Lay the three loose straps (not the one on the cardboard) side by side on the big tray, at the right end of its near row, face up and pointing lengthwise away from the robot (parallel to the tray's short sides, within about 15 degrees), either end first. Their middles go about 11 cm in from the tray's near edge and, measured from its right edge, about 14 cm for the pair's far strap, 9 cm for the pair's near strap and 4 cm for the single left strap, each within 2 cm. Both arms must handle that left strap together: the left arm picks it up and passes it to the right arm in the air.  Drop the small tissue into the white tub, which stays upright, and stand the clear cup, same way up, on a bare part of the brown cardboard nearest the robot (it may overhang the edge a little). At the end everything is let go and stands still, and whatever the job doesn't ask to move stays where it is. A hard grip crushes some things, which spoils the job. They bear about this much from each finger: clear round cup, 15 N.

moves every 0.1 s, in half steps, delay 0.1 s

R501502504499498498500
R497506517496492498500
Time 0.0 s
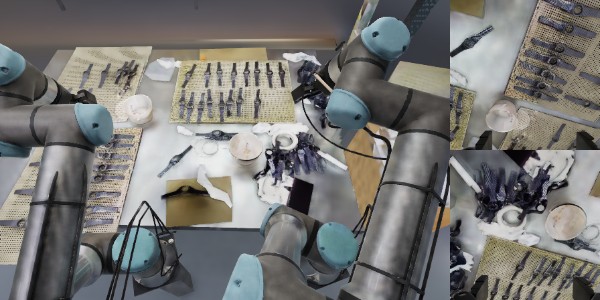C555 R557633385486588546404500471088 L387632373485588546406501467087

R493514536491484494500
R487526562488472489500
R475542590481460484500
R457562617476448480500
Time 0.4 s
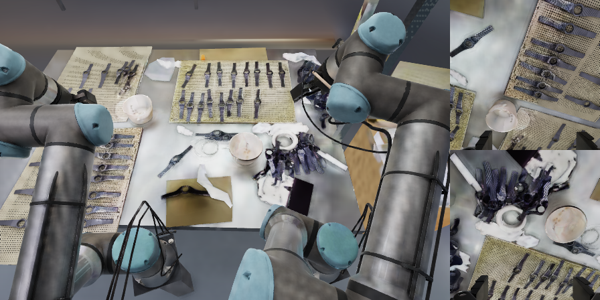C555 R556635390485590541407501464088 L387632373485588546406501467087

R435588642473438475500
R406616660471430472500
R374648669470422467500
R392624633476438473500
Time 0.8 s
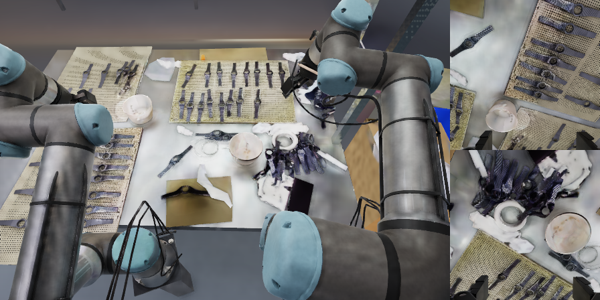C555 R549646407486596526420504440088 L387632373485588546406501467087

R367648631475434471500
R339674623476430468500
R366642595481444476500
R337672591481436472500
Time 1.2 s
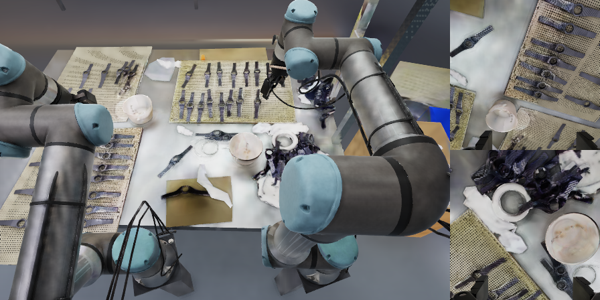C555 R532664423492599512440505420088 L387632373485588546406501467087

R315696577481432469500
R347660557486446476500
R326684544486440473500
R320696527486440473500
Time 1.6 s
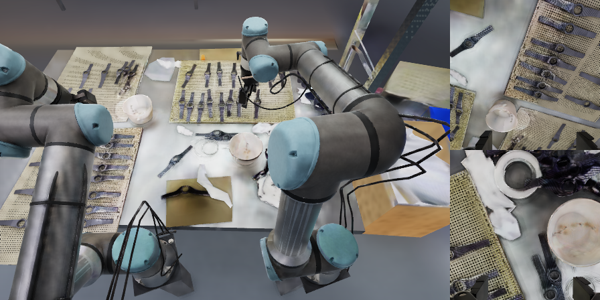C555 R513685431501600504462504408088 L387632373485588546406501467087

R356656517490452478500
R351666506489452476500
R361658496490454478500
R371648489491458480500
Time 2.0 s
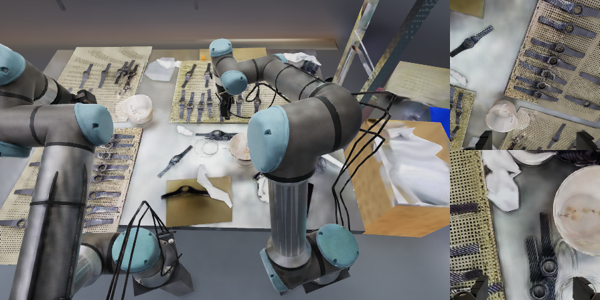C555 R495705433511599500483502402088 L387632373485588546406501467087

R396620487494466485500
R430584490495478489500
R457550493498486494500
R476526497498492497500
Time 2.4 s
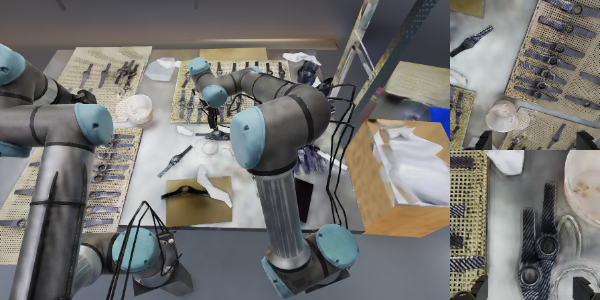C555 R483719432517599499496500400088 L387632373485588546406501467087

R487512499
R493506500
R497502499
hold
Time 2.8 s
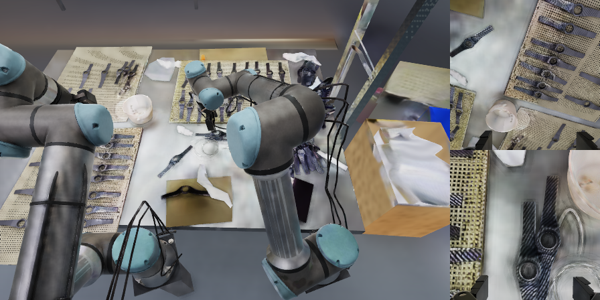C555 R482721432517598499498499400088 L387632373485588546406501467087

hold
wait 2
R500512500500502500460
R502524499500504500460
R502534499500504500460
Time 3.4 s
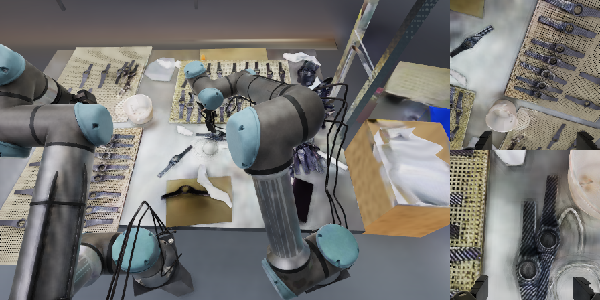C555 R482721432518598499498499400088 L387632373485588546406501467087

R503544498
R503548498500504500473
R503542498500504500487
R504542499
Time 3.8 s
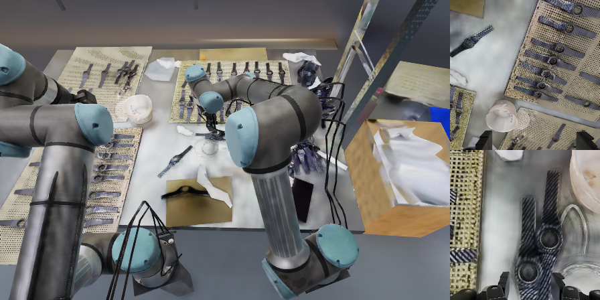C555 R482726431518598499496499400047 L387632373485588546406501467087

R506542498
R507538500
R507538500
R508536502
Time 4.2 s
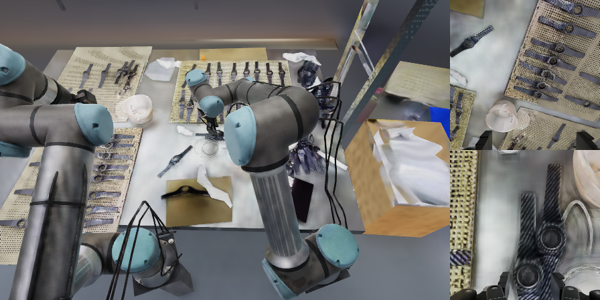C555 R482730431518598499496499400047 L387632373485588546406501467087

R507532500
R507526500
R506518501
R504512499
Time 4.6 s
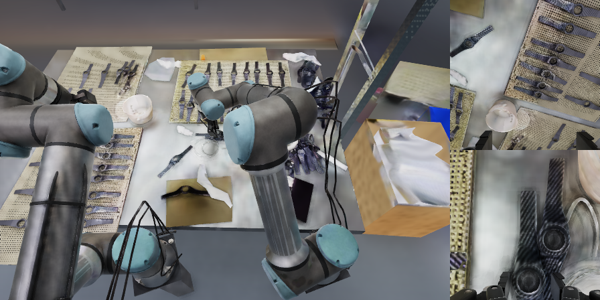C555 R483734431518598499496499400047 L387632373485588546406501467087

R503506501501500502467
R503504501501500502467
R503502501500500500467
hold
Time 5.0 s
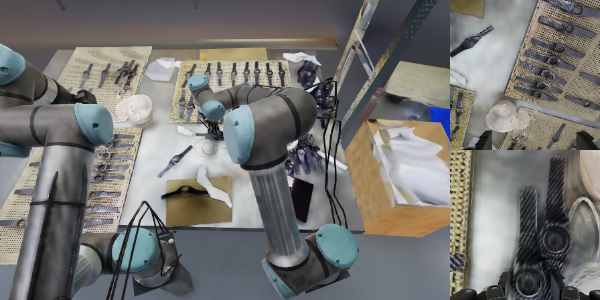C555 R483735431517598499496500400036 L387632373485588546406501467087

R503500501500500500479
R503498501500500500479
R500498500500500500480
R500498500
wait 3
R500484500
R500470500
R500434507
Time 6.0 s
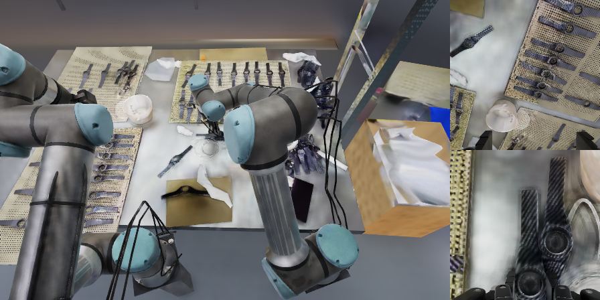C555 R483734431517598499496499400035 L387632373485588546406501467087

R500402514
R500374524
R501358533
R502380530
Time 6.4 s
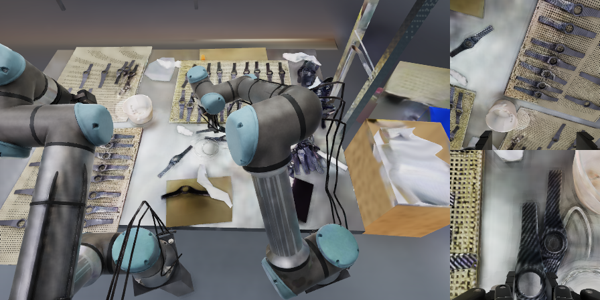C555 R483722433517598499496499400035 L387632373485588546406501467087

R500404524
R501436516
R501460512
R500478507
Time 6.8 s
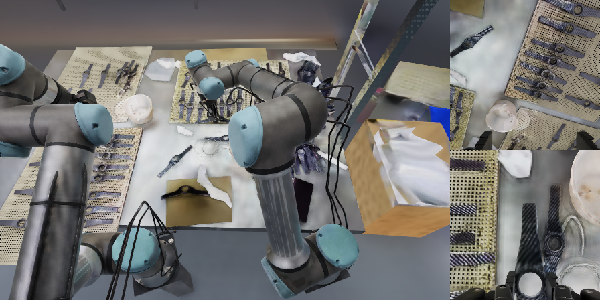C555 R483711436517598499496499400035 L387632373485588546406501467087

R501488504
R499494503
hold
hold
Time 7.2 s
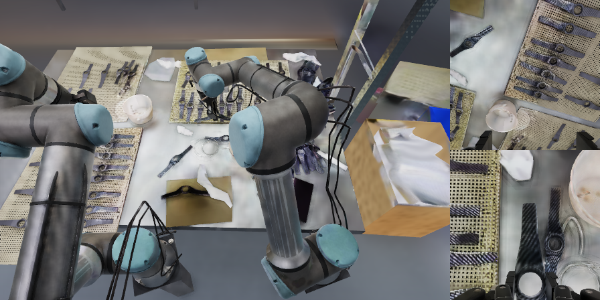C555 R483710436517598499496499400035 L387632373485588546406501467087

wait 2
R505502504500504500490
R517504517501516502490
R538506537501532502490
R562510559501554502490
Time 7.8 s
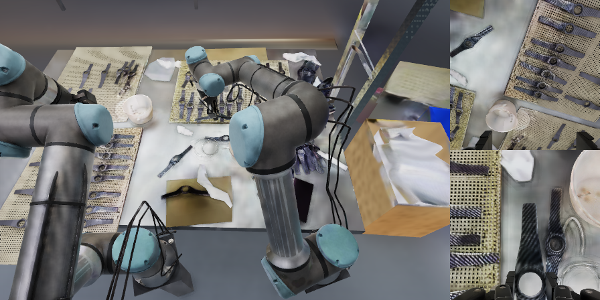C555 R485709438517599499492500400035 L387632373485588546406501467087

R589516580499574503490
R616520598501592504490
R639522610501608504490
R659524618499620503490
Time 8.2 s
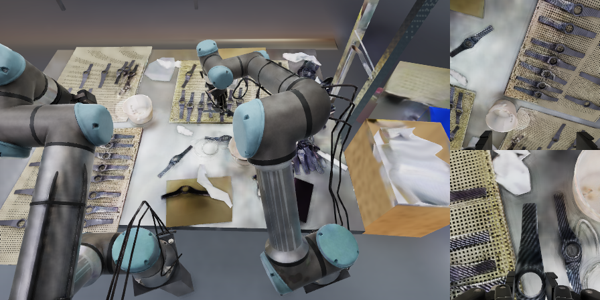C555 R496711448515599494461500408035 L387632373485588546406501467087

R678524620499628503490
R687526616498632501490
R693526610497632499490
R689526598497626499490
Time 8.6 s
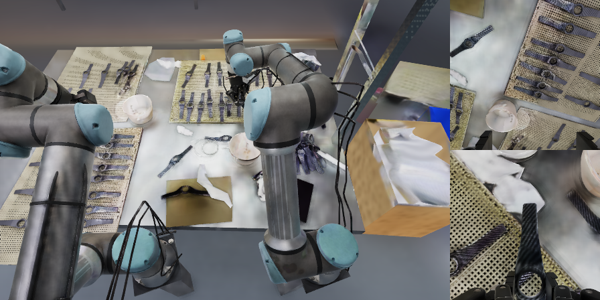C555 R517713462509599488420500440035 L387632373485588546406501467087

R680524585494616499490
R663522570494602499490
R637520554494586499490
R601516537497564499490
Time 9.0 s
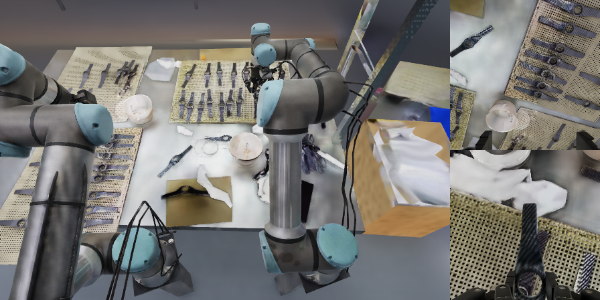C555 R538715472503599484401500483035 L387632373485588546406501467087

R566512522497542499490
R538510513497524499490
R519508506497512499490
R508508502
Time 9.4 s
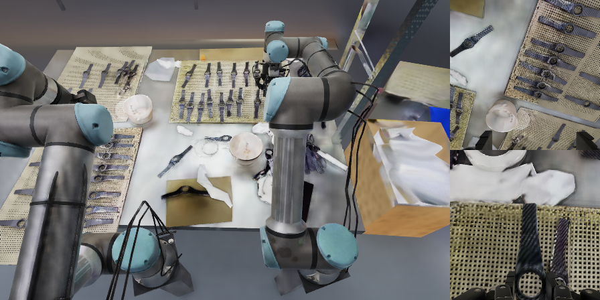C555 R546716475500599483400500500035 L387632373485588546406501467087

R503506501
R502506499
R500506500
R499504498
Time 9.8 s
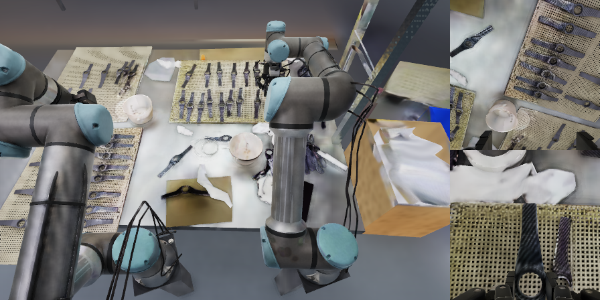C555 R546716475500598482400500501035 L387632373485588546406501467087

hold
hold
hold
hold
R500512500 L500500500500500500464
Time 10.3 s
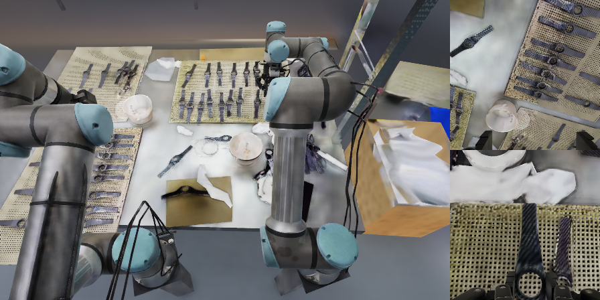C555 R546717475500598482400500501035 L387632373485588546406501467087

R500524500 L500500500500500500464
R499534503 L500500500500500500464
R499544503
R499548503 L500500500500500500476
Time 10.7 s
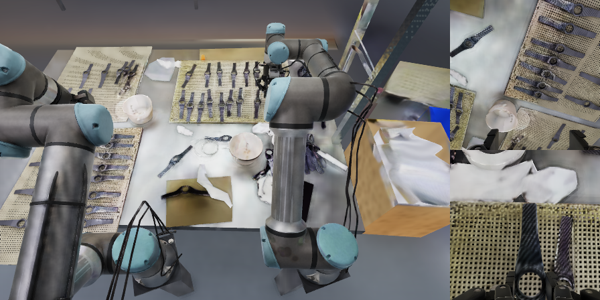C555 R546719475500598482400500501035 L387632373485588546406501467061

R500544500 L500500500500500500491
R500546500
R500546500
R500540500
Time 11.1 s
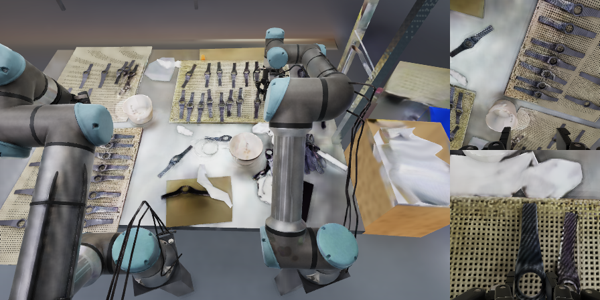C555 R546725475500598482400500501035 L387632373485588546406501467052

R500538500
R500536500
R500530500500500500514
R500526500500500500510
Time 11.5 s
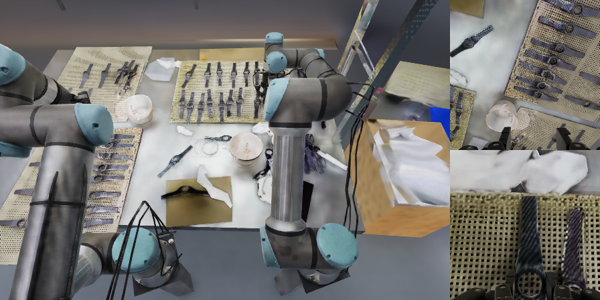C555 R546729475500598482400500501035 L387632373485588546406501467052

R500518500500500500510
R500510500500500500510
R500494500500500500506
R500480500
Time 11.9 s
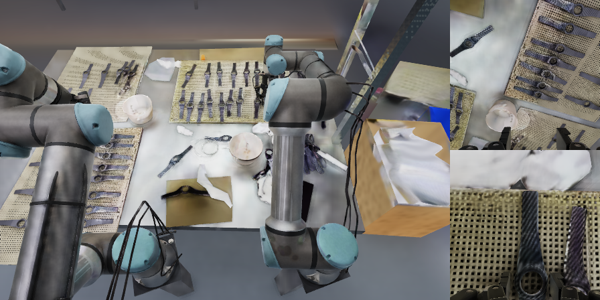C555 R546731475500598482400500501044 L387632373485588546406501467052

R500472500
R497464499
R496458501
R494458499
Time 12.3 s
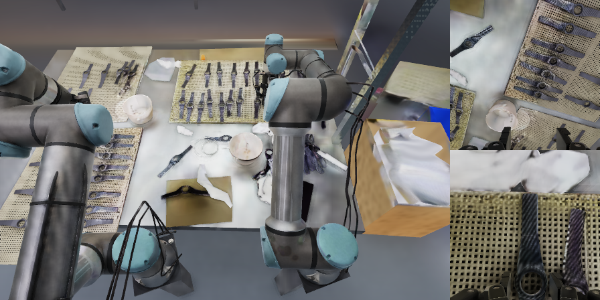C555 R546729475500598481400500501044 L387632373485588546406501467052

R493458497
R493460497
R493464497
R493466497
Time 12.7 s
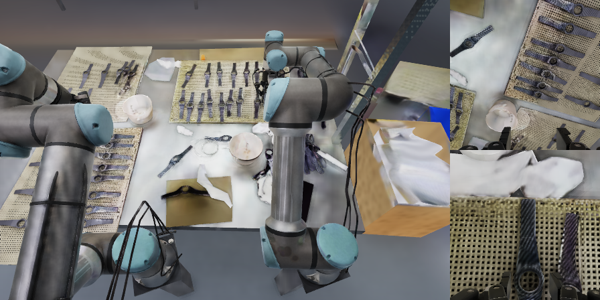C555 R545725474500598481400500501044 L387632373485588546406501467052

R493470497
R493472497
R496474498
R496476498
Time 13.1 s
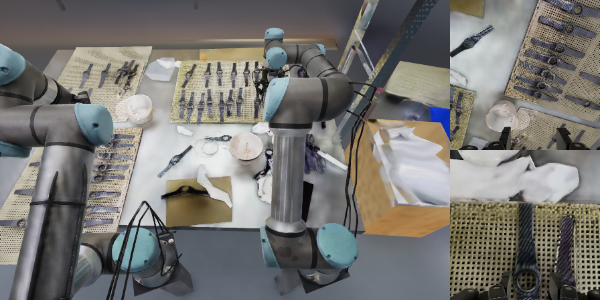C555 R545723474500598481400500501044 L387632373485588546406501467052

R496476498
R497478499
R496480501
R496482501
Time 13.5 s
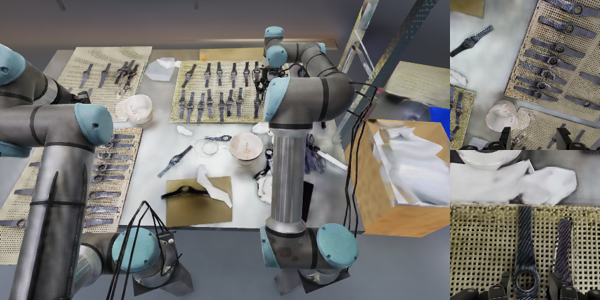C555 R545721473500598481400500501044 L387632373485588546406501467052

R496482501
R496484498
R496484498
R496484498
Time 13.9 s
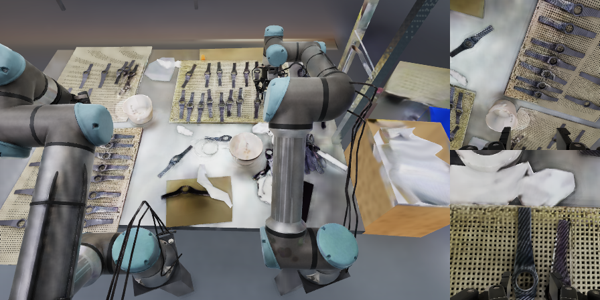C555 R544720473500598482400500501044 L387632373485588546406501467052

R496484498
R496486498
R496486498
R496486498
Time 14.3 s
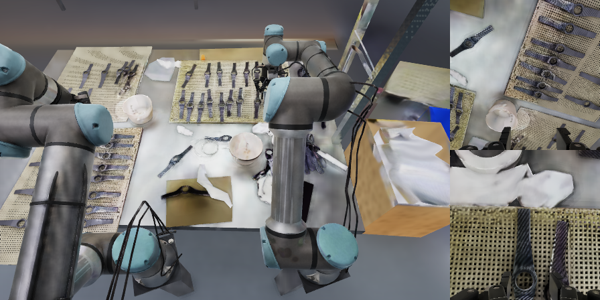C555 R544719473500598482400500501044 L387632373485588546406501467052

R496486498
R496486498
R496486498
R496488498
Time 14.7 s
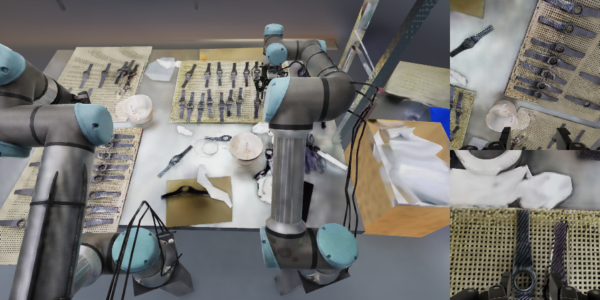C555 R544718473500598482400500501044 L387632373485588546406501467052

R497490499
R497492499
R497494499
R497494499
R498494501
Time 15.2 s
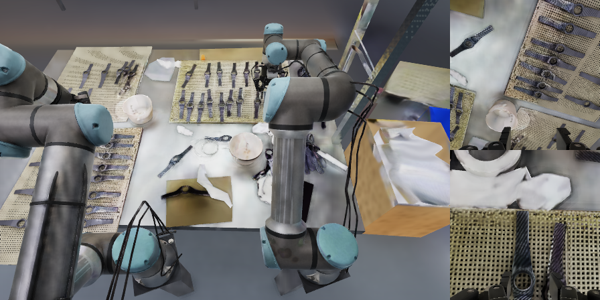C555 R543717473500598482400500501044 L387632373485588546406501467052

hold
hold
hold
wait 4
R495504496500496500500
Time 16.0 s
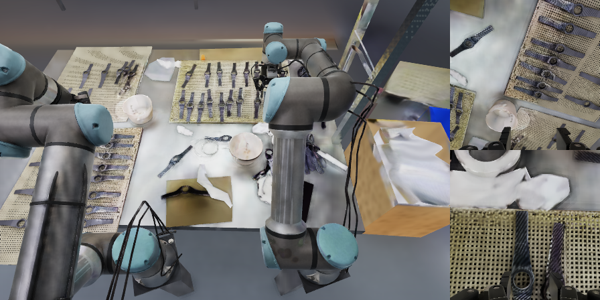C555 R543716473500598482400500501044 L387632373485588546406501467052

R478504486501486502500
R452504472503470501500
R422504454503450501500
R392504436503430501500
R369506415503412501500
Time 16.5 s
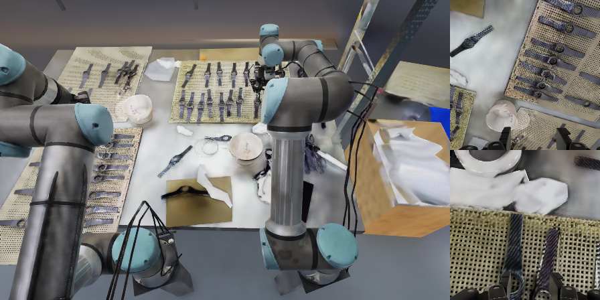C555 R537717469502599483401500487044 L387632373485588546406501467052

R352506395503398501500
R343508378503388501500
R340508363503380501500
R343508353502378499500
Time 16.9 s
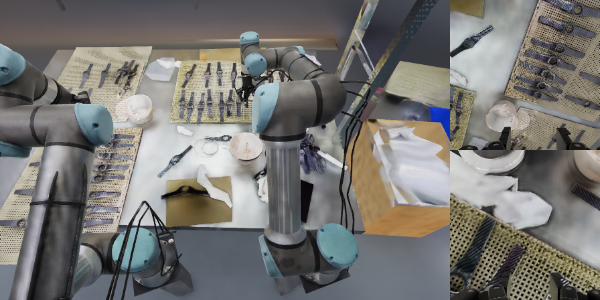C555 R519718457508599487415500447044 L387632373485588546406501467052

R351508348500378500500
R366510347499382498500
R382510353498392497500
R404508367498404497500
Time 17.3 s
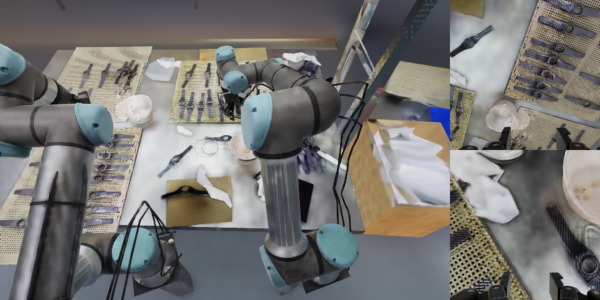C555 R501719439514599492451500413044 L387632373485588546406501467052

R423508388499420496500
R447506415499442498500
R467504445499462498500
R482502466499478498500
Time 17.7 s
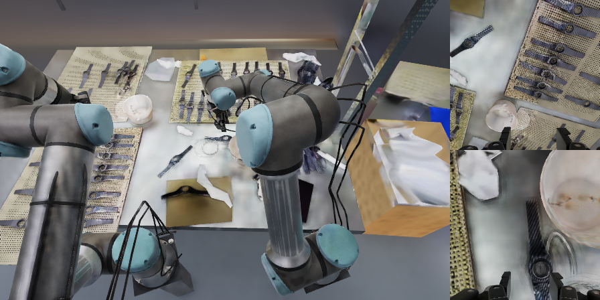C555 R492719426517599496480500402044 L387632373485588546406501467052

R491502484500488500500
R496500491
R499500496
hold
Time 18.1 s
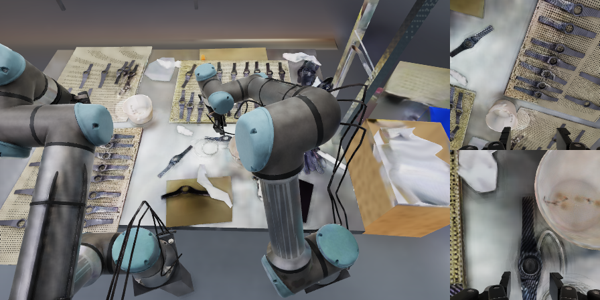C555 R491719424517599497485500401044 L387632373485588546406501467052

hold
hold
hold
hold
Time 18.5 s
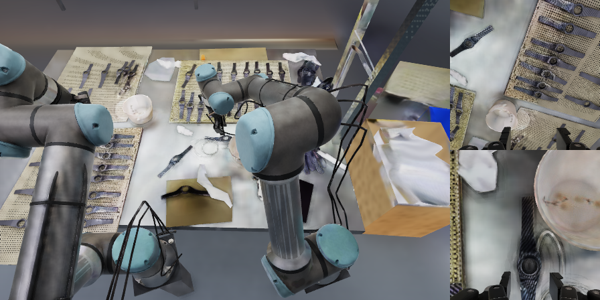C555 R491719424517599497486500401044 L387632373485588546406501467052

hold
R502512499
R503524498500498500500
R505536497
R508546494499496498500
R508550494499494498500
R510552493499494498500
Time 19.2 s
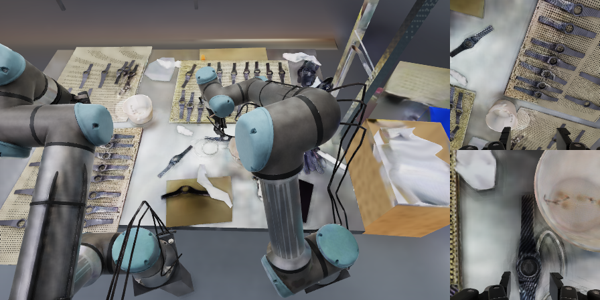C555 R492723424517599498487500401044 L387632373485588546406501467052

R508542494
R509542496
R509542499
R509538499
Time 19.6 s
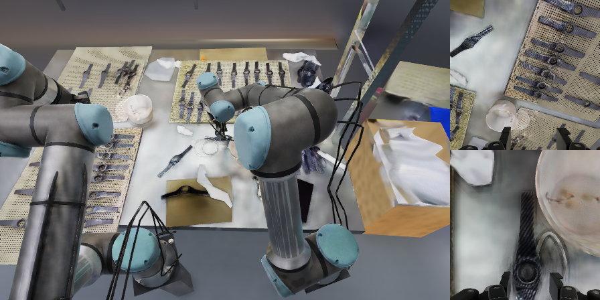C555 R493728423517599498489500401044 L387632373485588546406501467052

R510538500
R509538499
R507534500
R507528500
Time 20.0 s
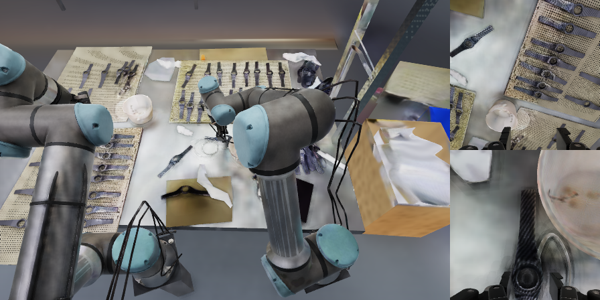C555 R493732423517599498489500401044 L387632373485588546406501467052

R506520501
R506514501
R503510501500500500470
R503506501500500500470
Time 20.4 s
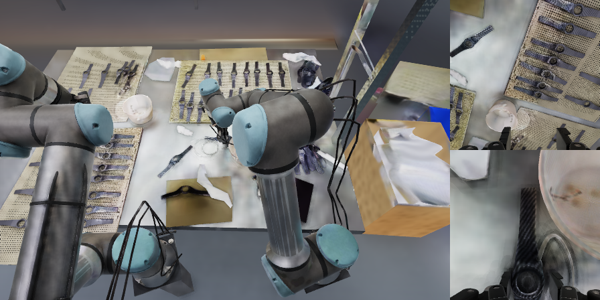C555 R494734423517599498489500401044 L387632373485588546406501467052

R503506501500500500470
R503504501
R503504501500500500479
R503502501500500500480
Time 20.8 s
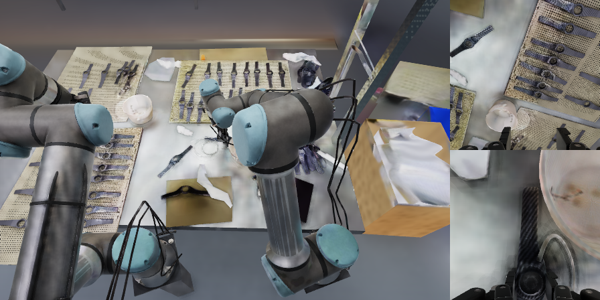C555 R494734423517599498489500401034 L387632373485588546406501467052

R503502501499500498481
hold
hold
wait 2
R502486511
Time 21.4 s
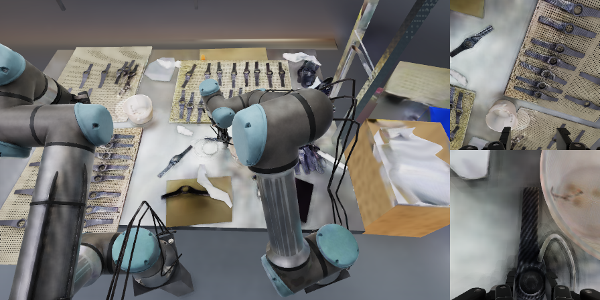C555 R494735423517599498489500401034 L387632373485588546406501467052

R503472522
R504434538
R502400552
R501372555
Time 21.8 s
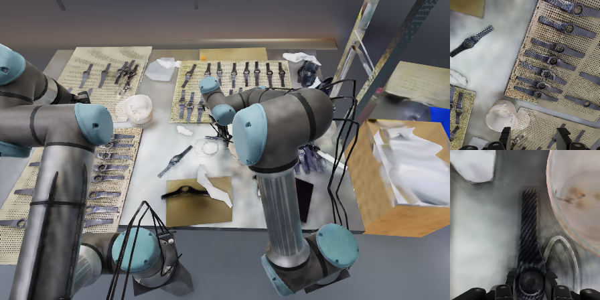C555 R494731426518598497489499401034 L387632373485588546406501467052

R501352555
R501372543
R502398530
R502430520
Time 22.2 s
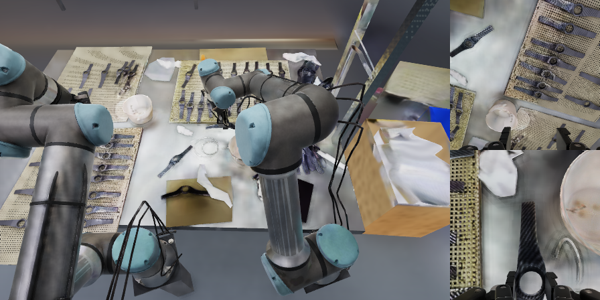C555 R494716432518598497489499401034 L387632373485588546406501467052

R501454512
R500470507
R499480506
R499486503
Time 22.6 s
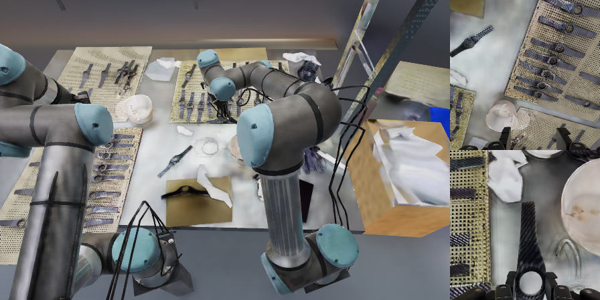C555 R495711433518598497489499401034 L387632373485588546406501467052

R499490503
R498492501
R498492501
R498494501
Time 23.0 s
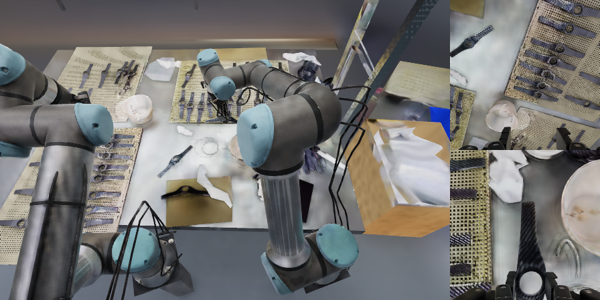C555 R495710433518598497489499401034 L387632373485588546406501467052

R500494500
hold
hold
hold
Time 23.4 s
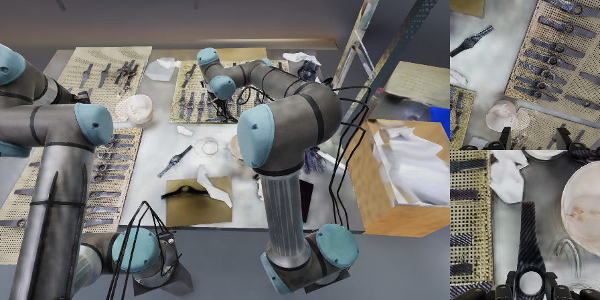C555 R495710433518598498489500401034 L387632373485588546406501467052

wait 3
R505504507500504500490
R519504521501516502490
R541506545501534502490
R568510574501556504490
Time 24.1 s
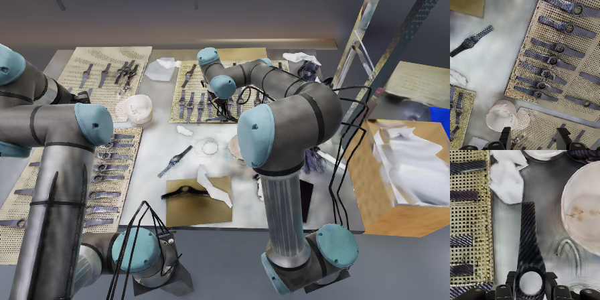C555 R496709435517598498486500401034 L387632373485588546406501467052

R601514601501578504490
R630516622501598504490
R656520635499612503490
R681522643499624503490
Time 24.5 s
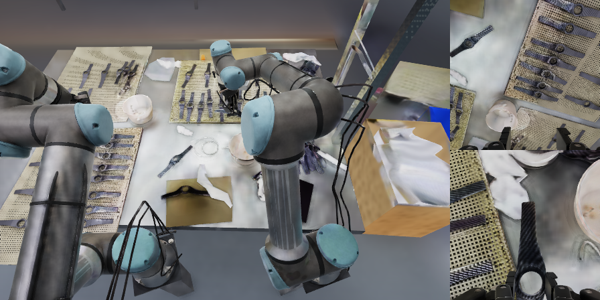C555 R508711447514599493454500411034 L387632373485588546406501467052

R699524640498630501490
R710526632498632501490
R712526621497628499490
R705526604497620499490
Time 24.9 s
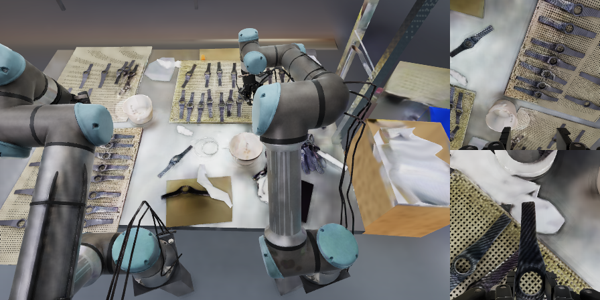C555 R531713464508599487415500447034 L387632373485588546406501467052

R688524586496608498490
R660522567496590498490
R621518548497566499490
R579512530497542499490
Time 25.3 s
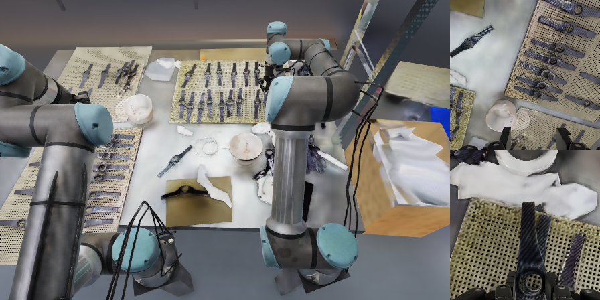C555 R553716474502599483401500488034 L387632373485588546406501467052

R546508517498524501490
R525506507498512501490
R512506504500506500490
R506504501
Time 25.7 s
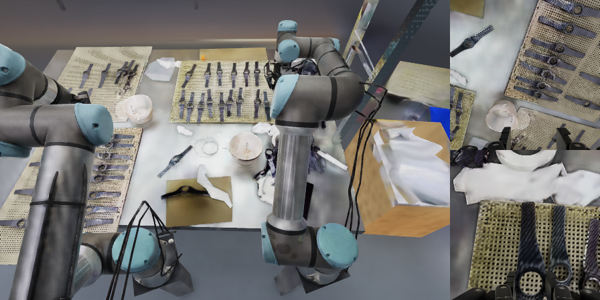C555 R558716476500598483400500497034 L387632373485588546406501467052

R503504501
R503504501
R500504500
hold
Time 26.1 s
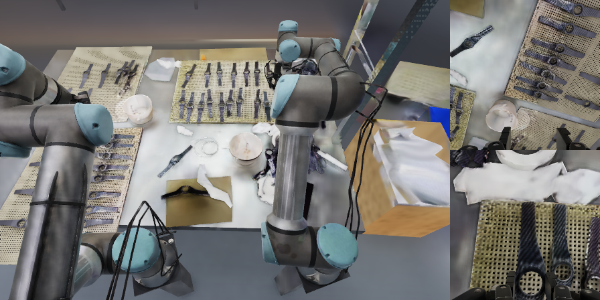C555 R559716476500599483400500498034 L387632373485588546406501467052

hold
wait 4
L502506506500502500500
L511522524498508501500
L525550551497518499500
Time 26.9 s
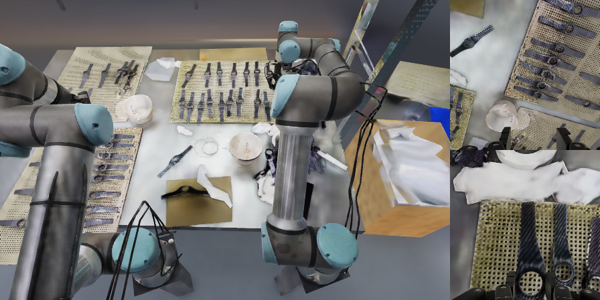C555 R559717476500599483400500498034 L388632373485588546406501467052

L544586579496528501500
L563622605493540500500
L583658620491550501500
L601688625491560501500
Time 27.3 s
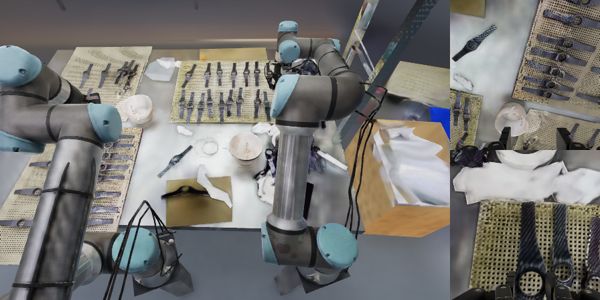C555 R558717476500598483400500498034 L393643384490589545402500479052

L616716619491568501500
L595672588494554502500
L600686572496558501500
L608696554496560501500
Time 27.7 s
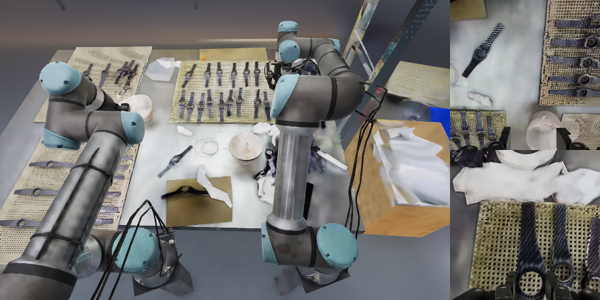C555 R558717476500598483400500498034 L405666397501590544400499504052

L618714538496566501500
L626724517496572501500
L625720494497572499500
L616704474499570498500
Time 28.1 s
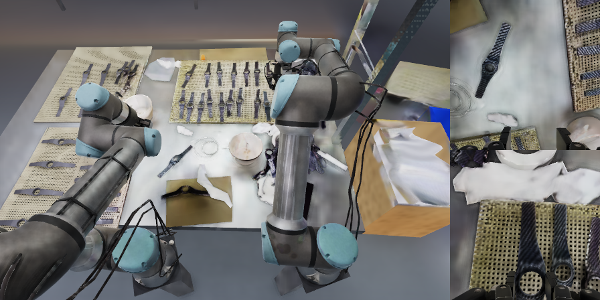C555 R558717476500598483400500498034 L419691402512591540405499532052

L603682458499564498500
L587652450501556497500
L568620451501546497500
L549586459502534499500
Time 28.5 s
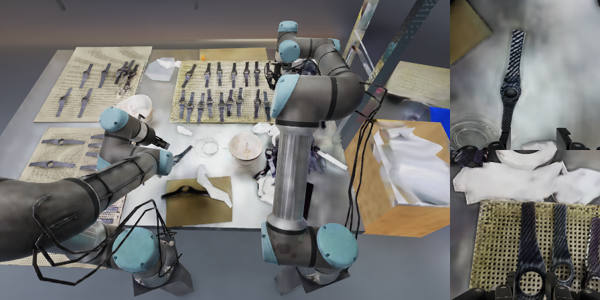C555 R558717476500598483400500498034 L431712397523591535416500555052

L531554471500522500500
L516530481500512500500
L509516489500506500500
L504508495
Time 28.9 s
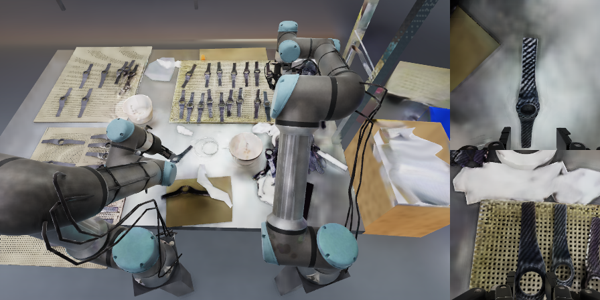C555 R558717476500598483400500498034 L435718394526591533421500562052

L502504496
hold
hold
hold
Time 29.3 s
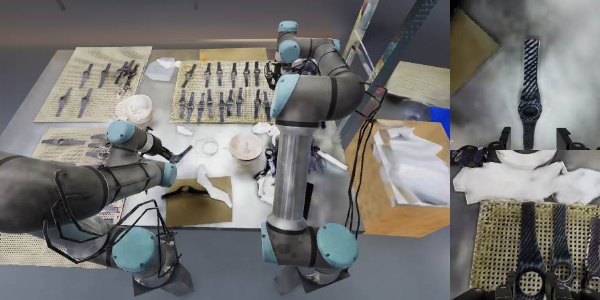C555 R558717476500599483400500498034 L435719394526591533422500562052

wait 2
R501510502 L499512498
R501520502 L498522497
R501530502 L494534495
R502540499 L493542493
R502546499 L492546491
R502546499 L492546491
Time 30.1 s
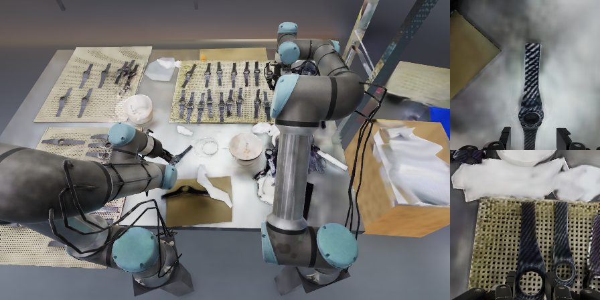C555 R558719476500599483400500498034 L435723393527591533422500562052

R502546499 L492546491
R502550499 L498546497
R502552499 L502546503
R501546497 L505538507
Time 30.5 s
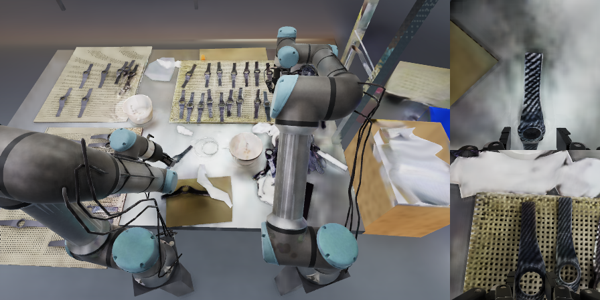C555 R559724476500599483400500498034 L434729392527590533422500562052

R501544497 L507536510
R501544497 L508534512
R501538497 L507528510
R501532497 L506522508
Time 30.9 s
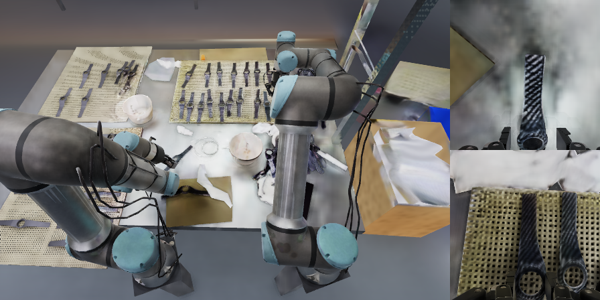C555 R559729476500599483400500498034 L435733393527591533422500562052

R501524497 L503514508
R501518497 L502508506
R501512497497500499514 L501504504500500500463
R501510497497500499511 L499502503500500500463
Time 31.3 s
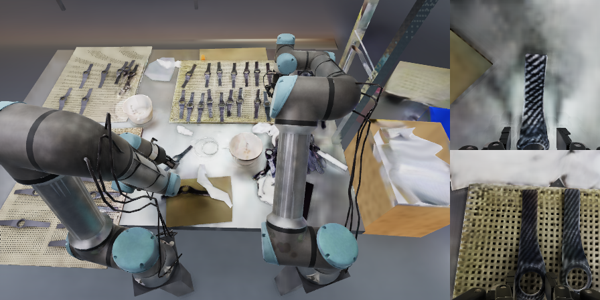C555 R559731476500599483400500498034 L436735394527591533422500562052

R501508497498500501511 L499500503500500500463
R500504500498500501511
R500500500500500500507 L498498501500500500474
L500500500500500500482
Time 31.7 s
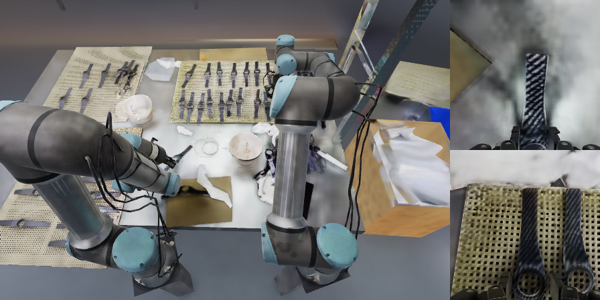C555 R559732476500598482400500498045 L436735394527591533422500563032

L500500500500500500483
L500500500500500500483
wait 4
R500486500 L500484500
R500474500 L500470500
R496440498 L500430500
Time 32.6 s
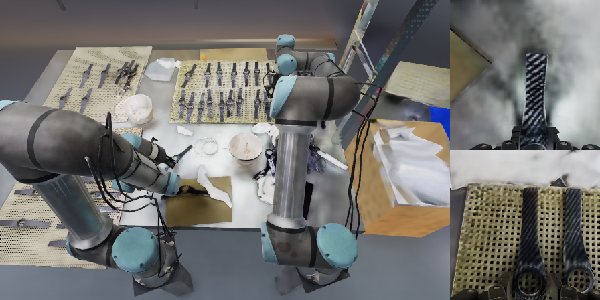C555 R559731476500598483400500498045 L436734394527591533422500563032

R492412496 L500396500
R488402494500500500505 L502384499500516500490
R484402491500500500505 L501384497500532500490
R483408490500500500505 L501390497500546500490
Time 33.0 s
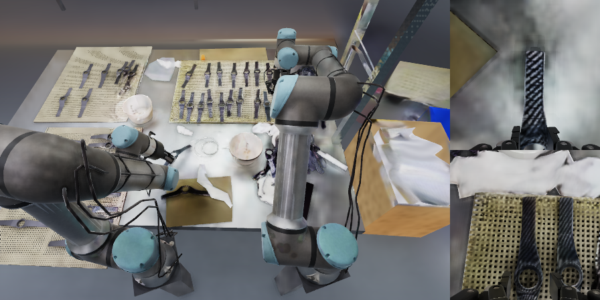C555 R558721476500598483400500498045 L436723394527591532424500565032

R483412490500500500505 L501396497500556500490
R484428491 L501414497500550500490
R485442493 L501432497500542500490
R489460495 L501452497500528500490
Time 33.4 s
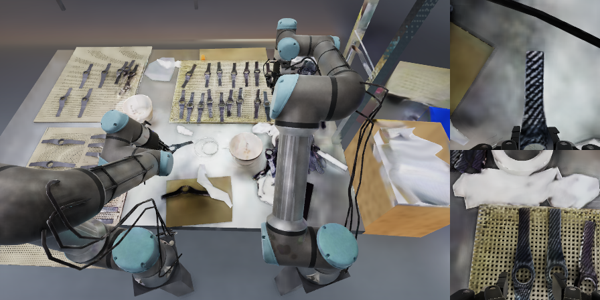C555 R557712474501598483400500498050 L436711394533591525439500580031

R492474496 L502468499500516500490
R494484499 L500480500500508500490
R494492499 L500488500
R496496501 L500494500
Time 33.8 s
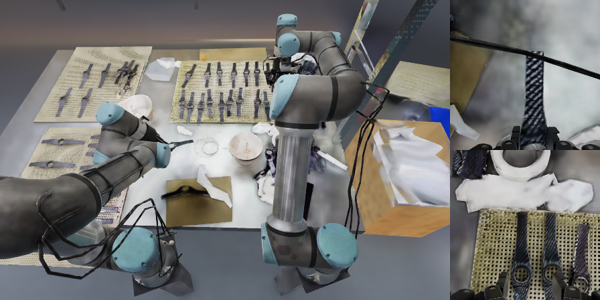C555 R556709474501598483400500498050 L436708394535591523445500583031

R496498501
hold
hold
hold
hold
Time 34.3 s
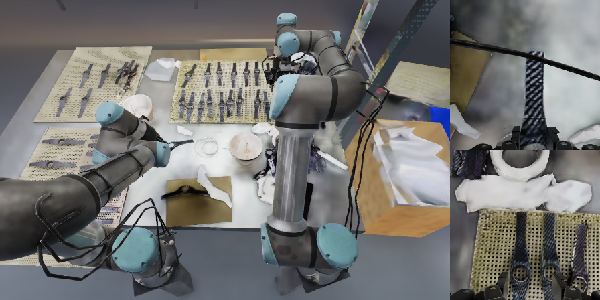C555 R555708474501599483400500498050 L436707394535591523445500584031

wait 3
R496502498498498501500
R481500494499490503500
R456498489500480507500
R424496482504466512500
R392492470504452517500
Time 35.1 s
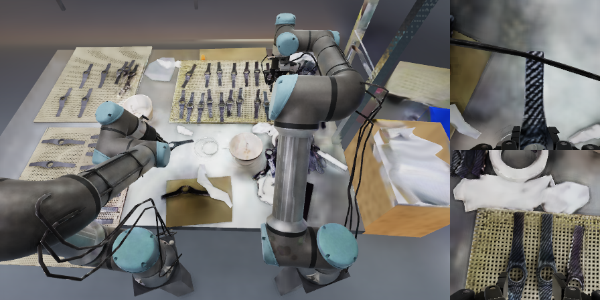C555 R552708473500598482400498493050 L436707394535591523445500584031

R361484460508438522500
R333482448508426526500
R311480434509414530500
R292478420510404532500
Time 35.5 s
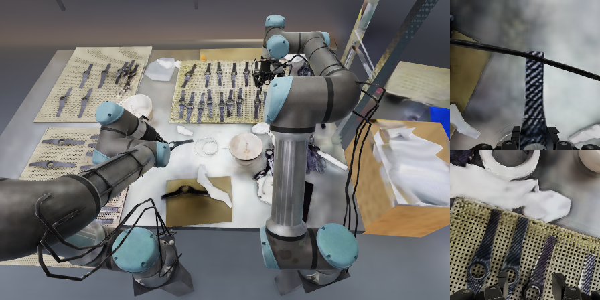C555 R535707468495599484406490467050 L436707394535591523445500584031

R279476405512396535500
R270474389515388536500
R266472372517384539500
R322478397513410530500
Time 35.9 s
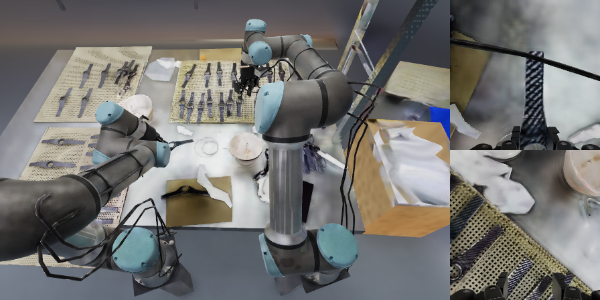C555 R508704457487598485431480430050 L436707394535591523445500584031

R322476387514408531500
R324476376515406533500
R315474358518398536500
R311472341521392537500
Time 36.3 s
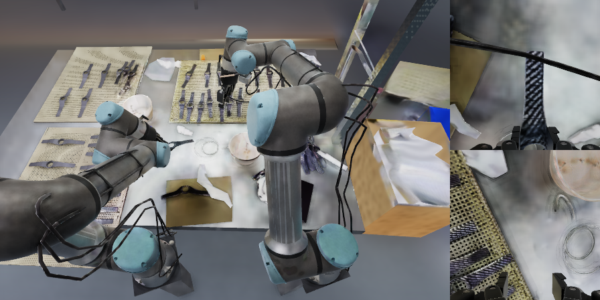C555 R486702443479597484467478408050 L436707394535591523445500584031

R314470332522392539500
R327470330522396539500
R344472333521402537500
R364474341519410535500
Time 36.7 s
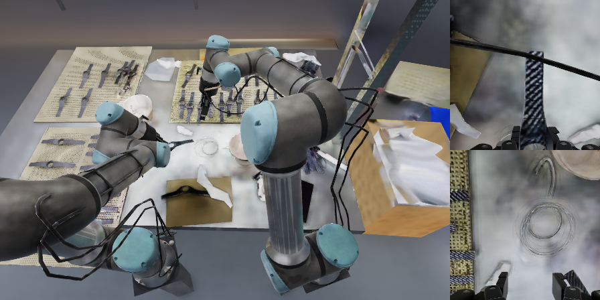C555 R464698423472594481513484402050 L436707394535591523445500584031

R383476355519420531500
R404480372517432527500
R426484396513444523500
R448488424510460518500
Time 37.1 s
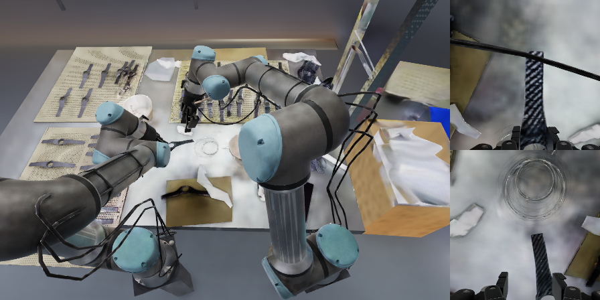C555 R450696407466592478545495411050 L436707394535591523445500584031

R467492452507474510500
R481494472505486507500
R490496485502492503500
R495496493
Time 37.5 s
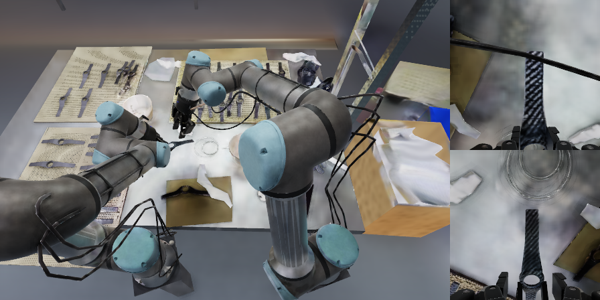C555 R446695401465591477554499416050 L436707394535591523445500584031

R499498496
hold
hold
hold
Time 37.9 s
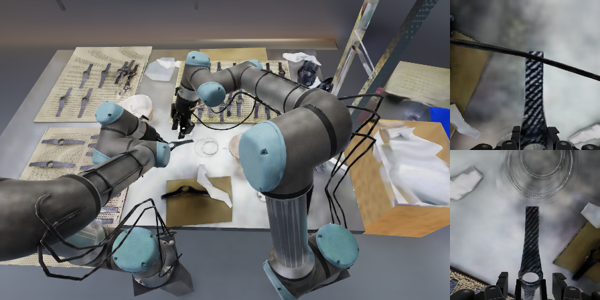C555 R446695400465591476555500416050 L436707394535591523445500584031

hold
R498510497
R493522493
R489532491
R488540489
R486546487
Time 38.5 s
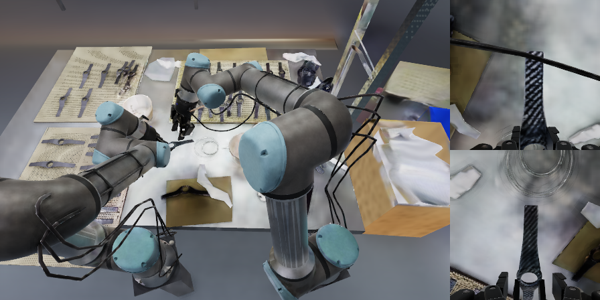C555 R446697399465591477555500417050 L436707394535591523445500584031

R486544487
R485546489
R485546489
R486540490
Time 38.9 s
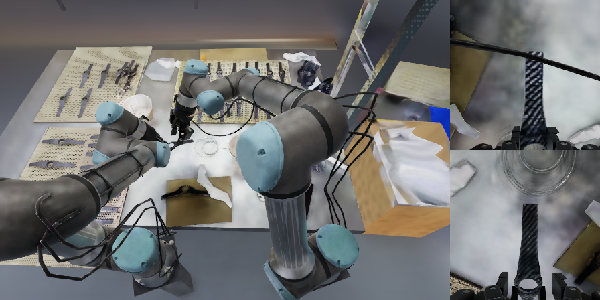C555 R444702398465591477555500417050 L436707394535591523445500584031

R487538492
R487538492
R489532495
R491528497
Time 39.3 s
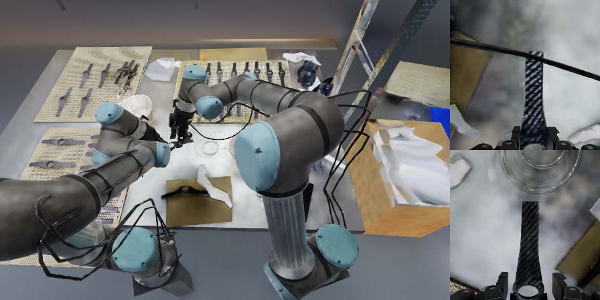C555 R442706397465591477555500417050 L436707394535591523445500584031

R493520497
R496514498
R497508499500500500465
R498506501500500500465
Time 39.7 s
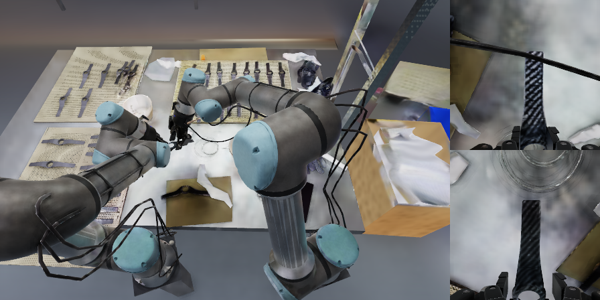C555 R442708396465591477555500417050 L436707394535591523445500584031

R498506501500500500465
R500504500
R500504500500500500478
R500504500499500498483
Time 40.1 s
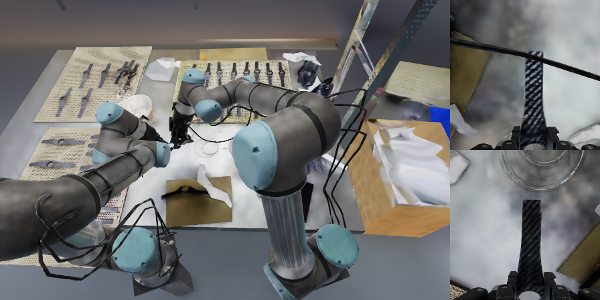C555 R442708396464590477555500417031 L436707394535591523445500584031

R500504500499500498484
R500504500499500498484
hold
hold
hold
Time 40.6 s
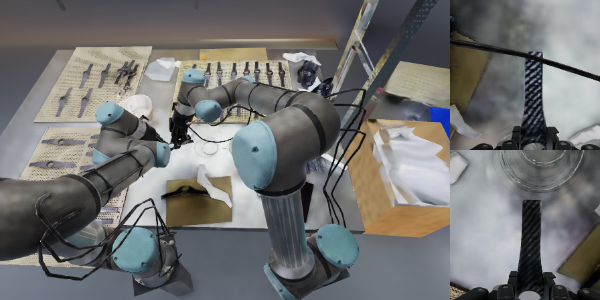C555 R442709396465591477555500417030 L436708394535591523445500584030

hold
L501498502502500499521
L501498502502500499521
L501498502502500499522
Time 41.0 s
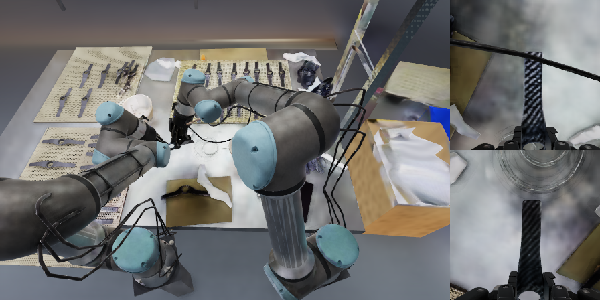C555 R442709396465591476555500417030 L436708394535591523445500584028

L501498502502500499522
L500500500500500500517
hold
hold
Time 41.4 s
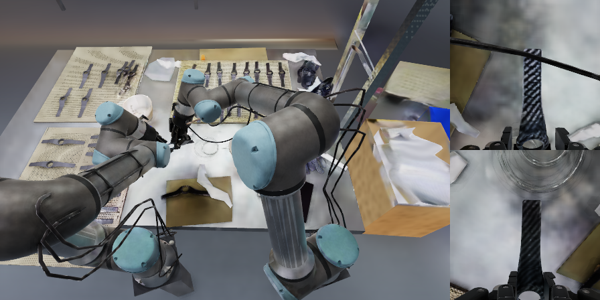C555 R442709396465591476555500417030 L436707394535591524445500584050

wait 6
R502492499 L497486499
R502484499 L495474496
R500464500 L488438494
R500444500 L484406491
R501432502 L480382489
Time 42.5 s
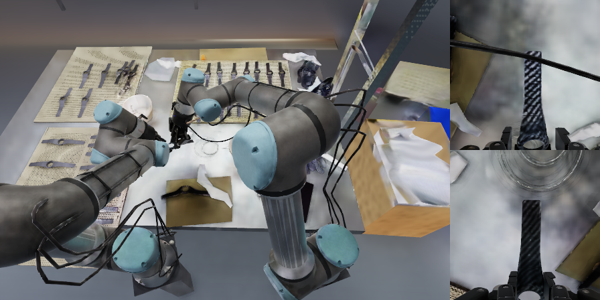C555 R442706396465591476555499417030 L435703393535591523445500584050

R500424500 L479368488
R500438500 L482390488
R500452500 L486416490
R500468500 L493444493
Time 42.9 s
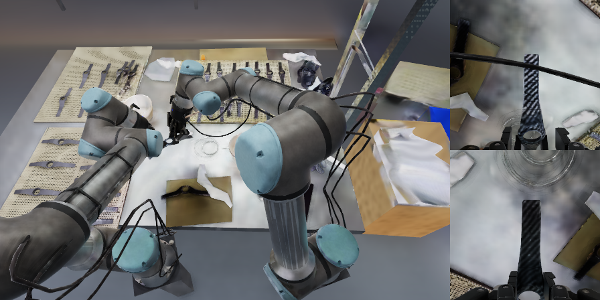C555 R442699396465591476555499417030 L433689392535591523445500584050

R500480500 L495466496
R500486500 L499480498
R500492500 L500488500
R500494500 L501492502
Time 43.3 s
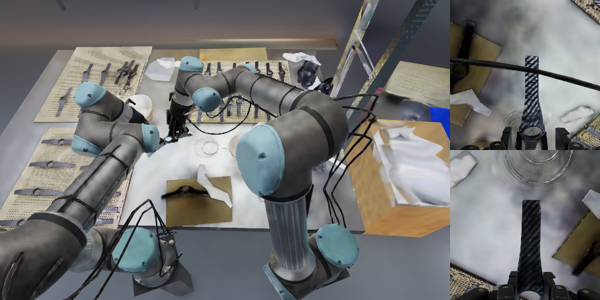C555 R442697396465591476555499417030 L432686391535591523445500584050

R500496500 L501494502
L501496502
hold
hold
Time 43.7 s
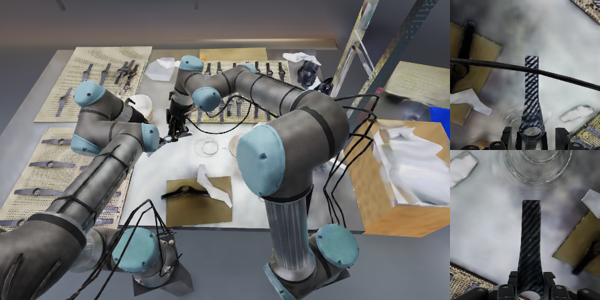C555 R442696396465591476555500417030 L432685391535591523445500584050

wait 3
R505502507
R514506520501508497490
R531514544501520494490
R553522573502534492490
R578532602502548489490
R602542627503562486490
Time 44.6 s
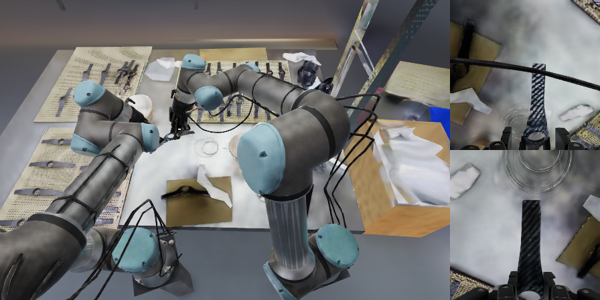C555 R445697402465592480547499412030 L432685391535591523445500584050

R628548650504576485490
R655554668505588482490
R680556680505600482490
R645544640505580487490
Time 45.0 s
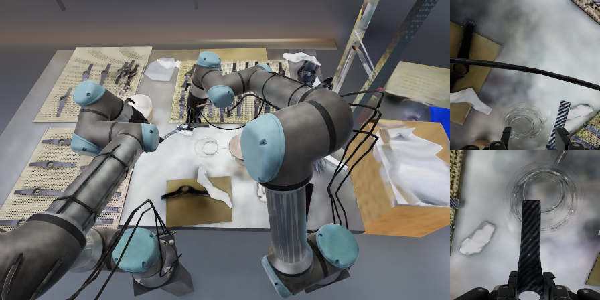C555 R461702420467594493517499401030 L432685391535591523445500584050

R664544642505586487490
R685546645506594488490
R716548655508608490490
R679538622507588493490
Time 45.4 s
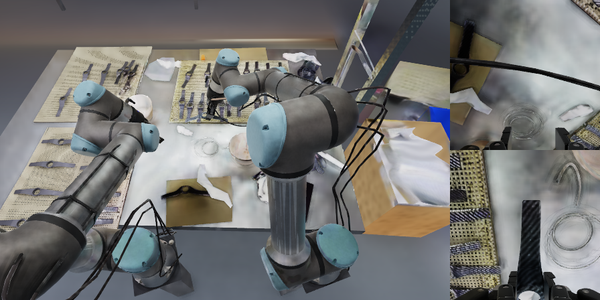C555 R481707438472596507479502402030 L432685391535591523445500584050

R698538621508594494490
R716536616509600496490
R744536618512610496490
R699530591508588497490
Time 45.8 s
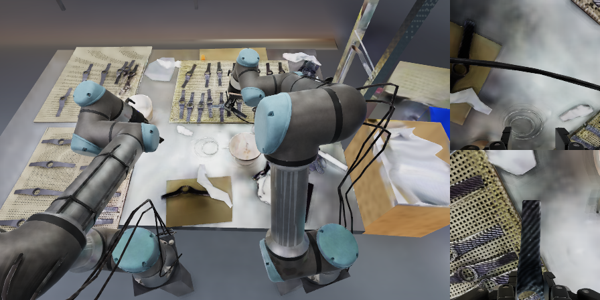C555 R505711453480596521442506419030 L432685391535591523445500584050

R710528583511592498490
R715526573512594499490
R731524567516598501490
R739522558517600503490
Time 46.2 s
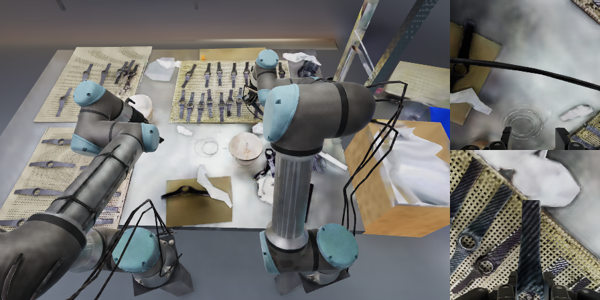C555 R531714464491595531416510447030 L432685391535591523445500584050

R732518547517596503490
R714516535517588503490
R686512523517576503490
R651510515514562503490
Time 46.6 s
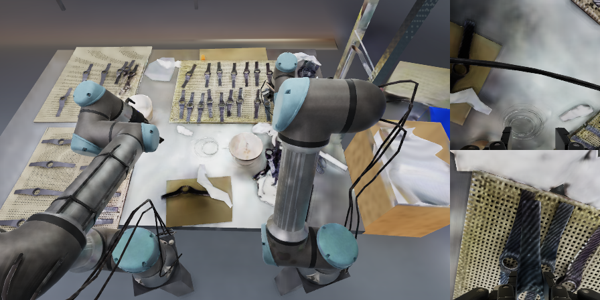C555 R557716470504592539402511484030 L432685391535591523445500584050

R609508507511546502490
R570508503506530501490
R542506500503518501490
R523506499500508500490
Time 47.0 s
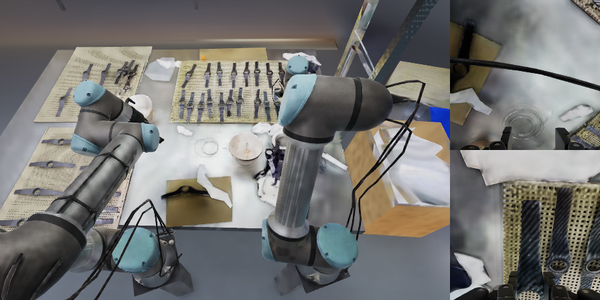C555 R570716471511590542401511503030 L432685391535591523445500584050

R513506498
R507506500
R504506499
R503506498
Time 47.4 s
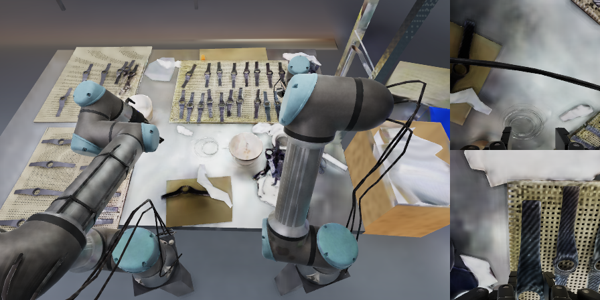C555 R571716471511590542401511504030 L432685391535591523445500584050

R502504499
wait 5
L500504507499504503500
L505512528501516509500
L512528560501532519500
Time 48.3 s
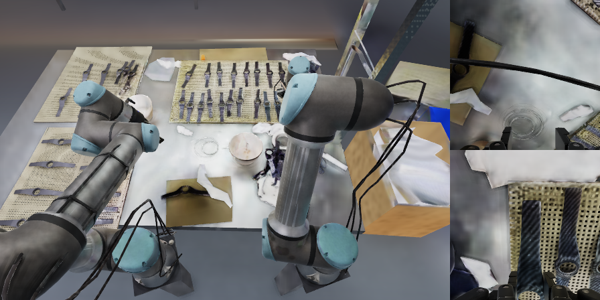C555 R571717471511590541401511504030 L432685392535591523446500584050

L523548593500552529500
L536572626500572539500
L548596651497588546500
L561620667498602550500
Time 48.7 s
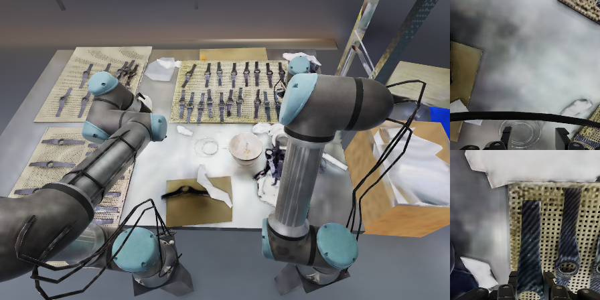C555 R571717471511590541401511504030 L435692403528595516467494594050

L574640670494608551500
L580652661492608549500
L580652644492602545500
L572638618492588537500
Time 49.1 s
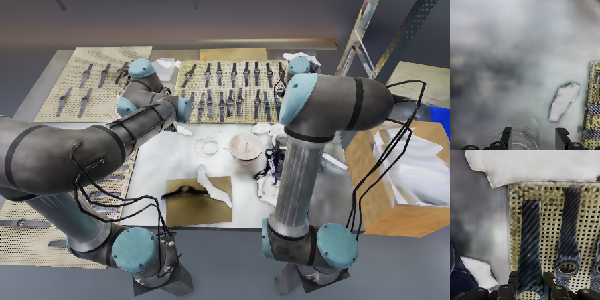C555 R571717471511590541401511504030 L443708423511599505511494599050

L557608587492568527500
L539574556495546518500
L524544532497526509500
L513522515499514506500
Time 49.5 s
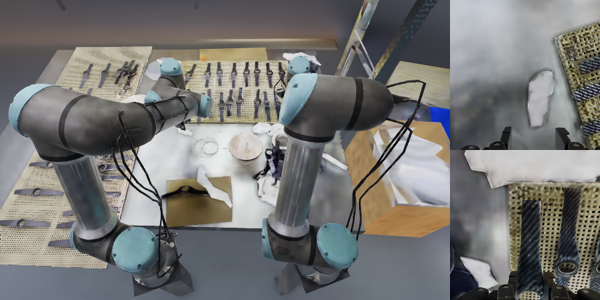C555 R571717471511590541401511504030 L449720433501600500538499593050

L507510507499506503500
L503504505
L502502503
hold
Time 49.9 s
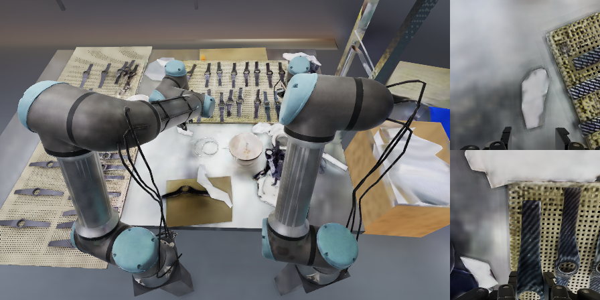C555 R571717471511590541401511504030 L450721434500600500540500592050

hold
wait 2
R500510500 L494510502500500500495
R500520500 L489520505500500500495
R500532500 L486530507500500500495
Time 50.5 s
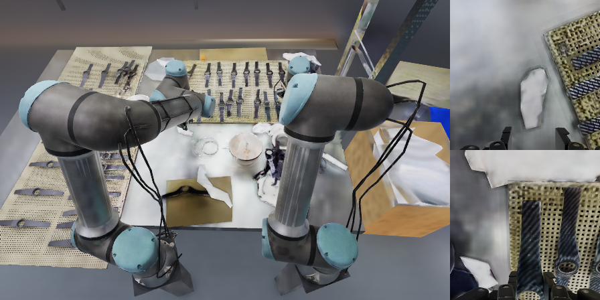C555 R571717471511590542401511504030 L450722434500600500540500591050

R500542500 L481538511
R500546500 L478542510
R500548500 L478544510
R501544497 L480540509500498500500
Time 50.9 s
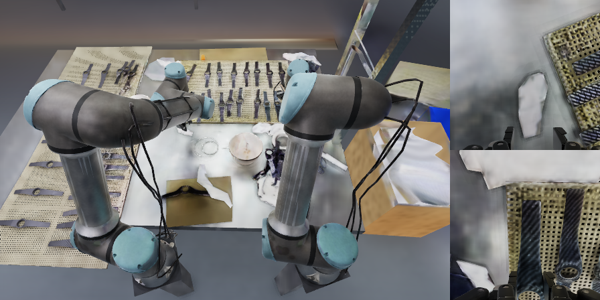C555 R571721471511590542401511504030 L448726436500600500540500591045

R501546497 L485542506
R501548497 L489544502
R501542497 L493540500
R500542500 L494538499
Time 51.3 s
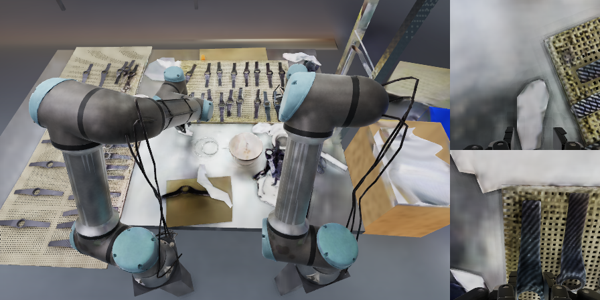C555 R571726471511590542401511504030 L447731437500600500540500592045

R500540500 L496538498
R500534500 L496532498
R501530497 L497526499
R501522497 L497518499
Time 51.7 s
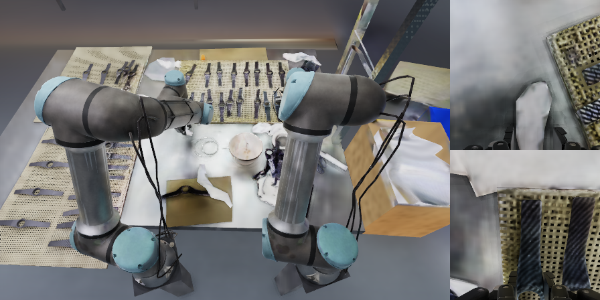C555 R571730471511590542401511504030 L447735437500600501540500592045

R501516497 L497512499
R501510497500500500514 L496506498498500501463
R500508500500500500513 L496504498498500501463
R500506500500500500513 L498502497500500500463
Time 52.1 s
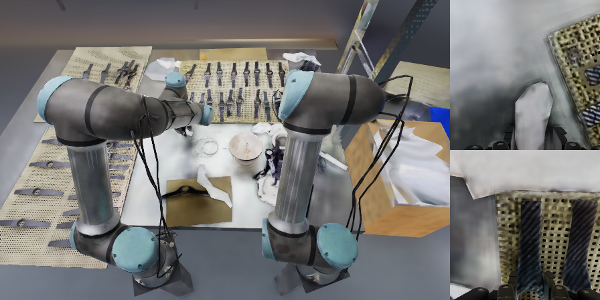C555 R571731471511590542401511504030 L447736437500600500540500592045

R500504500500500500513
R500502500500500500508 L499500498500500500473
L500500500500500500476
L500498500500500500477
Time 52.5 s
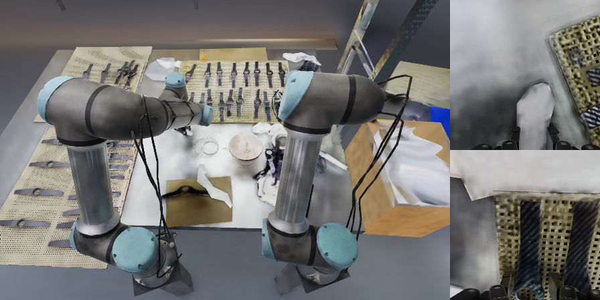C555 R571732471511590542401511504043 L446737437500600500540500592030

L500498500500500500477
L500498500500500500478
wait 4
R500486500 L500484500
R500472500 L500468500
R496436498 L491426504
R493404497 L482386510
R485378493500500500474 L468356517
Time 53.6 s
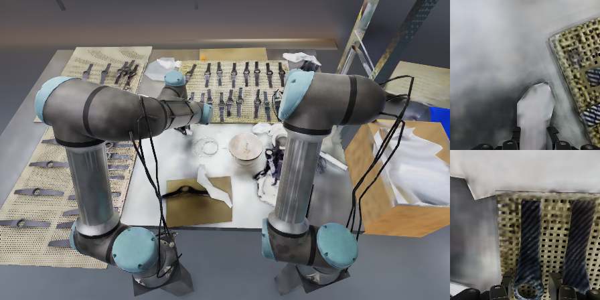C555 R571728470511590541401511504042 L446732437500600500540500592030

R479362490500500500474 L459336521
R480382489500500500474 L462360519
R483408490 L470388516
R488440494500500500486 L478424510
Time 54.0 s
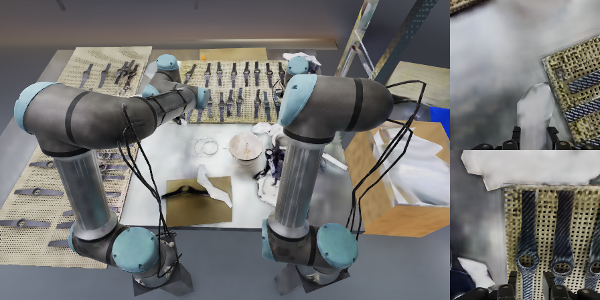C555 R569713469511590541401511504016 L441715439500600500540500592030

R492462496 L487452506
R494478499 L493470505
R497486499 L498482504
R498492501 L499488503
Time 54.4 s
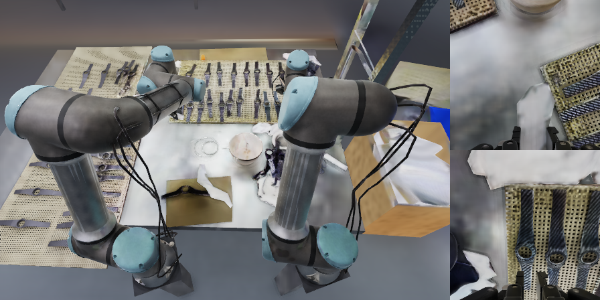C555 R568709469511590541401510504016 L440710439500600500540500592030

R498494501 L499492503
R499496503 L501492502
L501494502
L501496502
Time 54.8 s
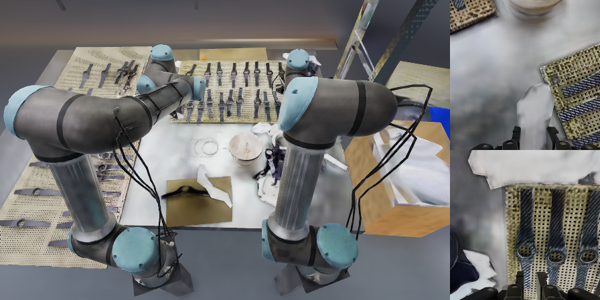C555 R568709469511590541401511504016 L440709440500600500540500592030

hold
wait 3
L476500519
L409498562
L317500612
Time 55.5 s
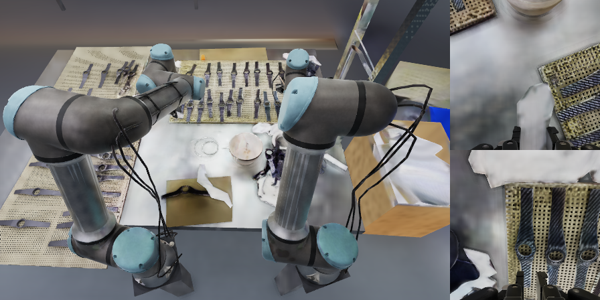C555 R568708469511590541401511504016 L438709441500600501540499592030

L327502602
L259506620
L310508587
L274512585
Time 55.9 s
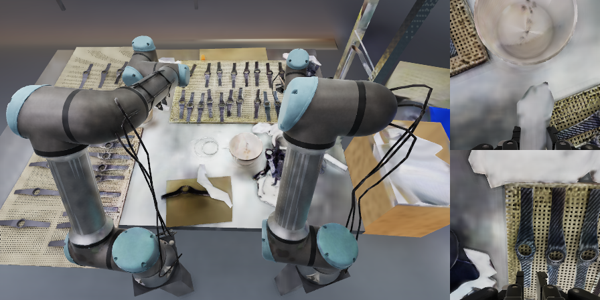C555 R568708469511590541401511504016 L415708455500600501540499592030

L295514566
L343512547
L393510528
L441508514
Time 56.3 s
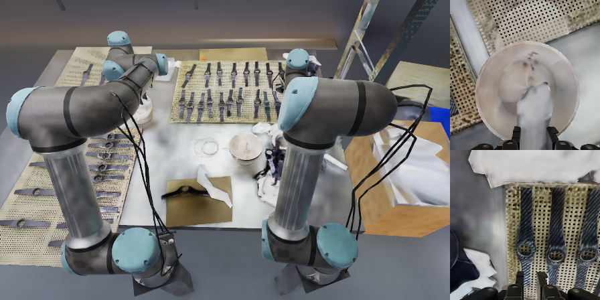C555 R568708469511590541401511504016 L393709463500600501540500592030

L470506506
L487506502
L493504500
L497504499
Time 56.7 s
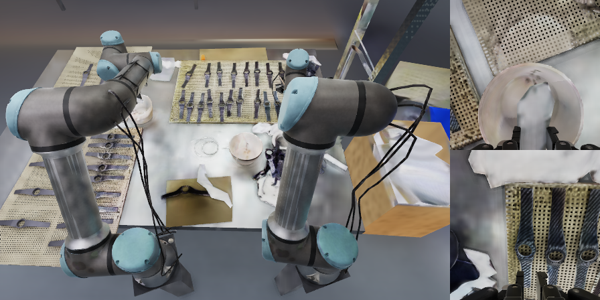C555 R568708469511590541401511504016 L389710463500600501540500592030

hold
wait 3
R471506493497498502500
R398520475489492505500
R293540443476482507500
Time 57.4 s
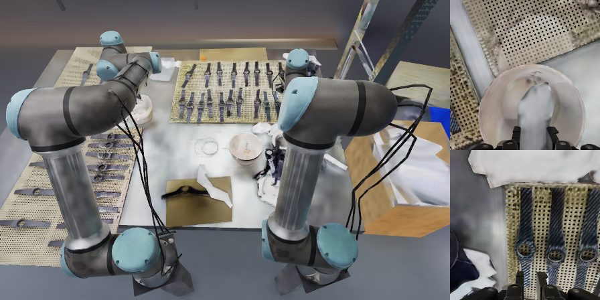C555 R566709468511591541401510504016 L389710463500600500540500592030

R307536446476484507500
R227548404466476507500
R289538419472482505500
R225546369462474502500
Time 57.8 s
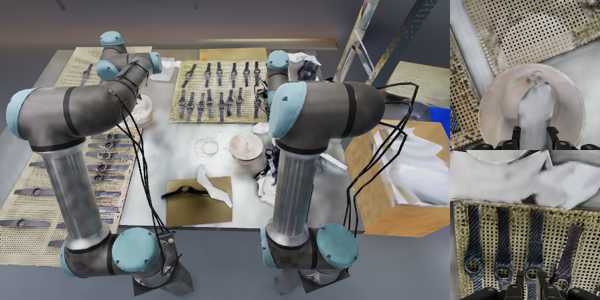C555 R539714460505595531400507494016 L389710463500600500540500592030

R290536392470480502500
R242542340462474497500
R305530372471480496500
R279532331465476492500
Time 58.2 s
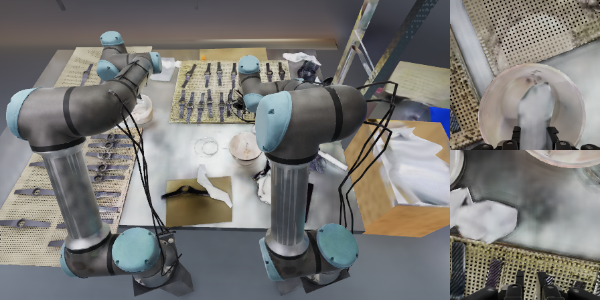C555 R511718445502598517401505484016 L389710463500600500540500592030

R339522368474482494500
R336522351473482492500
R366518369477484491500
R402512400484488494500
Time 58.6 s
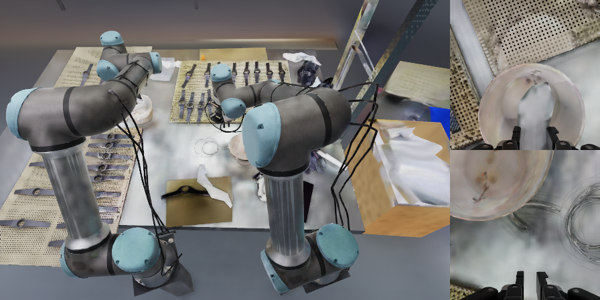C555 R490721428504600506403505476016 L389710463500600500540500592030

R437508434489492495500
R467504462493496497500
R485502481
R492502491
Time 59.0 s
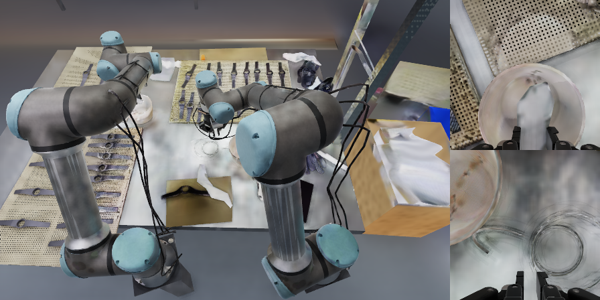C555 R483722420506600502404506472016 L389710463500600500540500592030

R495500496
hold
hold
hold
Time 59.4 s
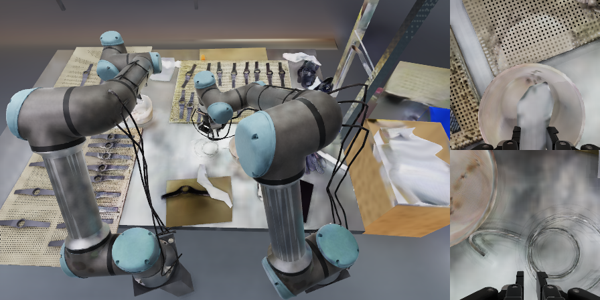C555 R482722420506600501404506472016 L389710463500600500540500592030

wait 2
R504510495500498500500 L500508500
R506520488500496500500 L499516498
R508528480500494500500 L499524498
R509536474500492500500 L501534497
R509534474500492500500 L501534497
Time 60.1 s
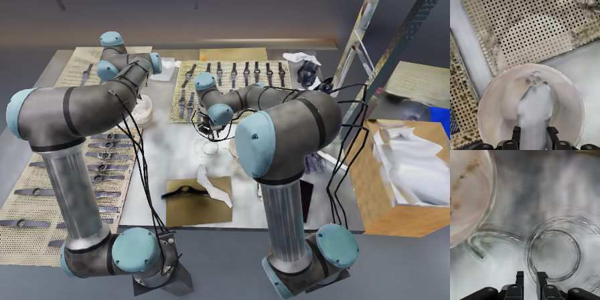C555 R483724418506600501405506471016 L389711463500600501540499592030

R508538480500494500500 L501540497
R505540487 L501544497
R503536491 L501540497
R501538494 L501540497
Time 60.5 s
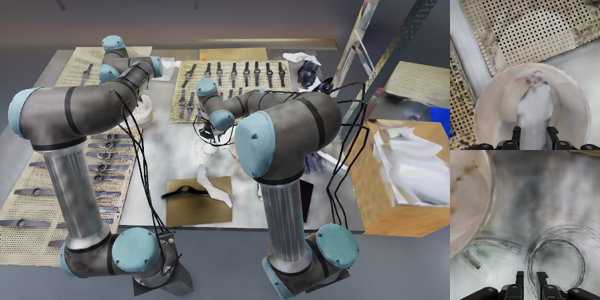C555 R483729416506600501405506468016 L389716463500600501540499592030

R501536497 L501540497
R501532497 L501534497
R501526497 L501530497
R501518497 L501522497
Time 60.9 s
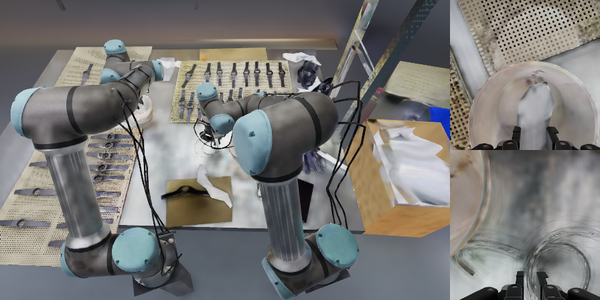C555 R483733416506600501405506468016 L389719463500600501540499592030

R502512499 L501516497
R502506499500500500490 L501510497497500499516
R502504499500500500490 L502508499497500499516
R502502499500500500490 L502506499499500498516
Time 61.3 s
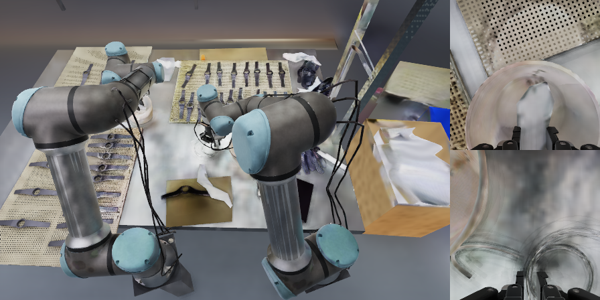C555 R483734416506600501405506468016 L389721463500600500540500592030

L500502500500500500516
L500500500500500500514
hold
hold
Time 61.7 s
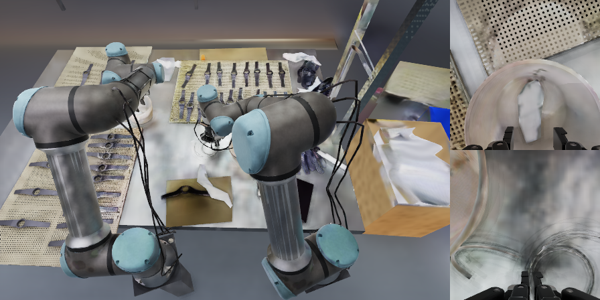C555 R483734416506600501405506468006 L389722463500600500540500592045

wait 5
R500486500 L500484500
R500474500 L500468500
R499450498 L501440502
R496430498 L501416502
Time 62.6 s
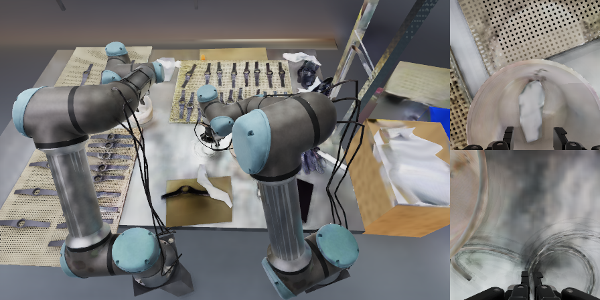C555 R484733415506600501405506468006 L389720463500600499540501592045

R493414490 L501400502502500499524
R492404481 L501392502502500499524
R491416480 L501406502500500500524
R492430481 L501424502500500500524
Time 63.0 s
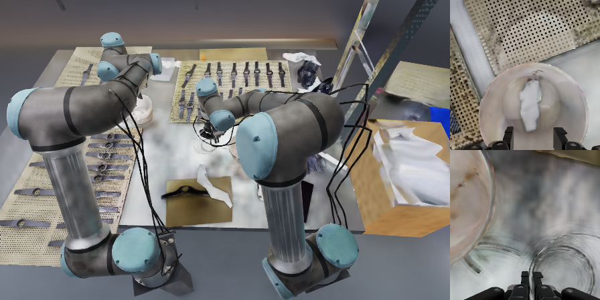C555 R483724414506600501405506468006 L389708463500600500540500592056

R494450487 L501446502500500500514
R494466492 L501464502
R497478495 L501478502
R496486498 L501486502
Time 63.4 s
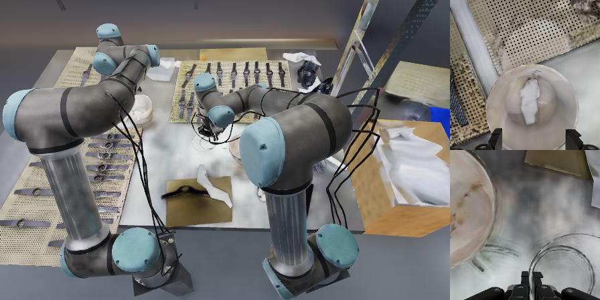C555 R483719412506600501405506468006 L389702463500600499540501592069

R497490499 L501492502
R497492499 L501494502
R498494501 L501496502
R498494501
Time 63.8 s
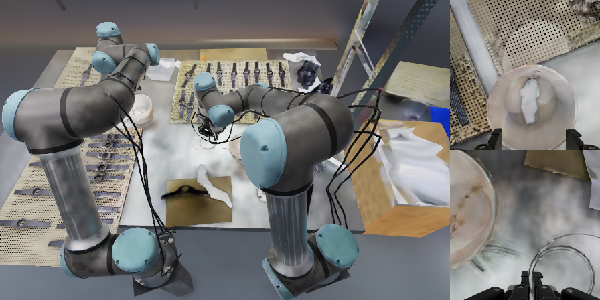C555 R483718412506600501405506468006 L389702463500600500540500592070

R498496501
hold
hold
hold
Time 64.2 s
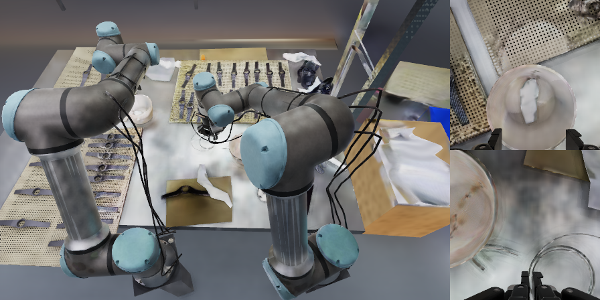C555 R482717412506600501405506468006 L389701463500600500540500592070

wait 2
R484502470
R444508388
R404516277
R412514291
R407522210500502500500
R437518274
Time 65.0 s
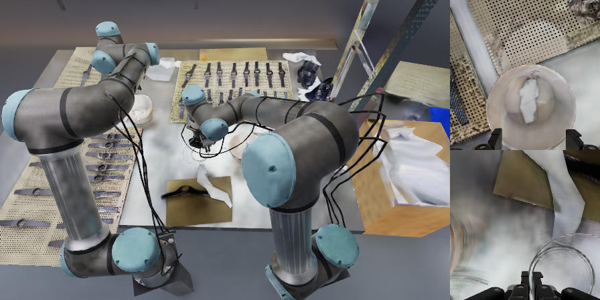C555 R472718390506600501405506468006 L389701463500600500540500592070

R447524216500504500500
R468520284
R482524260
R495522292
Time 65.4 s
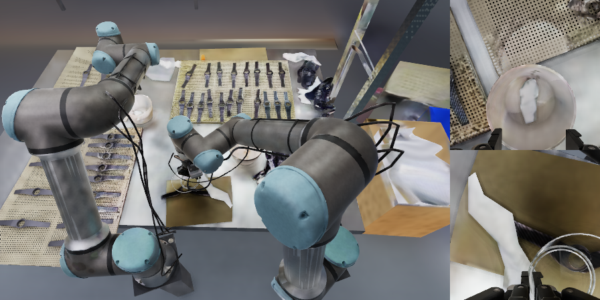C555 R466721360506600501405506470006 L389701463500600500540500592070

R501518344
R505512397
R505508443
R502504472
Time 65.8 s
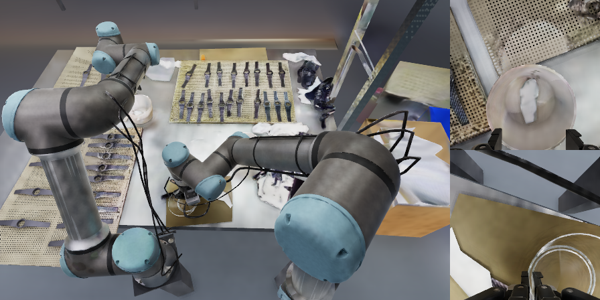C555 R466723342506600501405506470006 L389701463500600500540500592070

R502502489
hold
R498500508
R498498511
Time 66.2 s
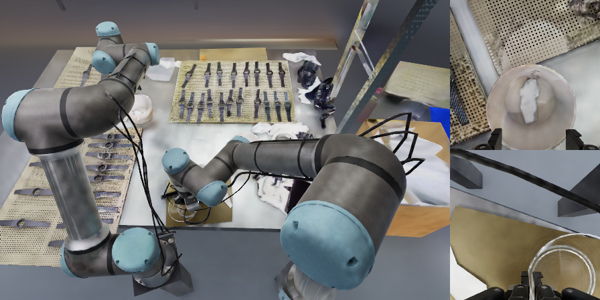C555 R466723339506600501405506470006 L389701463500600500540500592070

R498498511
R498498511
R500500507
hold
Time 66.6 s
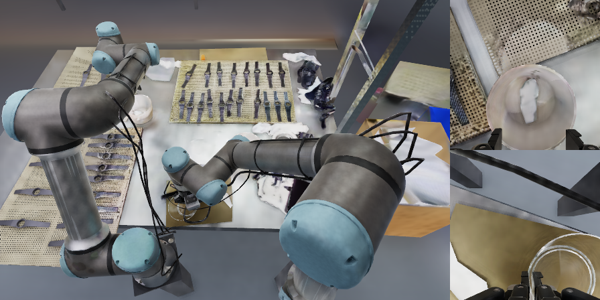C555 R466723340506600501405506470006 L389701463500600500540500592070

hold
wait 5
R507510500
R513520501
R519526504502498499500
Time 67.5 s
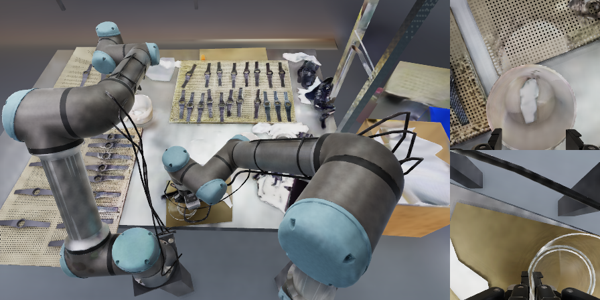C555 R466724340506600501405506470006 L389701463500600500540500592070

R518536505
R513542505
R508538504
R505538504
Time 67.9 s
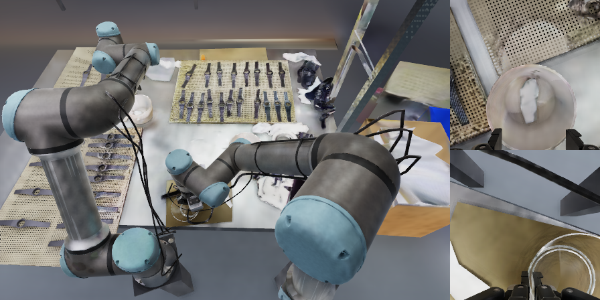C555 R468728341506600502405507469006 L389701463500600500540500592070

R502536503
R502530503
R502526503
R501518502
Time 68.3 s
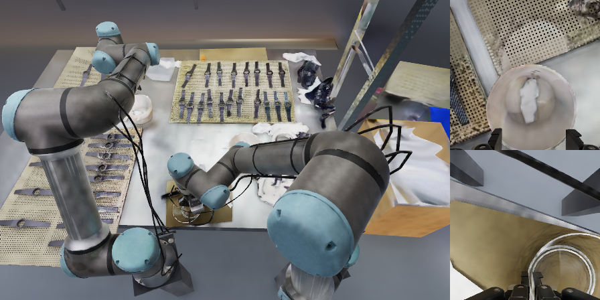C555 R468732341506600502405507469006 L389701463500600500540500592070

R501510502
R501506502500500500511
R499502503500500500510
R499502503500500500510
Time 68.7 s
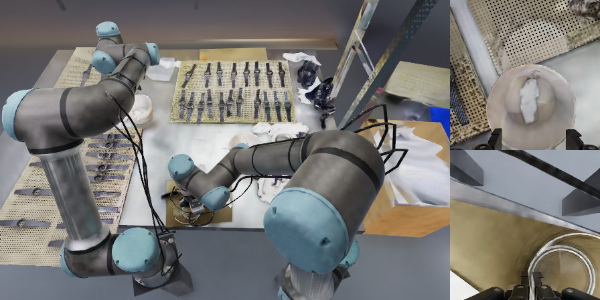C555 R469733341506600502405507469006 L389701463500600500540500592070

R499500503500500500510
hold
hold
hold
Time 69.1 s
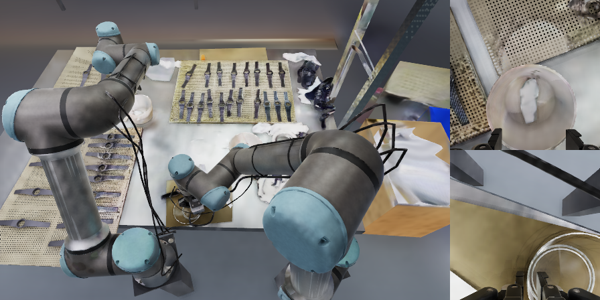C555 R469733341507600502405507469017 L389701463500600500540500592070

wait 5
R502486499
R500470500
R500434500
R500400500
R500374500501500502540
R500358500501500502540
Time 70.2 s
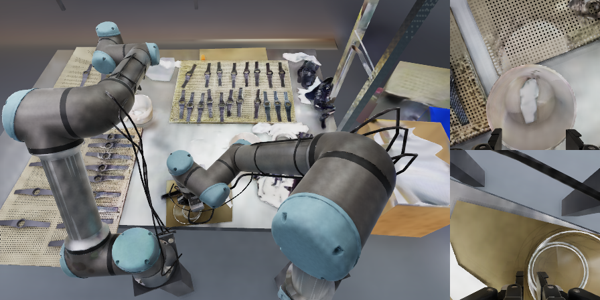C555 R469725341507600502405507469017 L389701463500600500540500592070

R500378500501500502540
R500404500500500500540
R500436500500500500531
R500460500500500500517
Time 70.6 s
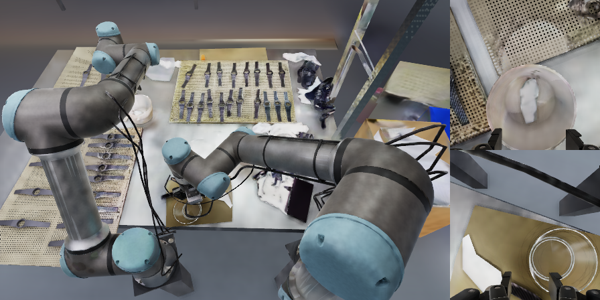C555 R468711341506600502405507469056 L389701463500600500540500592070

R500478500
R500488500
R500494500
hold
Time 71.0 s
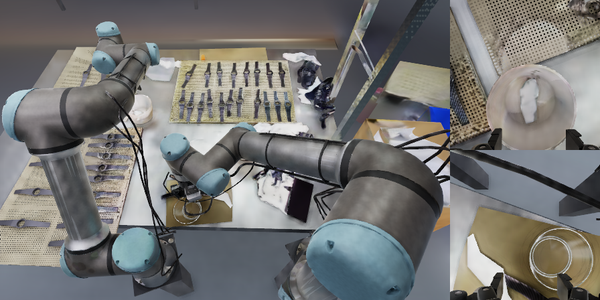C555 R469708341506600502405507469060 L389701463500600500540500592070

hold
hold
hold
hold
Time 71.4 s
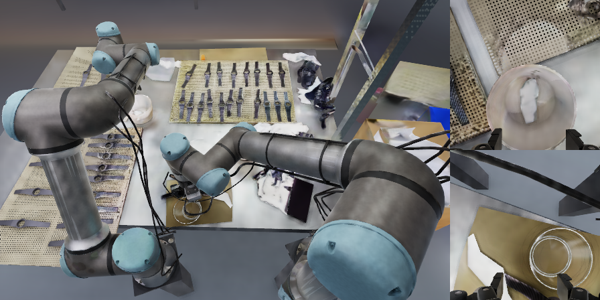C555 R469708341506600502405507469060 L389701463500600500540500592070

hold
hold
hold
hold
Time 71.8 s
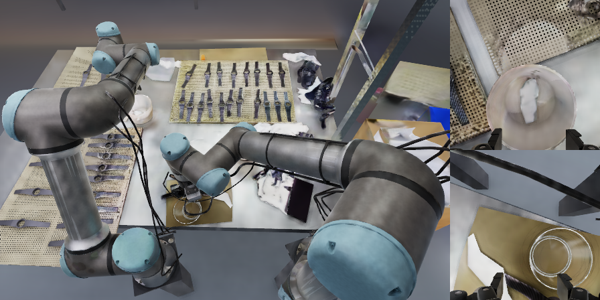C555 R469708341506600502405506469060 L389701463500600500540500592070

hold
hold
hold
hold
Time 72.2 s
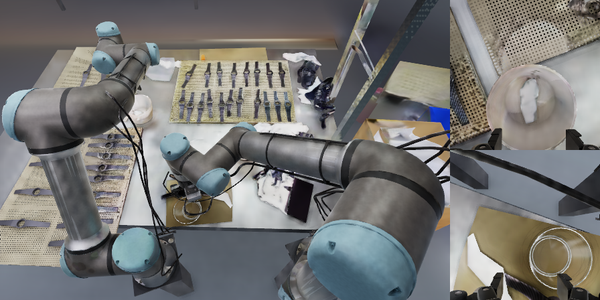C555 R468708341506600502405506469060 L389701463500600500540500592070

done
